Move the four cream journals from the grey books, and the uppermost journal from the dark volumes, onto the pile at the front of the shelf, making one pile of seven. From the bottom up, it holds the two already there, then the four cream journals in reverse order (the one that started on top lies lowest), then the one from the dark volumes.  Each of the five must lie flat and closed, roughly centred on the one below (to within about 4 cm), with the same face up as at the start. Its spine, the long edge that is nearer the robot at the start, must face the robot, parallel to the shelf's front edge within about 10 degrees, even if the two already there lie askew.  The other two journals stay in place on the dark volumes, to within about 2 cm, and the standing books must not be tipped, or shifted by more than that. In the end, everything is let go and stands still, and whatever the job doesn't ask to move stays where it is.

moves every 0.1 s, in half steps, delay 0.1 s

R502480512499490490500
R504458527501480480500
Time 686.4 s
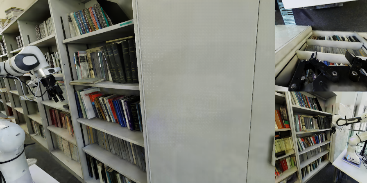C512 R379557477529595507425518563087e319500359

R508432544501468466500
R511412554500460458500
R512402558500456454500
R514400560499454451500
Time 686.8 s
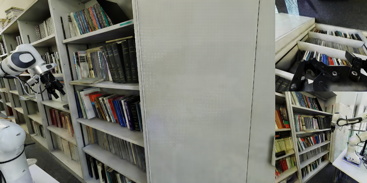C512 R380549483541590513420529553087e318501359

R514398562499452451500
R514400562499452451500
R512400562499454451500
R512400560499454451500
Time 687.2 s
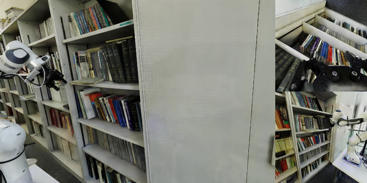C512 R381535492557578525420548535087e318501359

R510400560497454451500
R510398560497454451500
R510398560497454451500
R510398560497454451500
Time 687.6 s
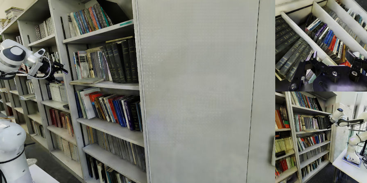C512 R382522501567563539427567518087e318501358

R512398560499454451500
R514398560498454453500
R514400560496454453500
R516404561496456453500
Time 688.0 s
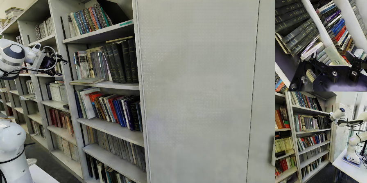C512 R383507509569546556443582503087e319501358

R514412560496460455500
R512420558498462459500
R511434548496470467500
R513444540498478473500
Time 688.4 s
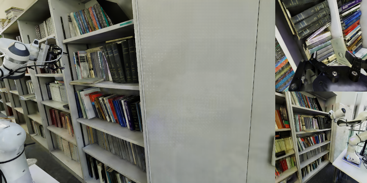C512 R383495516565531569462592494087e321499360

R512456530497484479500
R511462526498488484500
R511472520498492488500
R512478516499494492500
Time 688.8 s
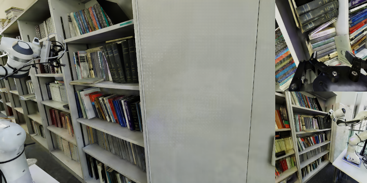C512 R384491520561527574470595490087e323497361

R511482512499496494500
R511482510499496494500
R509482509499498494500
R509484509
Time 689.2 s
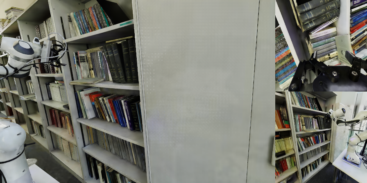C512 R384490520561526575472595490087e323497362

R509486509
R507492507
R505496505
hold
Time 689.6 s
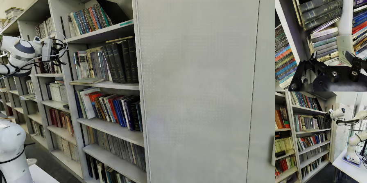C512 R385488521561525575474596489087e324496363

hold
hold
hold
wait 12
R497498520502498502500
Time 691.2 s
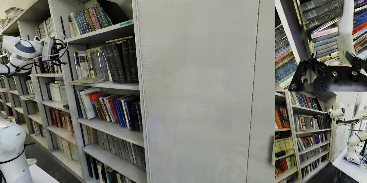C512 R385488522561525575474596489087e324496364

R496492540503498505500
R495484576507496507500
R497474609511494512500
R498466645514492516500
R499460669516490518500
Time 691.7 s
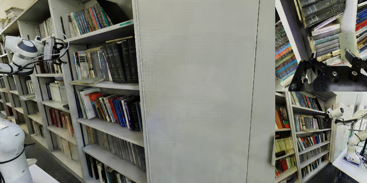C512 R383486529559524577473596491087e324493370

R498454688518490519500
R499450696519488521500
R505450699521488523500
R511450699523486523500
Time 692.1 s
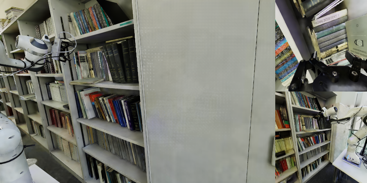C512 R382482551554522581468595496087e330486389

R531456696519488521500
R550462693516490518500
R574472678512494516500
R590480664508496513500
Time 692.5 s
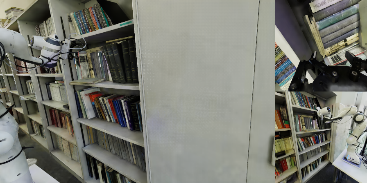C512 R386478576549519585464593500087e345484410

R593488646508498513500
R587496631507498511500
R569504615505498511500
R553506600503498508500
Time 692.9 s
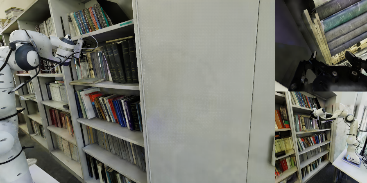C512 R400478594548518586461592502087e366489427

R537506580
R525504564
R514500546
R504498531
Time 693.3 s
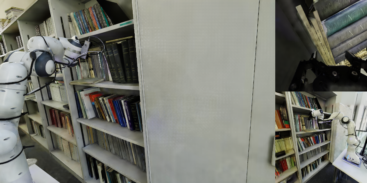C512 R407479603546519587458591503087e374495437

R497498522
R496500516
R494502513
R494502513
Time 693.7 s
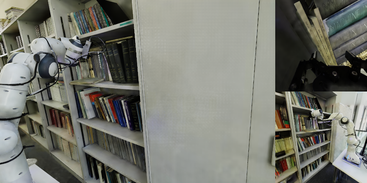C512 R407478605546518587458591503087e376497439

R494504511
R497502508
R501502504
R504500501
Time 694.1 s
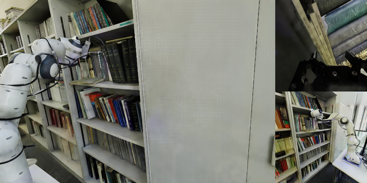C512 R406479607546519587458591502087e376498441

hold
hold
hold
hold
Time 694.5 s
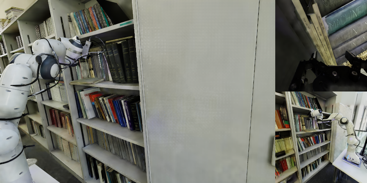C512 R407479607547519586458591503087e376499441

hold
R502508498
R506520499
R504536499
R502550500
R494550497
R491554495
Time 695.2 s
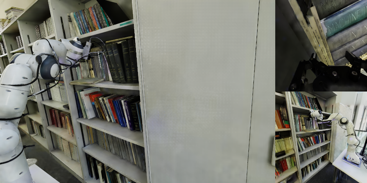C512 R408481607548518586461592502087e376499441

R486556488501500506500
R480558481499500508500
R475558476497500510500
R471560474495500509500
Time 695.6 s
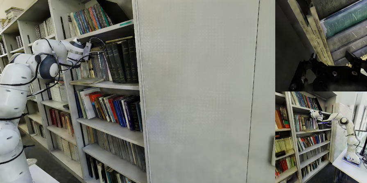C512 R408481607548515587462593505087e376498441

R470560472495500509500
R470562470494500511500
R472564470496500512500
R472564468496498512500
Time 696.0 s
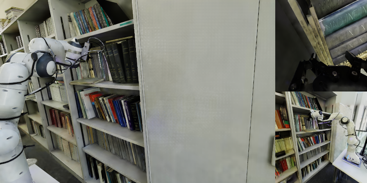C512 R406481605548515586463593505087e374496438

R472562468495498509500
R472562468495498509500
R472562468494500511500
R472558468494500511500
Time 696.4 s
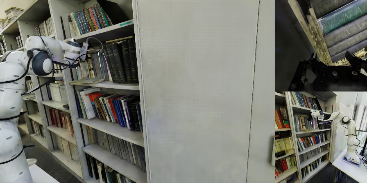C512 R404481602548515587463593505087e372494436

R474554470494500511500
R476548470494498511500
R483516477494498511500
R488484484496498512500
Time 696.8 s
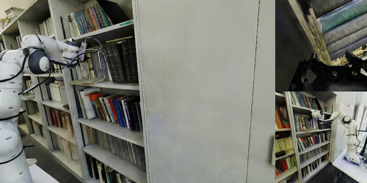C512 R402481600548515586463593505087e370492434

R492484487497498510500
R496490487497500506500
R497504490
R499514490497500506500
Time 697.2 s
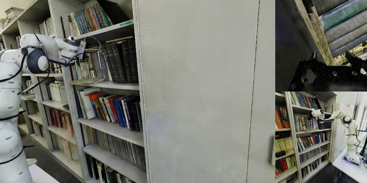C512 R400478600547516587460592504087e369492433

R500500500500500500500
hold
hold
hold
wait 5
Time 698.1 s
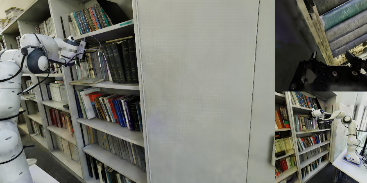C512 R400478600547516587461592504087e369492433

hold
hold
hold
hold
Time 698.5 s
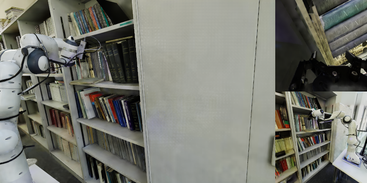C512 R400478600547516587460592504087e369492433

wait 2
R506488497496508487500
R513478496492518473500
R519468495489524462484
R519462495490526458484
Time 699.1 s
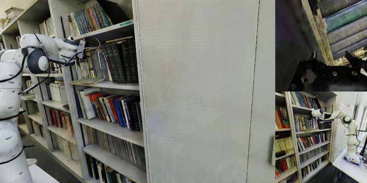C512 R402477599553515584468595504086e369492433

R519468497489526460474
R520476499489524462484
R516486502491520466475
R509492505492516473483
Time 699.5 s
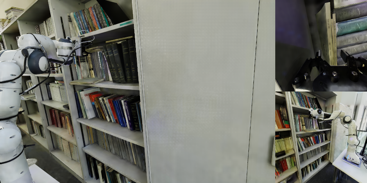C512 R405473597566507575488599501060e367493435

R505496507495510481480
R501498506495506489489
R501498504497502495480
R501496504498502498490
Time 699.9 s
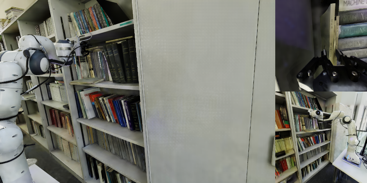C512 R406473597571503571497600499035e366493437

R499496504500500498491
R499496504
R499498504
R497498504
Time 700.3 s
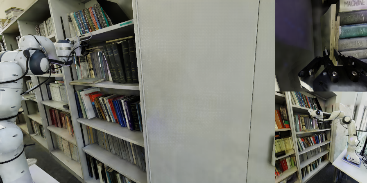C512 R406473597571502570498600499025e366493437

R497498504
hold
hold
hold
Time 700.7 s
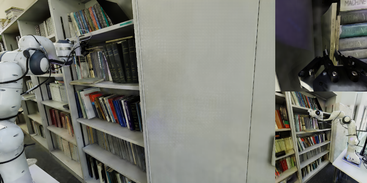C512 R406472598571502570498600499025e366494437

R500500500500500500474
R500500500500500500474
R500500500500500500477
R500498500500500500483
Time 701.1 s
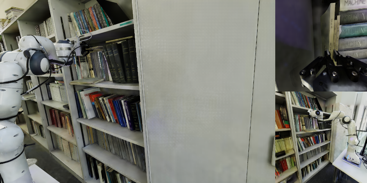C512 R406473598571502571498600499016e366494438

R500496498500500500483
R500496498500500500483
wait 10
R500498500500500500514
R500498500500500500508
R500498500500500500508
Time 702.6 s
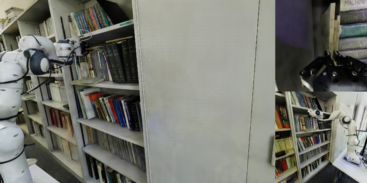C512 R406472598571502570499600499020e366494438

hold
R498506500
R498508500
R498508500
R498508500
R498508500
R498508500
R493506495
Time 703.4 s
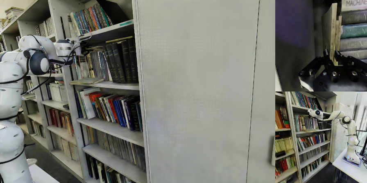C512 R406472598571502570499600499024e366494438

R489504490
R484502486
R480502481
R480502481
R484502482
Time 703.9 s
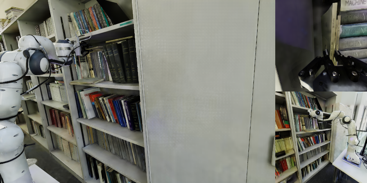C512 R405472597571502571499600498024e365493437

R490502484
R494502487
R496502487
R496502487
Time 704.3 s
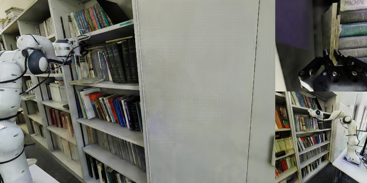C512 R404472597571502571499600498024e365493436

R496502487
R499502490
R503502492
R505502497
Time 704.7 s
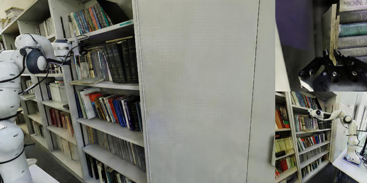C512 R403472596571502571499600498024e364492435

R504502501
R504502503
R502502502
R501502504
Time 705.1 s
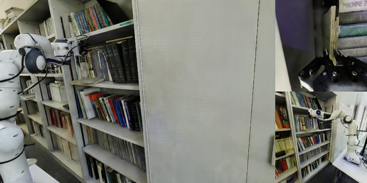C512 R403472595571502570499600499024e364492434

R499502504
R499502504
R499502504
R499502504
R499502504
R499502504
R499502504
R499502504
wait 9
R502498500500500500475
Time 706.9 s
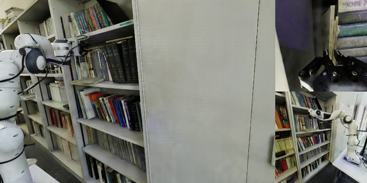C512 R403473595571502571499600498024e364492435

R502498502500500500475
R502498502500500500479
R502496500500500500484
R500494500500500500484
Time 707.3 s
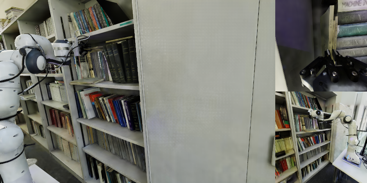C512 R403473595571502571498600498015e364492435

R500494500500500500484
R500494500
R500494500
R500494500
R500494498
R500494498
R500496498
R500496498
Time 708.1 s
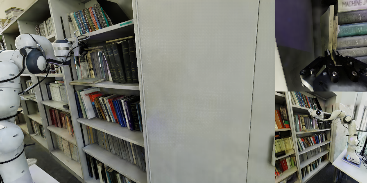C512 R403473596571502571498600499015e364492435

R500496498
R500496498
R500496498
hold
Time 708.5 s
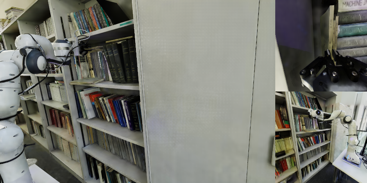C512 R403473596571503571498600498015e364492435

hold
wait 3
R500500498500500500515
R500500498500500500515
R500500498500500500515
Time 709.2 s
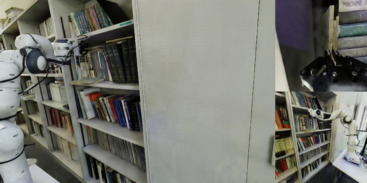C512 R403472596571502571498600498019e364492435

R498504500500500500507
R498508500
R498510500
R498510500
R498510500
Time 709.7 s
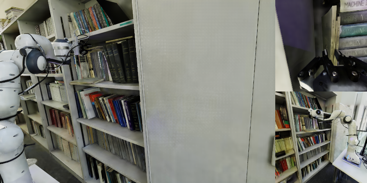C512 R404471595571502571498600499029e364492435

R498508500
R498508500
R498508500
R512508488
R524506475
R547502454
R563500438
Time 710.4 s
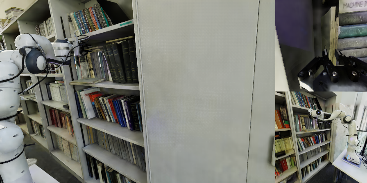C512 R405472595571502571499600498029e364491434

R575500428
R577504424
R568506433
R558506443
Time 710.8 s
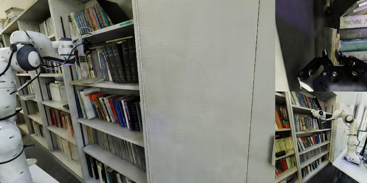C512 R416471587571502571500600497029e364489428

R544506458
R533506468
R519506478
R510506487503500505500
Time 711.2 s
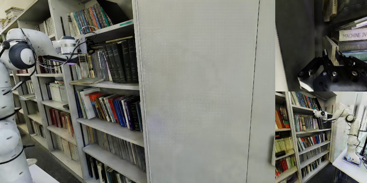C512 R423471581571502570501600497029e363487424

R503506492503500505500
R501506494503498505500
R501504494503498505500
R501504494503498505500
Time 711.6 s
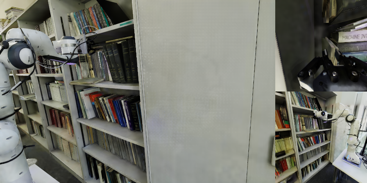C512 R424472581571502570500600497029e362487423

R503502494
R503502494
hold
hold
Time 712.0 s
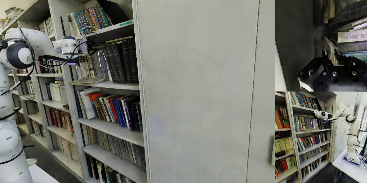C512 R424472580571502571499600498029e362487423

hold
hold
hold
R500500502500500500470
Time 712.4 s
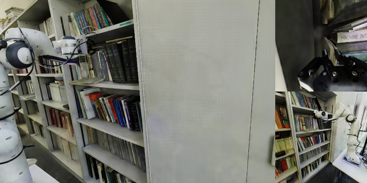C512 R424472580571502571499600498029e362486422

R500500502500500500470
R500500502500500500473
R500500502500500500483
R500498502500500500489
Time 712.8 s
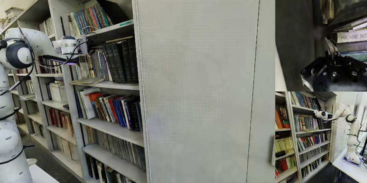C512 R424472580571502571499600498011e362486422

R500500502500500500489
R500498502500500500489
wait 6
R491498493
R484496486
R477498479
R470500472
R473498474
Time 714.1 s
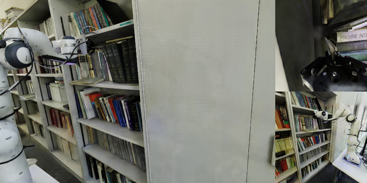C512 R423472579571502571498600498011e361486421

R481498477
R488500484
R494500487
R495500489
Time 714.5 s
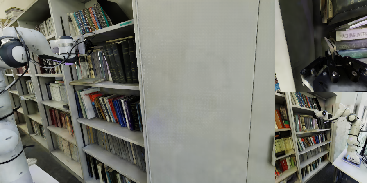C512 R420472577571503571498600498011e359485419

R497500490
R497498492
R499498492
R501498494
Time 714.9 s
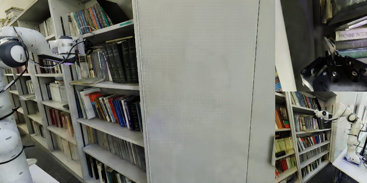C512 R420472576571503571498600498011e358485419

hold
hold
hold
hold
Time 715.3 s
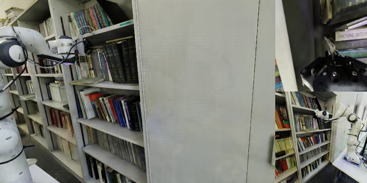C512 R420472576571502571498600498011e358485418

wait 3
R502498502500502500517
R502498502500500500517
R500498502500500500516
R499500504500500500508
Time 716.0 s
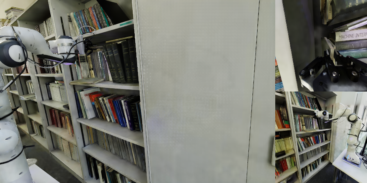C512 R420472575571502571498600499023e358485418

R497502506
R497502506
R497502506
R497502506
R497502506
R499502506
R499502506
R488502516
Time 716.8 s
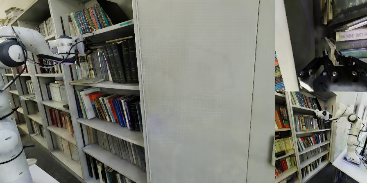C512 R420472575571502571498600499028e358485418

R476502529
R459500549
R447500563
R441498573
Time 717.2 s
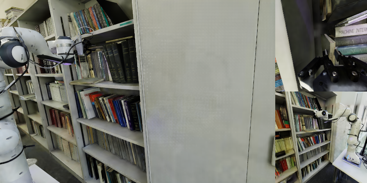C512 R415472579570502571497600499028e358486420

R441498579
R452498572
R461496565
R475496551
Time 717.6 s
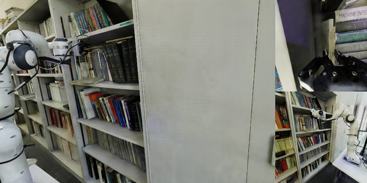C512 R405473589570502571496600500028e361488427

R484494540497502495500
R494494525497502495500
R500492516497502495500
R501492508497502494500
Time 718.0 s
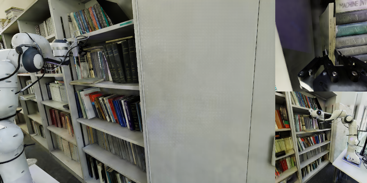C512 R402473594570503571496600500028e363491432

R501492504497502494500
R500494502495502493500
R500496502495502495500
R500498502
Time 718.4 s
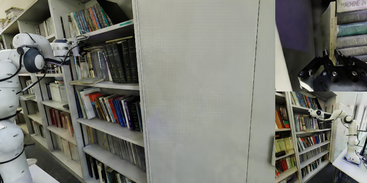C512 R402472594571502571497600500028e363491433

hold
hold
hold
hold
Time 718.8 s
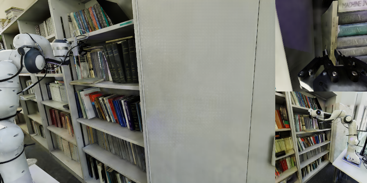C512 R402472595571502570499600498028e363491434

hold
hold
R498500500500500500472
R498500500500500500472
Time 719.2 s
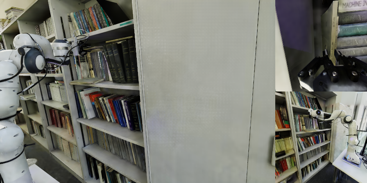C512 R402472595571502570499600498026e363491434

R500500500500500500475
R500500500500500500485
R500500500500500500489
R500500500500500500489
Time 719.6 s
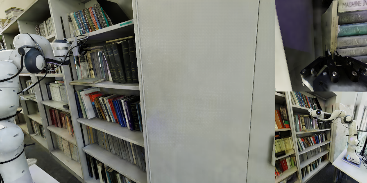C512 R402472595571502570499600498011e363491434

R500500500500500500489
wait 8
R490494486505500497490
R478488473509500491490
R457486450511498491490
R440484423511494491490
R420482390509492493490
R408482366507488495490
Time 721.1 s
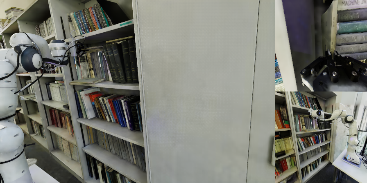C512 R396472592569499572501600500011e360489430

R404490345506486499490
R408498332504488501490
R427538340501490504490
R445576355499492508490
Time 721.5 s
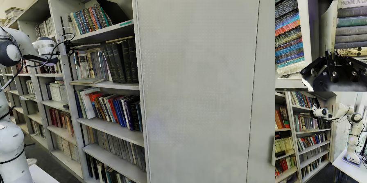C512 R379469578562497578504600501011e349484413

R485624401494496511490
R516654442492500515490
R536668475492502517490
R541666496492500515490
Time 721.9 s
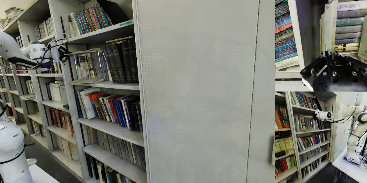C512 R373485566561502580501600497011e340483401

R540654506494500515490
R537642513494500515490
R531622512494500513490
R527608512494500513490
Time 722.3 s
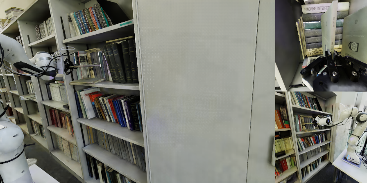C512 R377510568560512579494599490011e342483404

R525586510496500512490
R523570505496500512490
R520552503499502510490
R516538498499502508490
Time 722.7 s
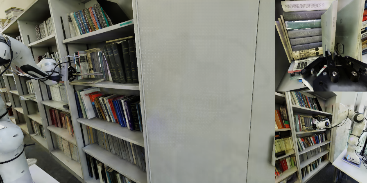C512 R380524571559519578489598484011e346483410

R513520496501500506490
R511506491503502505490
R511496491506502503490
R512492489506502503490
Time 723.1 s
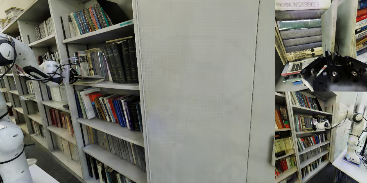C512 R380529572559522578488597481011e348484412

R512492489506502503490
R512492489506502503490
R509492491
R505492491
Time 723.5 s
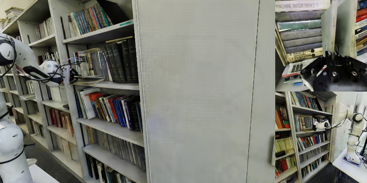C512 R381529572559522577486598483011e348484412

R501494492
R497496492
R497500494
R499502494
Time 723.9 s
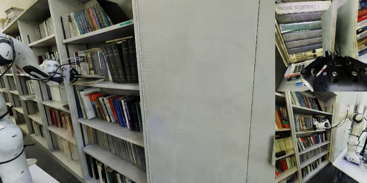C512 R382528571559521578486598484011e347483411

R499504496
R500502500
R500502500
hold
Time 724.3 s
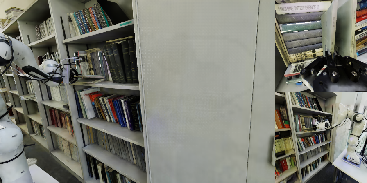C512 R382528571559521578486598484011e347483410

hold
R501504504488500511514
R503506505477500521510
R507506507466500530522
R508506513459498533514
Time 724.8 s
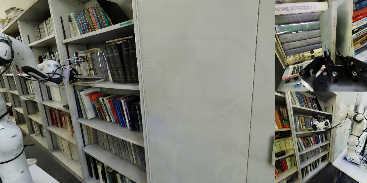C512 R382529570558529576480596479021e347483410

R499506508469496522509
R487512504480494513500
R473518492487494506500
R467518479491494505500
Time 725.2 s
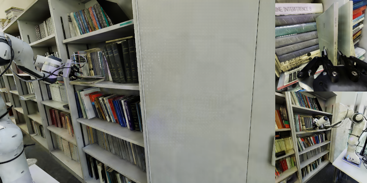C512 R382527570555543571470590469033e347483410

R457504460492496503500
R451492445492496503500
R453452443499500494500
R459418448508504485500
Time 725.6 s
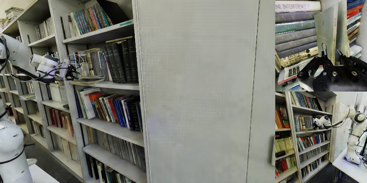C512 R376525567553544572470590468033e344483406

R486400486513508480500
R509394525517512476500
R527392566519514478500
R539390596519512480500
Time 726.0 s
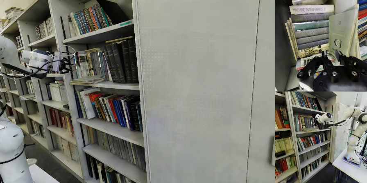C512 R372507563560530574481595477033e339483400

R545390615518512484500
R547392626520510487500
R549400630522510487495
R551410630522510485495
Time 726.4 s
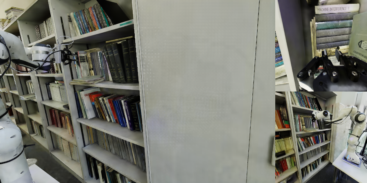C512 R377486574567511574494599491032e345484410

R557438625515508494500
R562462622506504501500
R561490611499502508500
R559508601495502507500
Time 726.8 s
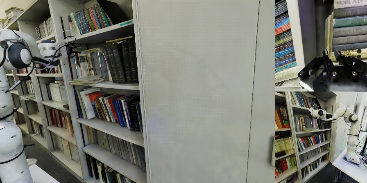C512 R385472587569498572501600502027e355487424

R547522583491502505500
R536528572489502505500
R521532553490502503500
R511530540490502503500
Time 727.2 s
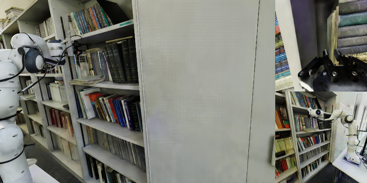C512 R392470596569498572499600503027e362491434

R504532531490502501500
R502532527490502501500
R503532523490504501500
R503534523490504501500
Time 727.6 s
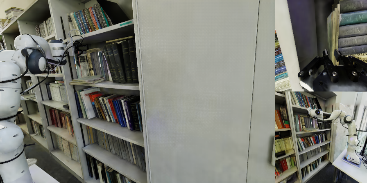C512 R392470597569499572499600503027e363493436

R501530520492502501500
R502522516494500501500
R505510509
R504500501
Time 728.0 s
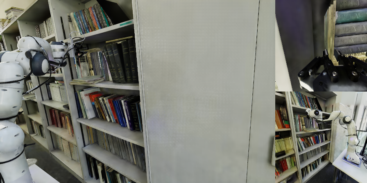C512 R392474600570502572499600499027e364494439

R503496496
R499496494
R497498495
R497500495
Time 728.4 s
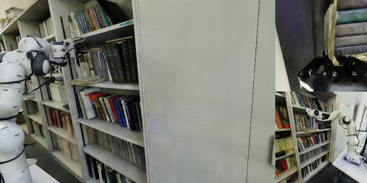C512 R393474601570502572499600499027e364495440

R499502494
R501502494
R501502494
R499500494
R499500496
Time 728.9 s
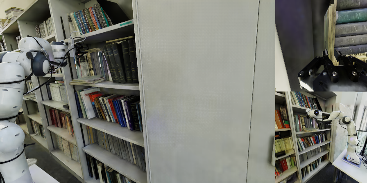C512 R393474601570502572498600499027e364495440

R499502496
R499504496
R498504498
hold
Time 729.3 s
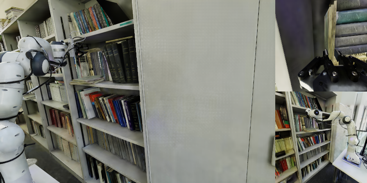C512 R393474600570502572498600499027e364494439

hold
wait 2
R511500508
R522500517
R533500527
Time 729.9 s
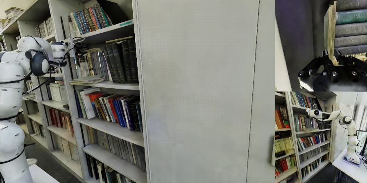C512 R393474600570502571499600498027e364494439

R537500537
R534498543
R530498547
R519496541
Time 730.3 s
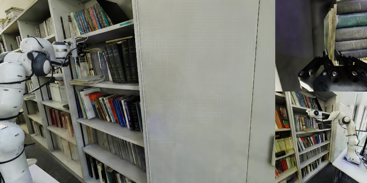C512 R398475601571502570498600498027e365496441

R509496536
R502494531
R500494526
R499494524
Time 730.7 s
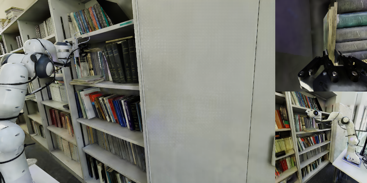C512 R400475603571503571498600498027e366497443

R501494522
R501494518
R504494515
R503494508
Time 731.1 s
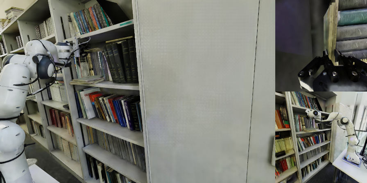C512 R400475605570503571498600498027e367499445

R502494502
R498496500
R498496498
hold
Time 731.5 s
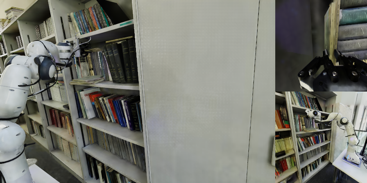C512 R400474606570502572498600499027e367500446

hold
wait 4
R499500496500502500472
R499500496500502500472
R499500496500502500475
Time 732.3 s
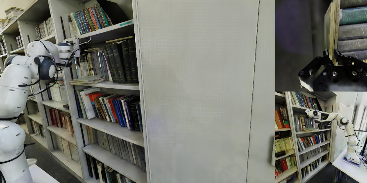C512 R400475607570502572498600498020e367500446

R501494494500502500484
R501494494500502500484
R501494494500502500484
R501494494
R501494494
R501494494
R501494494
R501494494
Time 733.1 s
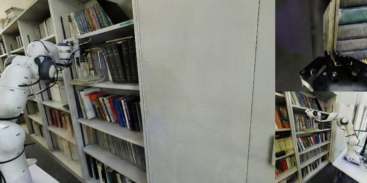C512 R400475607570502572499600498016e367500446

R501494496
R501496496
R500496498
hold
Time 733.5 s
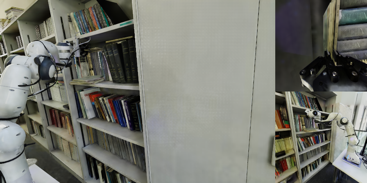C512 R400474606570502571499600498016e367500446

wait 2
R500500500500500500514
R500500500500500500507
R502500500500500500507
hold
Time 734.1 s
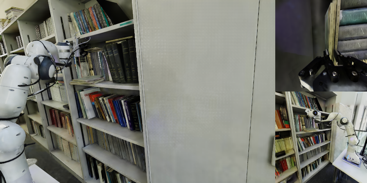C512 R400474606570502571499600498023e367500446

R502506502
R501508504
R501508504
R501508504
R501508504
R501506504
R498506500
R494506497
R495504495
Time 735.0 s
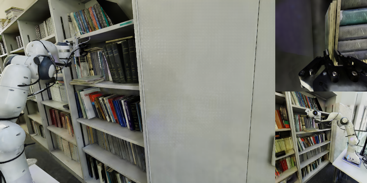C512 R400474606571502571499600498023e367499446

R495502495
R495500495
R495498495
R495498495
R495498495
R495498495
R497496495
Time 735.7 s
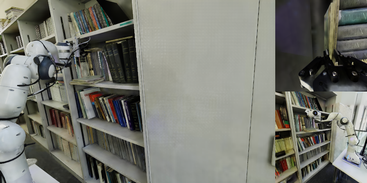C512 R400475606570503571499600498023e367499446

R497496495
R499498496
hold
hold
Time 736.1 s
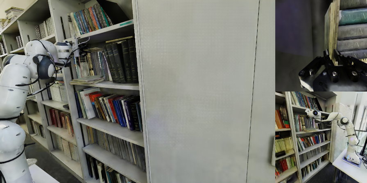C512 R399474605570502571499600498023e366499445

hold
R502500502502498500477
R502500502502498500477
R502498502502498500480
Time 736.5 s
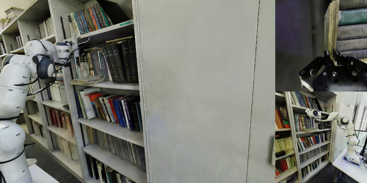C512 R399474605570502571499600498018e366499445

R502498502502500500484
R502498502502500500484
R502498502502500500484
hold
hold
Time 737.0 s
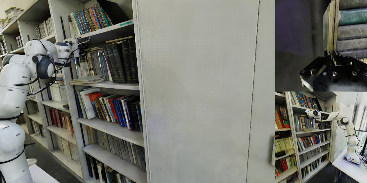C512 R399474605570502571499600498016e366498445

hold
hold
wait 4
R502500502500500500518
R502500502500500500518
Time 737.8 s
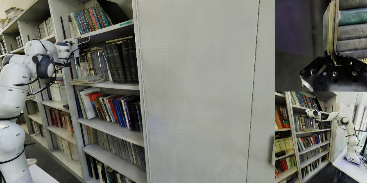C512 R399474605570502571498600499016e366498445

R500500502500500500518
R500500502498500498510
R497504504
R497506504
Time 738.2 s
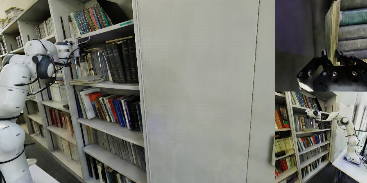C512 R399473605570501571498600500034e366498445

R497506504
R497506504
R497506504
R497506504
R497506504
R497506504
R496506499
R493504495
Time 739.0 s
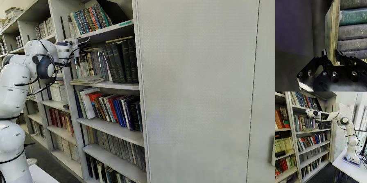C512 R399474605570501571499600499034e366499445

R495502493
R497502494
R499502494
R499502492
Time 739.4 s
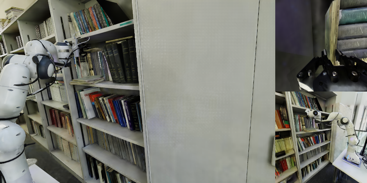C512 R398474605570502572499600499034e366499445

R499502492
R499502492
R499502492
R499502492
R499500492
R501500492
R503500494
R505502495
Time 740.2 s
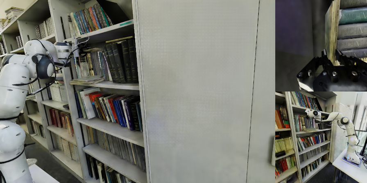C512 R398474605570501572500600498034e366498444

R503502496
R502504498
hold
hold
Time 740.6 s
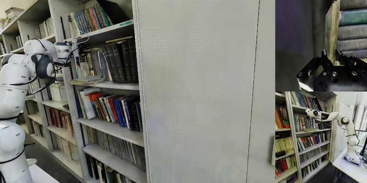C512 R398474604570501571500600498034e366498444

hold
hold
hold
R500500500502500502466
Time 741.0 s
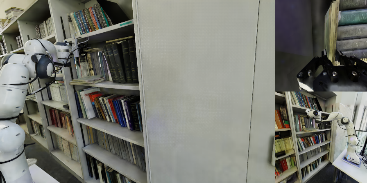C512 R398474604570502571499600498034e366498444

R500498500502500502466
R500498500500500500469
R500498500500500500478
R500500500500500500488
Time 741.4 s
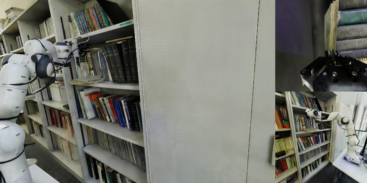C512 R398474604570502571499600498009e366498444

R500500500500500500493
R500500500500500500493
R500500500500500500493
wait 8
R489494488505500497493
R477488475509500491493
R459486450509498491493
R443482428510498489493
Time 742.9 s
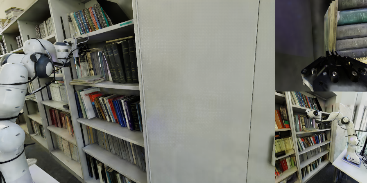C512 R397474603570501571498600500007e365496442

R427482399508496489493
R416482377505494491493
R411486358503492492493
R408488346501490494493
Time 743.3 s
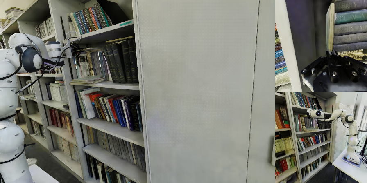C512 R385473593568498573500600502007e358489430

R417506343499492496493
R425522344498492498493
R462568380496496501493
R495610417493498505493
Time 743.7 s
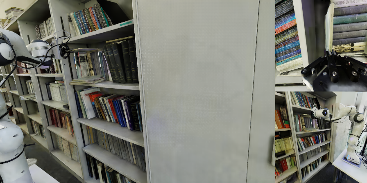C512 R372476574565499576500600501007e345484410

R523638453491498507493
R535648481489496509493
R533634496489494509493
R527618506491494507493
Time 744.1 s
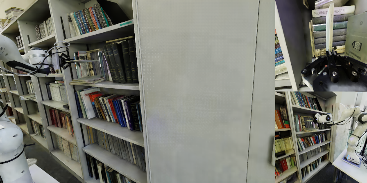C512 R375499565566508575494600494007e339483401

R516596514491492507493
R509584523493492505493
R502564531493490505493
R499552534493490505493
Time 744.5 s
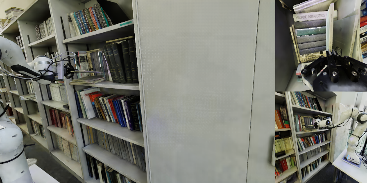C512 R380518563566517573488599488007e340483403

R495534536495490503493
R493520533498490502493
R490502531500490500493
R488498529500490500493
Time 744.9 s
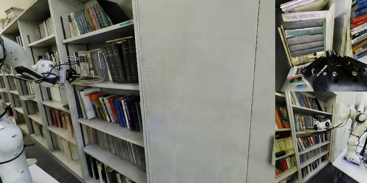C512 R382526564565521573485598485007e343483406

R488498529500490500493
R488498529500490500493
R488498529500490500493
R488498529500490500493
R488496529500492500493
R491494523500494500493
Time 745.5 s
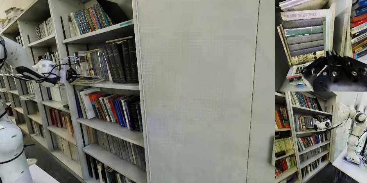C512 R381526566564521574486598484007e343483407

R492492517
R495492509
R496492501
R496492497
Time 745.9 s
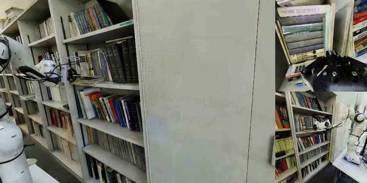C512 R381527569562522575485598484007e345483409

R497492495
R497492495
R499494494
R501494494
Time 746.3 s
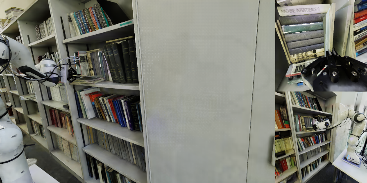C512 R380526569562522576485598484007e345483409

R503494494
R503494492
R503494492
R503496494
R503498494
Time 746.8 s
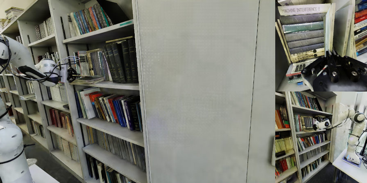C512 R380526569562521576486598484007e345483409

R505500495
R505502495
R503504496
R503504496
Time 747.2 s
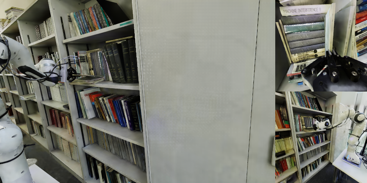C512 R380525569562521576486598484007e345483408

R501504496
hold
hold
hold
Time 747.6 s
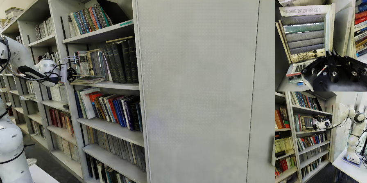C512 R380526568562521575486598484007e344483408

hold
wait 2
R502502502488500511514
R502504502477500521510
R503502508468498530522
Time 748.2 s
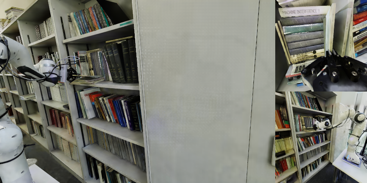C512 R381526567563525574484597481011e344483408

R502502516463494533513
R494502513474492525511
R486504512486492514500
R476508501493492507500
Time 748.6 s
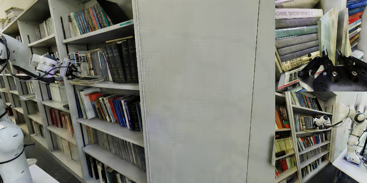C512 R381525566559544567471590467029e345483407

R467510489497494506500
R458496470497494504500
R452482453
R454442453509496505529
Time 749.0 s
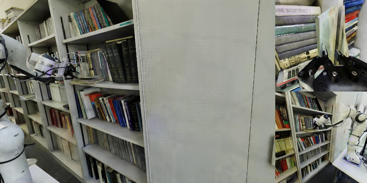C512 R377525564557547568469589465029e343483405

R460412456519496509529
R482392496529496512535
R503388537535494513526
R520388575536494515525
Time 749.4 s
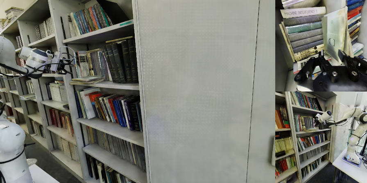C512 R371510559556540572468591474054e339483397

R530388607538494519516
R538388631540494520517
R542392645542492520510
R558414662534492517510
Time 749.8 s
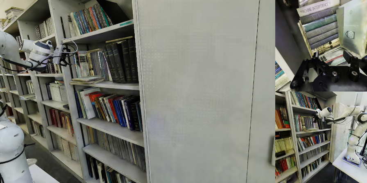C512 R374490567554529579463592491081e342483402

R573434670526492516500
R585466671518492513500
R596490669511494512500
R596510655507496509500
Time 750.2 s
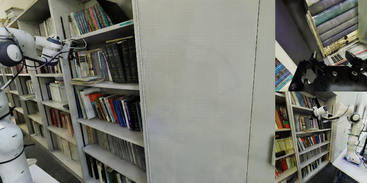C512 R384479585551522583459591501087e354485418

R587518641505496507500
R572520623504496503500
R560520607
R546518587
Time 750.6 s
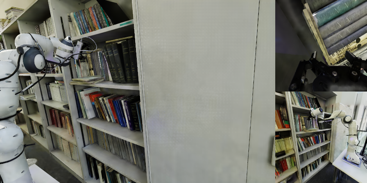C512 R396481601550522584456590502087e365492434

R538516572
R527514554
R519514541
R512514532
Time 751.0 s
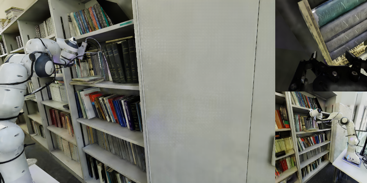C512 R401481608549522584456590502087e369497442

R509514525
R509516523
R509516521
R507516519
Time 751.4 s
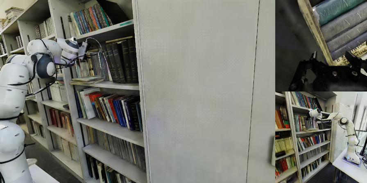C512 R401481609549521584456590503087e370499444

R506512515
R503506508
hold
R498496498
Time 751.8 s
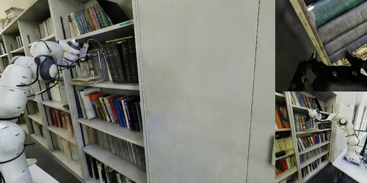C512 R402484612549522584457590502087e371501446

R497494495
R497498495
R499500496
R499502496
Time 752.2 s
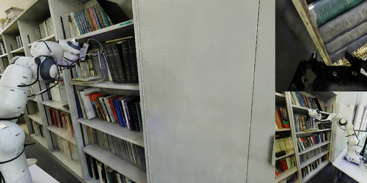C512 R402483612549521585457590503087e371501446

R499502496
R499502496
R499502496
R499502496
R499502496
R499502496
R499502496
R501502496
hold
R503500496
R504500499
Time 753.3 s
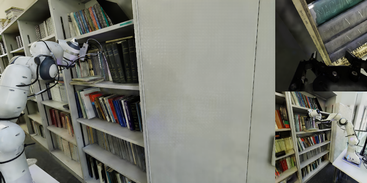C512 R401483611549521585457590502087e371501446

hold
hold
hold
hold
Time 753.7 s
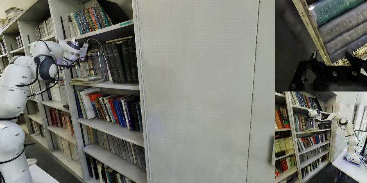C512 R402483611549521584457590502087e371500446

hold
R502510500
R506520501
R506536501
R504544501
R500550500
R498558498
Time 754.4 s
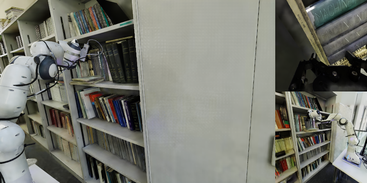C512 R402485611549520585458591502087e371500445

R493560493499502506500
R488556488497502508500
R484556484495502507500
R482554483495502507500
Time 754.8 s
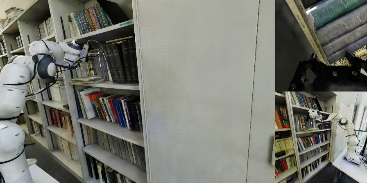C512 R402485610549518585460591504087e371499444

R480554483495500507500
R480558483495500509500
R478558485495500509500
R476554485497500510500
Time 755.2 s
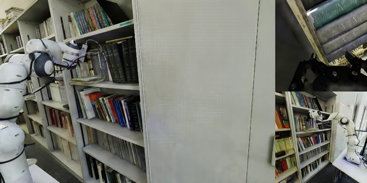C512 R401485608549518585460591504087e369497441

R474556482497500510500e485482476
R471550480497500510500
R472546480495500507500
R476540485495500507500
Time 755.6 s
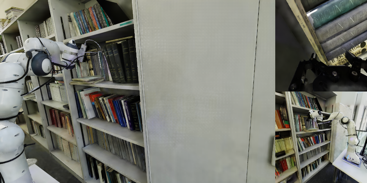C512 R399485606549518585459591504087e368495439

R483504494495500507500
R488468500497500510500
R492468503497500508500
R495474505
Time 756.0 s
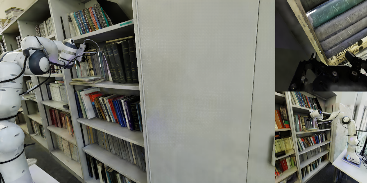C512 R397484604549521585457590503087e367494437

R499490506
R501502508
R500500500500500500500
hold
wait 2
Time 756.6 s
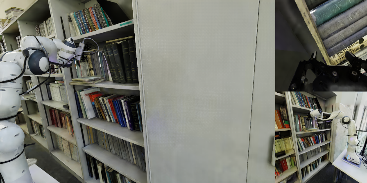C512 R397482604549521585457590503087e367494437

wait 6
R505488497498506486500
R511478493494514471500
R516470490492520458484
R516464490490522452484
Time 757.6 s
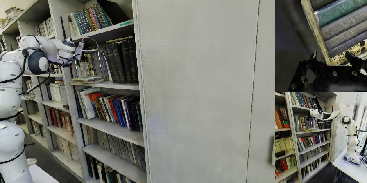C512 R398481603553518583464593502086e366493437

R515466492492522453474
R517470496492520454484
R512480500493518461475
R508486503495516467483
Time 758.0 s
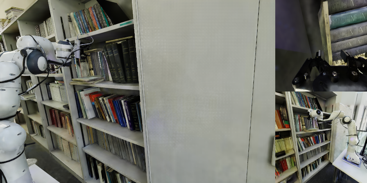C512 R400477600565508576486599501060e364493437

R503492506495510477480
R501498510498506486489
R502502512497502492480
R502502512499502496490
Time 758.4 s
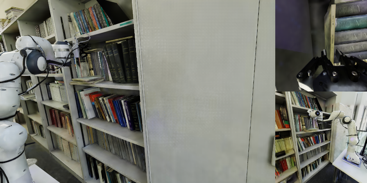C512 R400476600569503572497600499035e362493438

R502502512499502496491
R500502512
R498502512
R498500512
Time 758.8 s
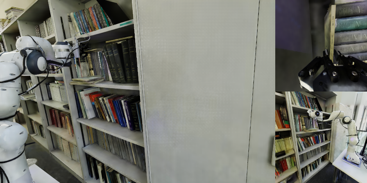C512 R401476600570502572498600499025e362494438

R501496508
R501494506
R502496502
hold
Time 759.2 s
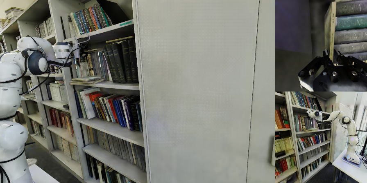C512 R401476601570502572499600499026e362494440

R500500500500500500474
R500500498500500500474
R498500498500500500477
R500500498500500500487
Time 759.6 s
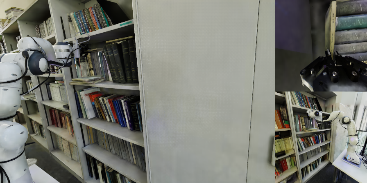C512 R401476601570502572499600499012e363495440

R500500498500500500488
R498500498500500500488
R500500498500500500488
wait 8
R488494484505500497490
R476488470509500491490
R455486445509498491490
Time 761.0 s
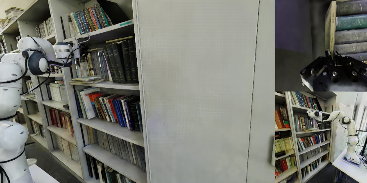C512 R401476601570501572500600499012e362494439

R439482419511498493490
R419482386508496497490
R408482360506494499490
R401486341504494501490
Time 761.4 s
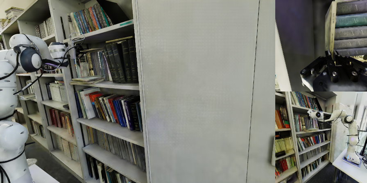C512 R392475594568497573503600501012e358490431

R398494330504494503490
R420542348499494508490
R444588369494496511490
R482636411490498515490
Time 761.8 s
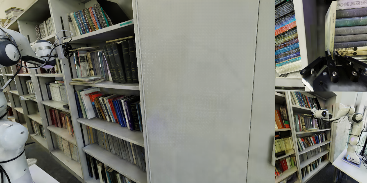C512 R377475576565496576504600501012e349484412

R512662445488498516490
R528662472487500518490
R534652487489500519490
R529624496492498517490
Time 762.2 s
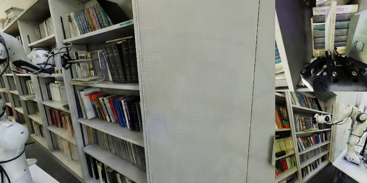C512 R377499568565507575498600493012e345483404

R522606505494496515490
R517582510494496513490
R512568514496498514490
R508546515496498512490
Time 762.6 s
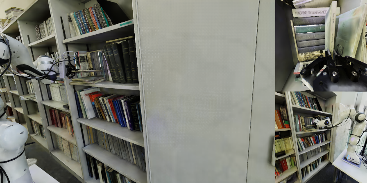C512 R381518568565517574491599486012e347483407

R506532513499498510490
R503514510501496508490
R501500506503498506490
R499492506505498507490
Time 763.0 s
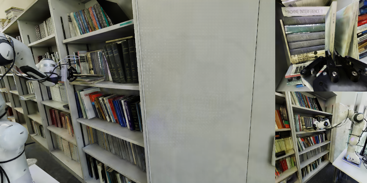C512 R382525569565521574489598483012e348483410

R499492506505498507490
R499492506505498507490
R499492506503498505490
R499492504503498505490
R499490504
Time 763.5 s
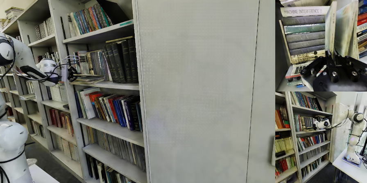C512 R382525569564521574487598483012e348483410

R499492504
R500492502
R498496500
hold
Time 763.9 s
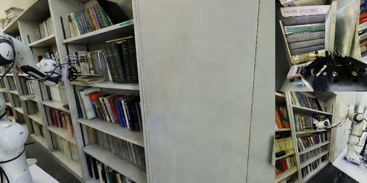C512 R382524570563521575486598484012e348483410

hold
hold
R500504500488500511514
R502506502475500521510
R505506505464498527522
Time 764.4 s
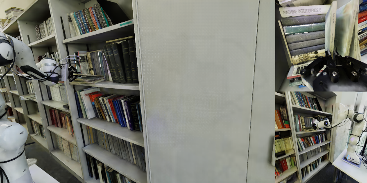C512 R382524570563525574482597483016e348483410

R509508509460496529514
R502512502469496520509
R492518497481496509500
R478522487487496504500
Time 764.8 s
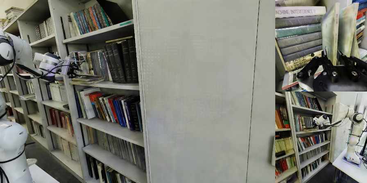C512 R383522570559543569470590470034e349483410

R469524474490496501500
R458510456490496501500
R450498437490498499500
R453460433500498502526
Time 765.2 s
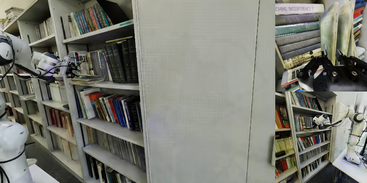C512 R379522569557545569468589468033e348483408

R459428434510498503526
R484412470519496509533
R507412507525494512523
R528416546528492516522
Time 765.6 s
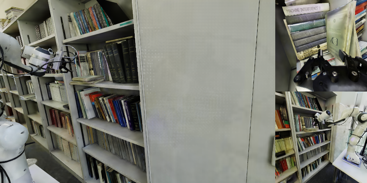C512 R372506564554539575468592476059e344483400

R540416578530494518513
R550420604534492519515
R554422621536492519510
R568446637526492514508
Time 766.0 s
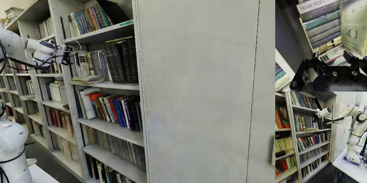C512 R377489571549528582461592492083e347483404

R581466646515494510500
R585492647507496507500
R587512645
R578526634
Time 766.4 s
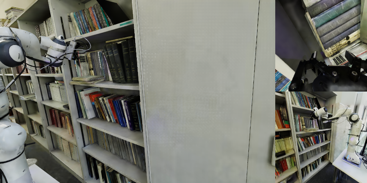C512 R388480586547522586456590502087e356485419

R574530623496496497500
R560532605495496495500
R550532592495496495500
R534532575494496497500
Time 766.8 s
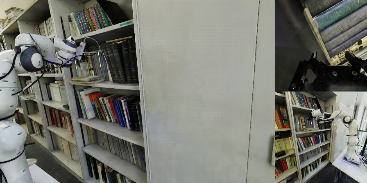C512 R400481600547521586455589503087e365492434

R521530564494496497500
R506530547494496499500
R497530536492496499500
R490530527492496499500
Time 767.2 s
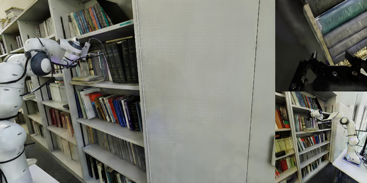C512 R405481606547520586456590503087e369496441

R487530522492498499500
R487532518492498499500
R487534518492498499500
R492532517492498499500
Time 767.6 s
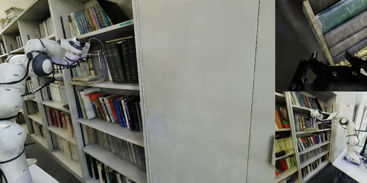C512 R405482608546520587456590503087e369497442

R496522512494500499500
R501510504
hold
R505496497
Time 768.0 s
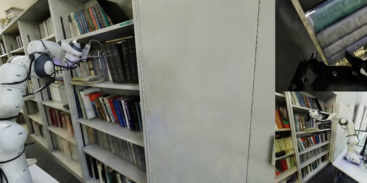C512 R404486610545523586456590499087e369498444

R503496496
R501498496
hold
hold
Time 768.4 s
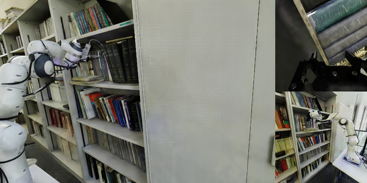C512 R404485610545522586457590500087e369499444

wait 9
R500502498
R500504498
R500504498
hold
hold
hold
hold
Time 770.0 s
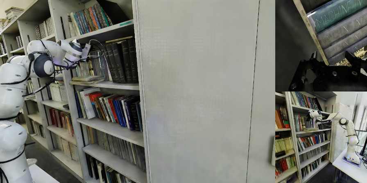C512 R404485610546522586457590499087e369498444

R502508500
R506520503
R504532503
R502538502
R498538502
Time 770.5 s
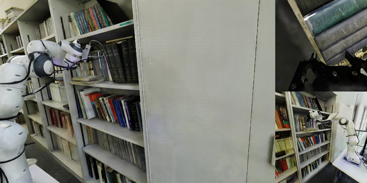C512 R405487609546523586457590499087e369498443

R496544499
R491548493
R484548488
R478550483
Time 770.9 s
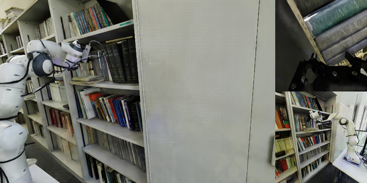C512 R405487609546521586458591501087e369497443

R474546482
R472544482
R470542482
R470542484
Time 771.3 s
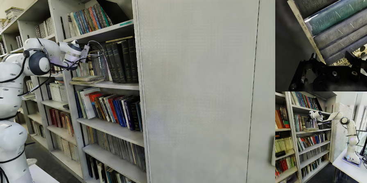C512 R403487606547520586458591501087e367495440

R472542484
R473536488
R475532490
R480500497
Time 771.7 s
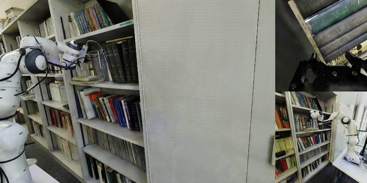C512 R401487603547521586457590501087e366493437

R485472504
R489472507
R491478507
R495490509
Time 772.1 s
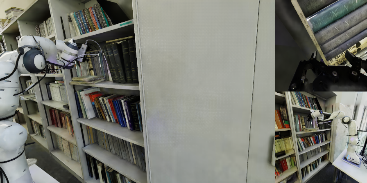C512 R399485602546523586455589501087e365492436

R498500512
R500500500500500500500
hold
hold
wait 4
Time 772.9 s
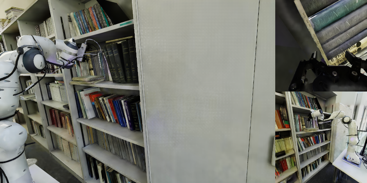C512 R399485602546523586455589501087e365492435

hold
hold
hold
hold
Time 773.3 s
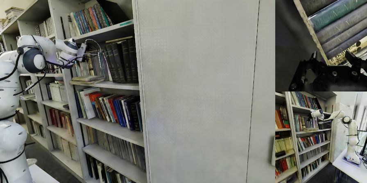C512 R399485602546523586455589501087e365492435

R506486499498506484500
R512474498496512467500
R517462496494518457485
R517454496497520451485
R516456498496520453475
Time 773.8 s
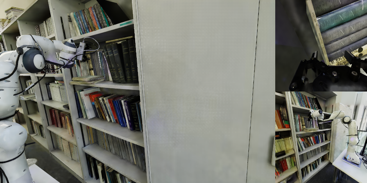C512 R401483600554518582470595499079e364492435

R516464500498518453484
R512474502499516462475
R507482507500512468483
R503490508501508480481
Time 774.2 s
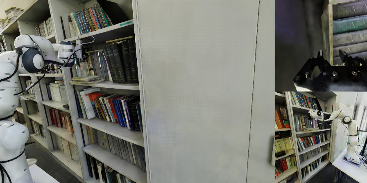C512 R404478599565506576492600498051e362492436

R498496512502504488489
R498500512503500494480
R498502514502500498489
R500502512502500498490
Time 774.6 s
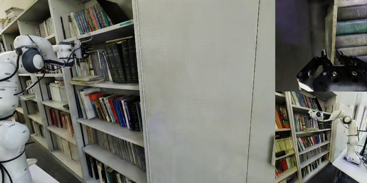C512 R404477599567503574499600498031e361492436

R498502514
R498502514
R498502512
R499498510
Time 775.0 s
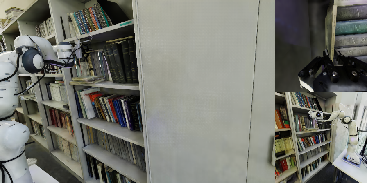C512 R404478599567502574499600498025e361493437

R499496508
R501494506
R502496502
R502498500500500500474
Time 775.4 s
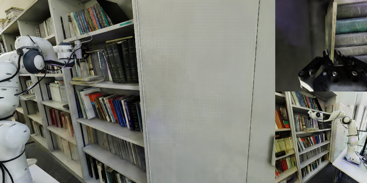C512 R403478600567501574499600499025e361493438

R500500500500500500474
R500500500500500500478
R498500498500500500487
R498500498500500500494
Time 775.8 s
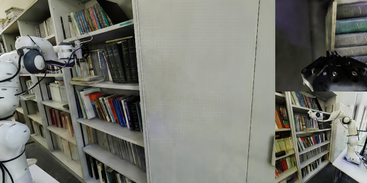C512 R404478600567501574499600499006e361493438

R498500498500500500494
R498500498500500500494
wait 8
R488494486505500497494
R478488473509500493494
R457486446509498491494
R445482420507498493494
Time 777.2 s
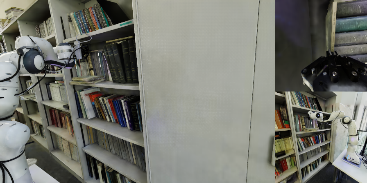C512 R402478600567498575501600501006e360493436

R427482387
R414484363
R404490347498500498494
R400496337
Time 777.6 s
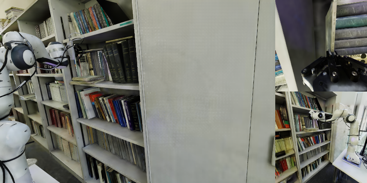C512 R390476590565495576503600504006e355487425

R416534347494502503494
R435570358491502509494
R475618402486504512494
R508648441484504514494
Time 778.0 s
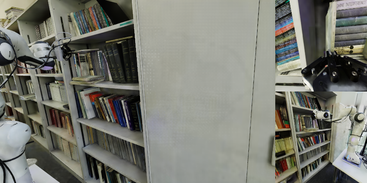C512 R375479572563497578502600502006e349483408

R530658472482504516494
R536654491481504518494
R534632501484502516494
R529612508486502514494
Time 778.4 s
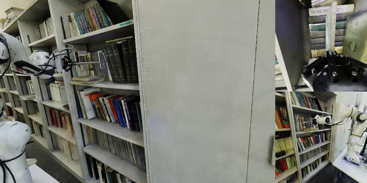C512 R377503567564508576496600494006e347483404

R522590513486500514494
R518574515488498512494
R514554514490498513494
R512542512492498511494
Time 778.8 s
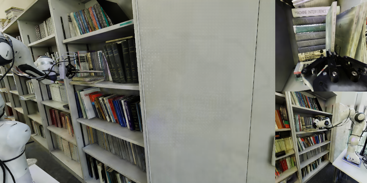C512 R380518569565516575491599487006e349483407

R509522507495498509494
R507510505497498508494
R506500503497498506494
R504496501499498506494
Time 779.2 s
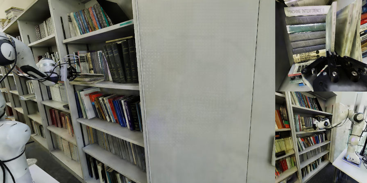C512 R381523570564518574489598485006e349483409

R504496501499498506494
R504496501499498506494
R504494501
R504494501
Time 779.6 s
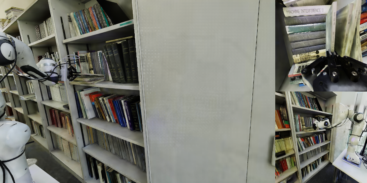C512 R381523570564520575487598485006e349483409

R502494500
R500494500
R500494500
R500496500
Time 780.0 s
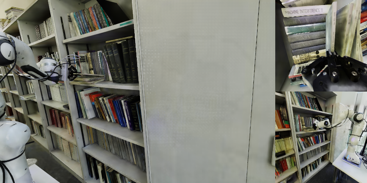C512 R382523570563521575486598485006e350483409

hold
hold
hold
hold
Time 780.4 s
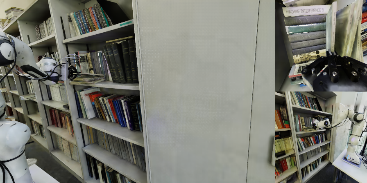C512 R382522570563520575487598485006e350483409

R500502500486500510514
R502506500475500521510
R503506505466500528521
R503510508463500531513
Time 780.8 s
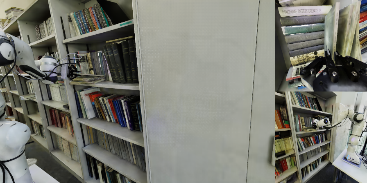C512 R382522570562530572480595477016e350483409

R495514503473498522509
R486518500484498512500
R475524488491498505500
R467526475495500503500
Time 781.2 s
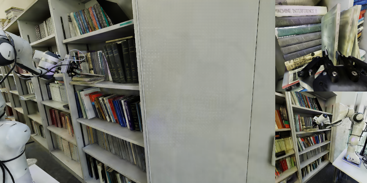C512 R382520569558545568471589466028e350483409

R457514458
R450500439
R458464427505504491500
R469434419515506480500
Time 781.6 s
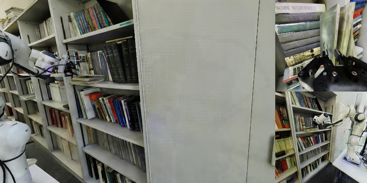C512 R376518567556545570470589467028e349483405

R518426418522508475500
R562428418526508473500
R602436421525510477495
R619440428525506481495
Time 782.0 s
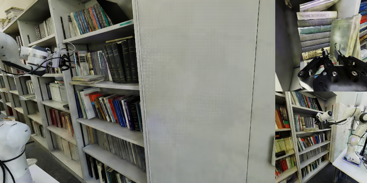C512 R378502557561529573482596477027e345483394

R625442431525504483500
R620442434525504483500
R618444436524502485500
R613444439524502485500
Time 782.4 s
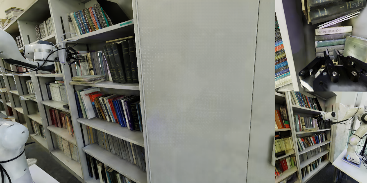C512 R398487547566512575494599490022e342484386

R613442443524502485500
R612438447524500485500
R608438461525500483500
R607440472527498483500
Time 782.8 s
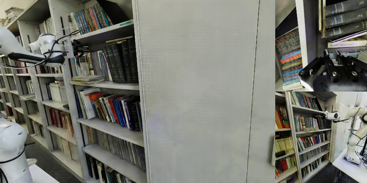C512 R415474536567495574505600502022e342484383

R599458502519498491500
R591474531512496498500
R575494559506494503500
R562506577501492504500
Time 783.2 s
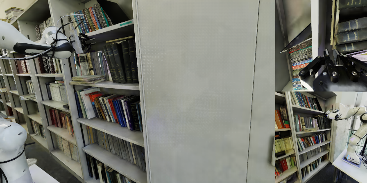C512 R431464530568483571514599511022e345484384

R548516579501492506500
R536518574501492506500
R522520558501494506500
R512520542501494504500
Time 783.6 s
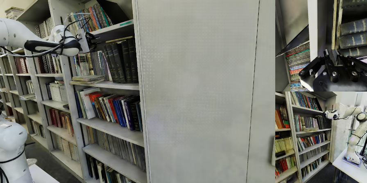C512 R438463537568483572513599511022e350482392

R506520531501494504500
R503520525501494504500
R501520522501494504500
R501520522501494504500
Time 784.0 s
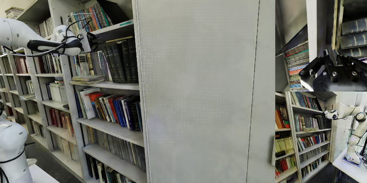C512 R439463538567483572513599511022e351482394

R501520522501496504500
R502514516
R501506510
hold
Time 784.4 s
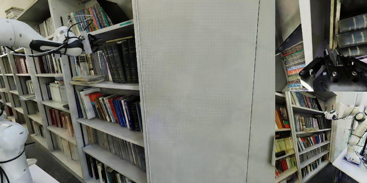C512 R439466541566484573511599511022e352482395

R500496498
R501496496
R501498496
R499500496
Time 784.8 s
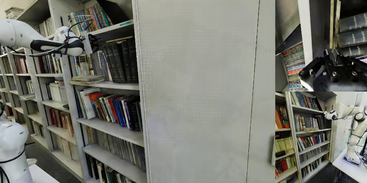C512 R439466542566484573511599512022e353482396

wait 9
R498504498
R498504498
R507502505
R514500512
R523500521
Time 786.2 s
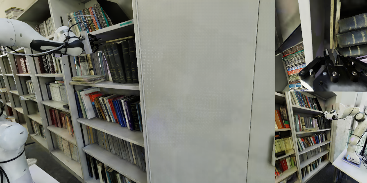C512 R439466541566484573511599512022e353482396

R532498529
R537496537
R538494544
R536494545
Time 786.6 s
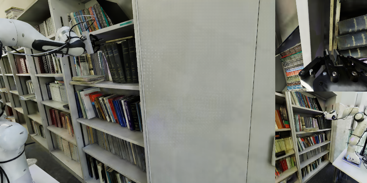C512 R442466542567484573512599511022e354482398

R532494545
R527492538
R522492533
R517492527
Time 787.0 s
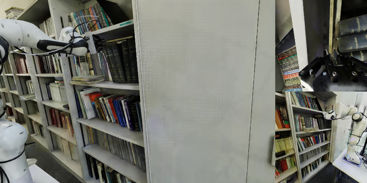C512 R445466546567484573512599511022e356482402

R513492522
R512492518
R510494518
R510494516
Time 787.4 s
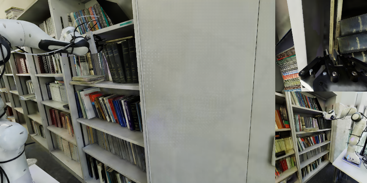C512 R446466547567484573512599511022e357482403

R510496516
R510496514
R507498511
R503498506
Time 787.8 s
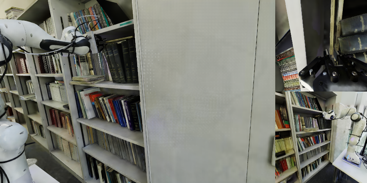C512 R447466549566484573511599511022e358483405

hold
hold
hold
hold
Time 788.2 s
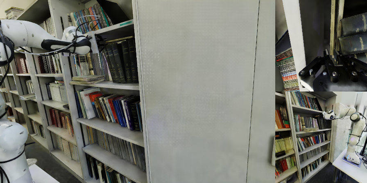C512 R447465549566484573511599512022e358483406

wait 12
R498504498500500502477
R500506500500500502477
R500504500500500500480
R500500500500500500488
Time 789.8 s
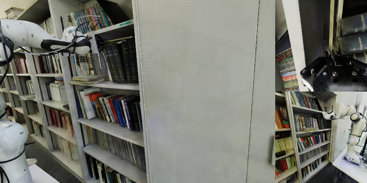C512 R447466549566484573511599511012e358483405

R495498493502500500488
R488496488502500500488
R482496481
R479496477
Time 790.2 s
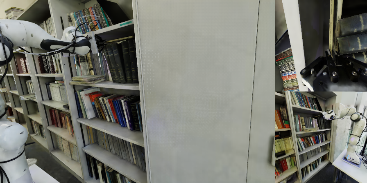C512 R446466549566485574511599511012e358483405

R482496481
R490496486
R495496493
R498494498
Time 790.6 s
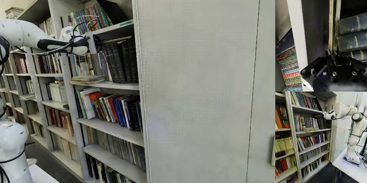C512 R444467546566485574510599511012e356482402

R498494500
R498494500
R498494500
R500494500
R500494500
R500494500
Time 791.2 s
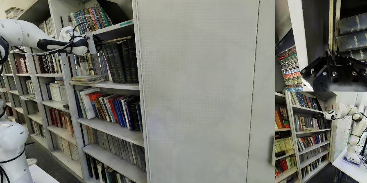C512 R444467546566485574510599511012e356482402

R500494500
R500494498
R502496498
R502496498
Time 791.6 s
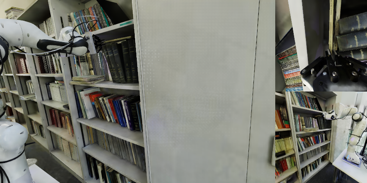C512 R444466546566484573511599512012e356482402

R502496498
R502496498
R502496498
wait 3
R502500502500500500514
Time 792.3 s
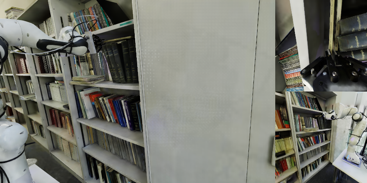C512 R444466546566484573511599512012e356482401

R500500502500500500510
R500500502500500500510
R500504502
R501508504
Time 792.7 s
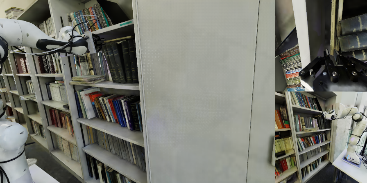C512 R444465545566483573511599513021e356482401

R501508504
R501508504
R501508504
R501508504
R502506502
R502506502
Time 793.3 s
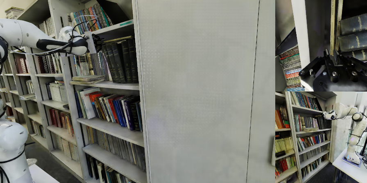C512 R444465546566483573511599512021e356482401

R505504509
R510504514
R514502518
R519498521
R516494518
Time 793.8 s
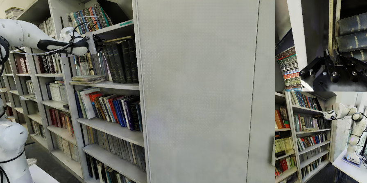C512 R445467547567484573511599512021e356482402

R512492514
R507492509
R505492505
R504492503
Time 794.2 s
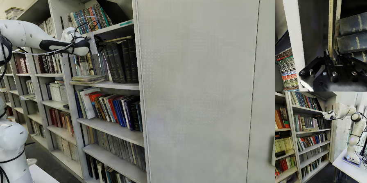C512 R446467548567484573511599512021e357482404

R504494503
hold
hold
hold
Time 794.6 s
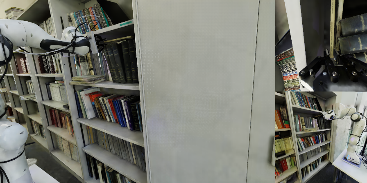C512 R447466549566484573511599512021e358483405

hold
R498502502500498500478
R498500500500500500478
R498500500500500500481
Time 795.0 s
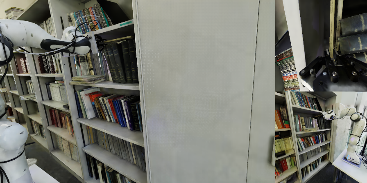C512 R447466549566484573511599512015e358483405

R498496500500500500488
R498496498500500500488
R498496498500500500488
R498496498
R498496498
R498496498
R498496500
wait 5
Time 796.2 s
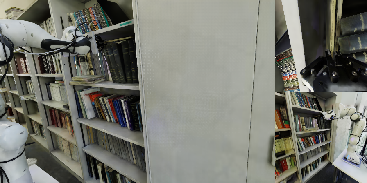C512 R447466549566484574510599512012e358483405

hold
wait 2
R486496484
R474492470
R442492450498504500490
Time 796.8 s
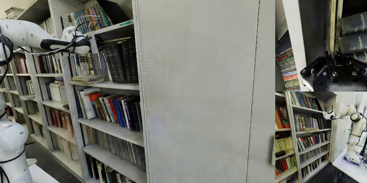C512 R446466549566484574510599512012e357483404

R417496430498506500490
R379502429498510500490
R352506429496514497490
R343514468496516497490
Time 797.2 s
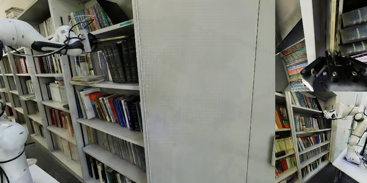C512 R434463544566486574508599512012e352482397

R344522505494518497490
R356526545494518499490
R371526573494518499490
R378522590494516499490
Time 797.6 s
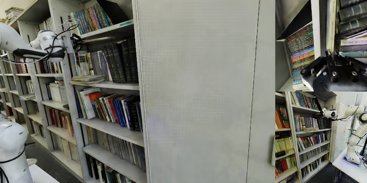C512 R408463547570487571508599511012e344483391

R382516605494514499490
R383508615494514499490
R384502623496512499490
R383506627496512499490
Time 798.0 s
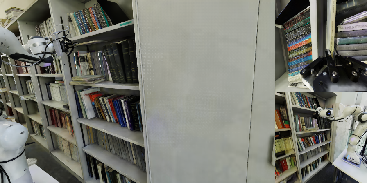C512 R387466560574489567508599508012e344483400

R385510629496512501490
R398544623493512505490
R407574616491512509490
R441612593488508511490
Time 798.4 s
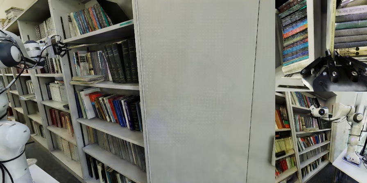C512 R367471575576493564505600504012e348485418

R466636570486506512490
R492642541486506510490
R505642519488506512490
R509630505490506513490
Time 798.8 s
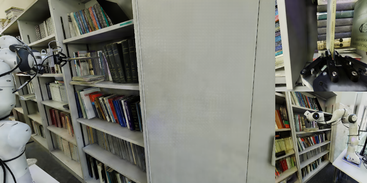C512 R361493587577506563498600494012e350490432

R508620497492506513490
R511600493492506511490
R513584496494504511490
R513562494497504508490
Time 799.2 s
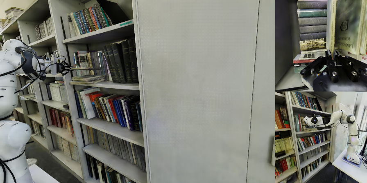C512 R361513589577517562490598486012e351492436

R513546496497504506490
R509524495
R507510493
R507500493
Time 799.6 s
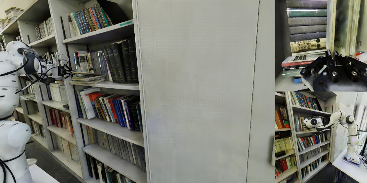C512 R362520589577521560487598482012e352493437

R507498493
R507498493
R507500493
R505500493
R503500492
R501500494
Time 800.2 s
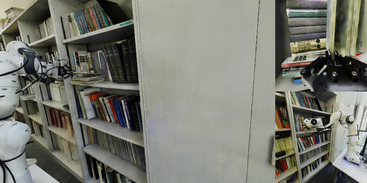C512 R363520589577522560486597482012e352493437

R501500494
R501500494
R503500494
R503498496
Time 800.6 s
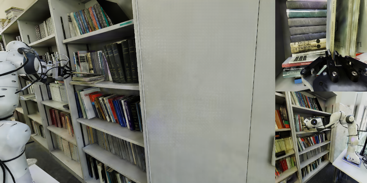C512 R363520589577521560486598483012e352492437

R503498496
R502496498
hold
hold
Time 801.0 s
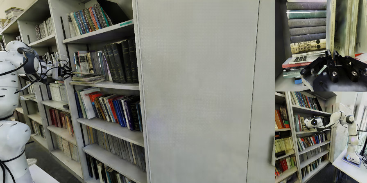C512 R363521588578521560486598484012e352492437

hold
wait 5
R500500502488498511514
R501504504477498521510
R503508506465498532522
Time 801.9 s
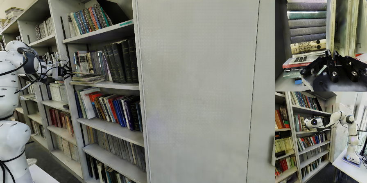C512 R363520588578522559485597483015e352492437

R504510515459496537514
R496512514468496528509
R486514512479496519500
R474522500488496512500
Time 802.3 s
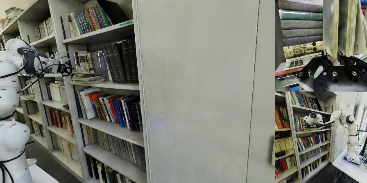C512 R365519586574540554474591469034e353492436

R463524489490496511500
R451510473493496509500
R446496456493498507500
R449464446493498505500
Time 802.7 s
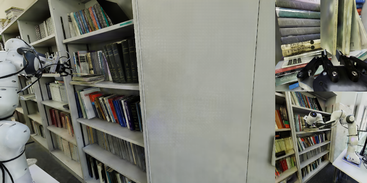C512 R360519584573543554471590467034e352492436

R453438445494498503500
R464432453494498503500
R473436464493500505500
R480454481493500507500
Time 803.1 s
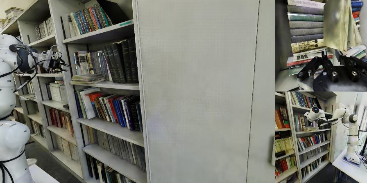C512 R354508577573542554472590468034e349489430

R485470494493498507500
R487494504491498509500
R491510509491498509500
R490518511491496509500
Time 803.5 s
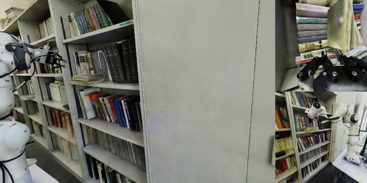C512 R353500574574541554472591468034e348488428

R488520512493496509500
R488520512493496509500
R488520512493496509500
R490516513493496507500
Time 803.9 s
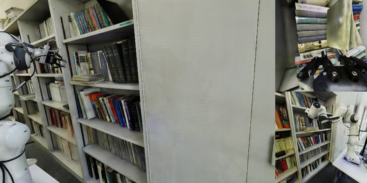C512 R353501573573543553471590467034e348488428

R494512513495498505500
R497508510
R499504506
hold
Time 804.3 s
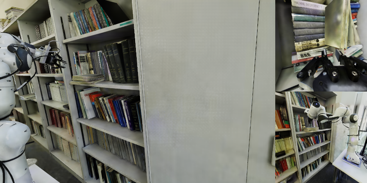C512 R351503575571546553469588464034e348489429

R503498496
R503496494
R503498494
R501498496
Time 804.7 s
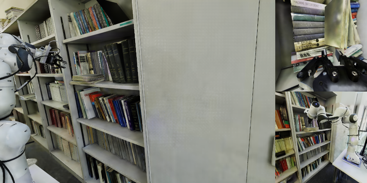C512 R352503576571547553469588464034e349489430

R501498496
R501498496
hold
R503498496
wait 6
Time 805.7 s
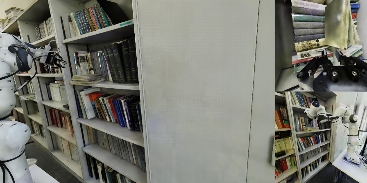C512 R352503575571546553469588464034e348489430

hold
hold
hold
hold
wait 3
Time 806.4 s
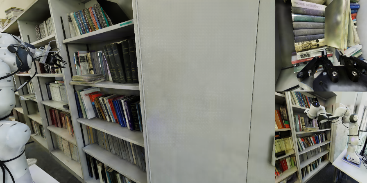C512 R352503575571546553469588464034e348489430

hold
hold
hold
hold
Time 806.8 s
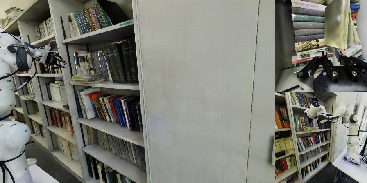C512 R352503575571546553469588464034e348489430

done
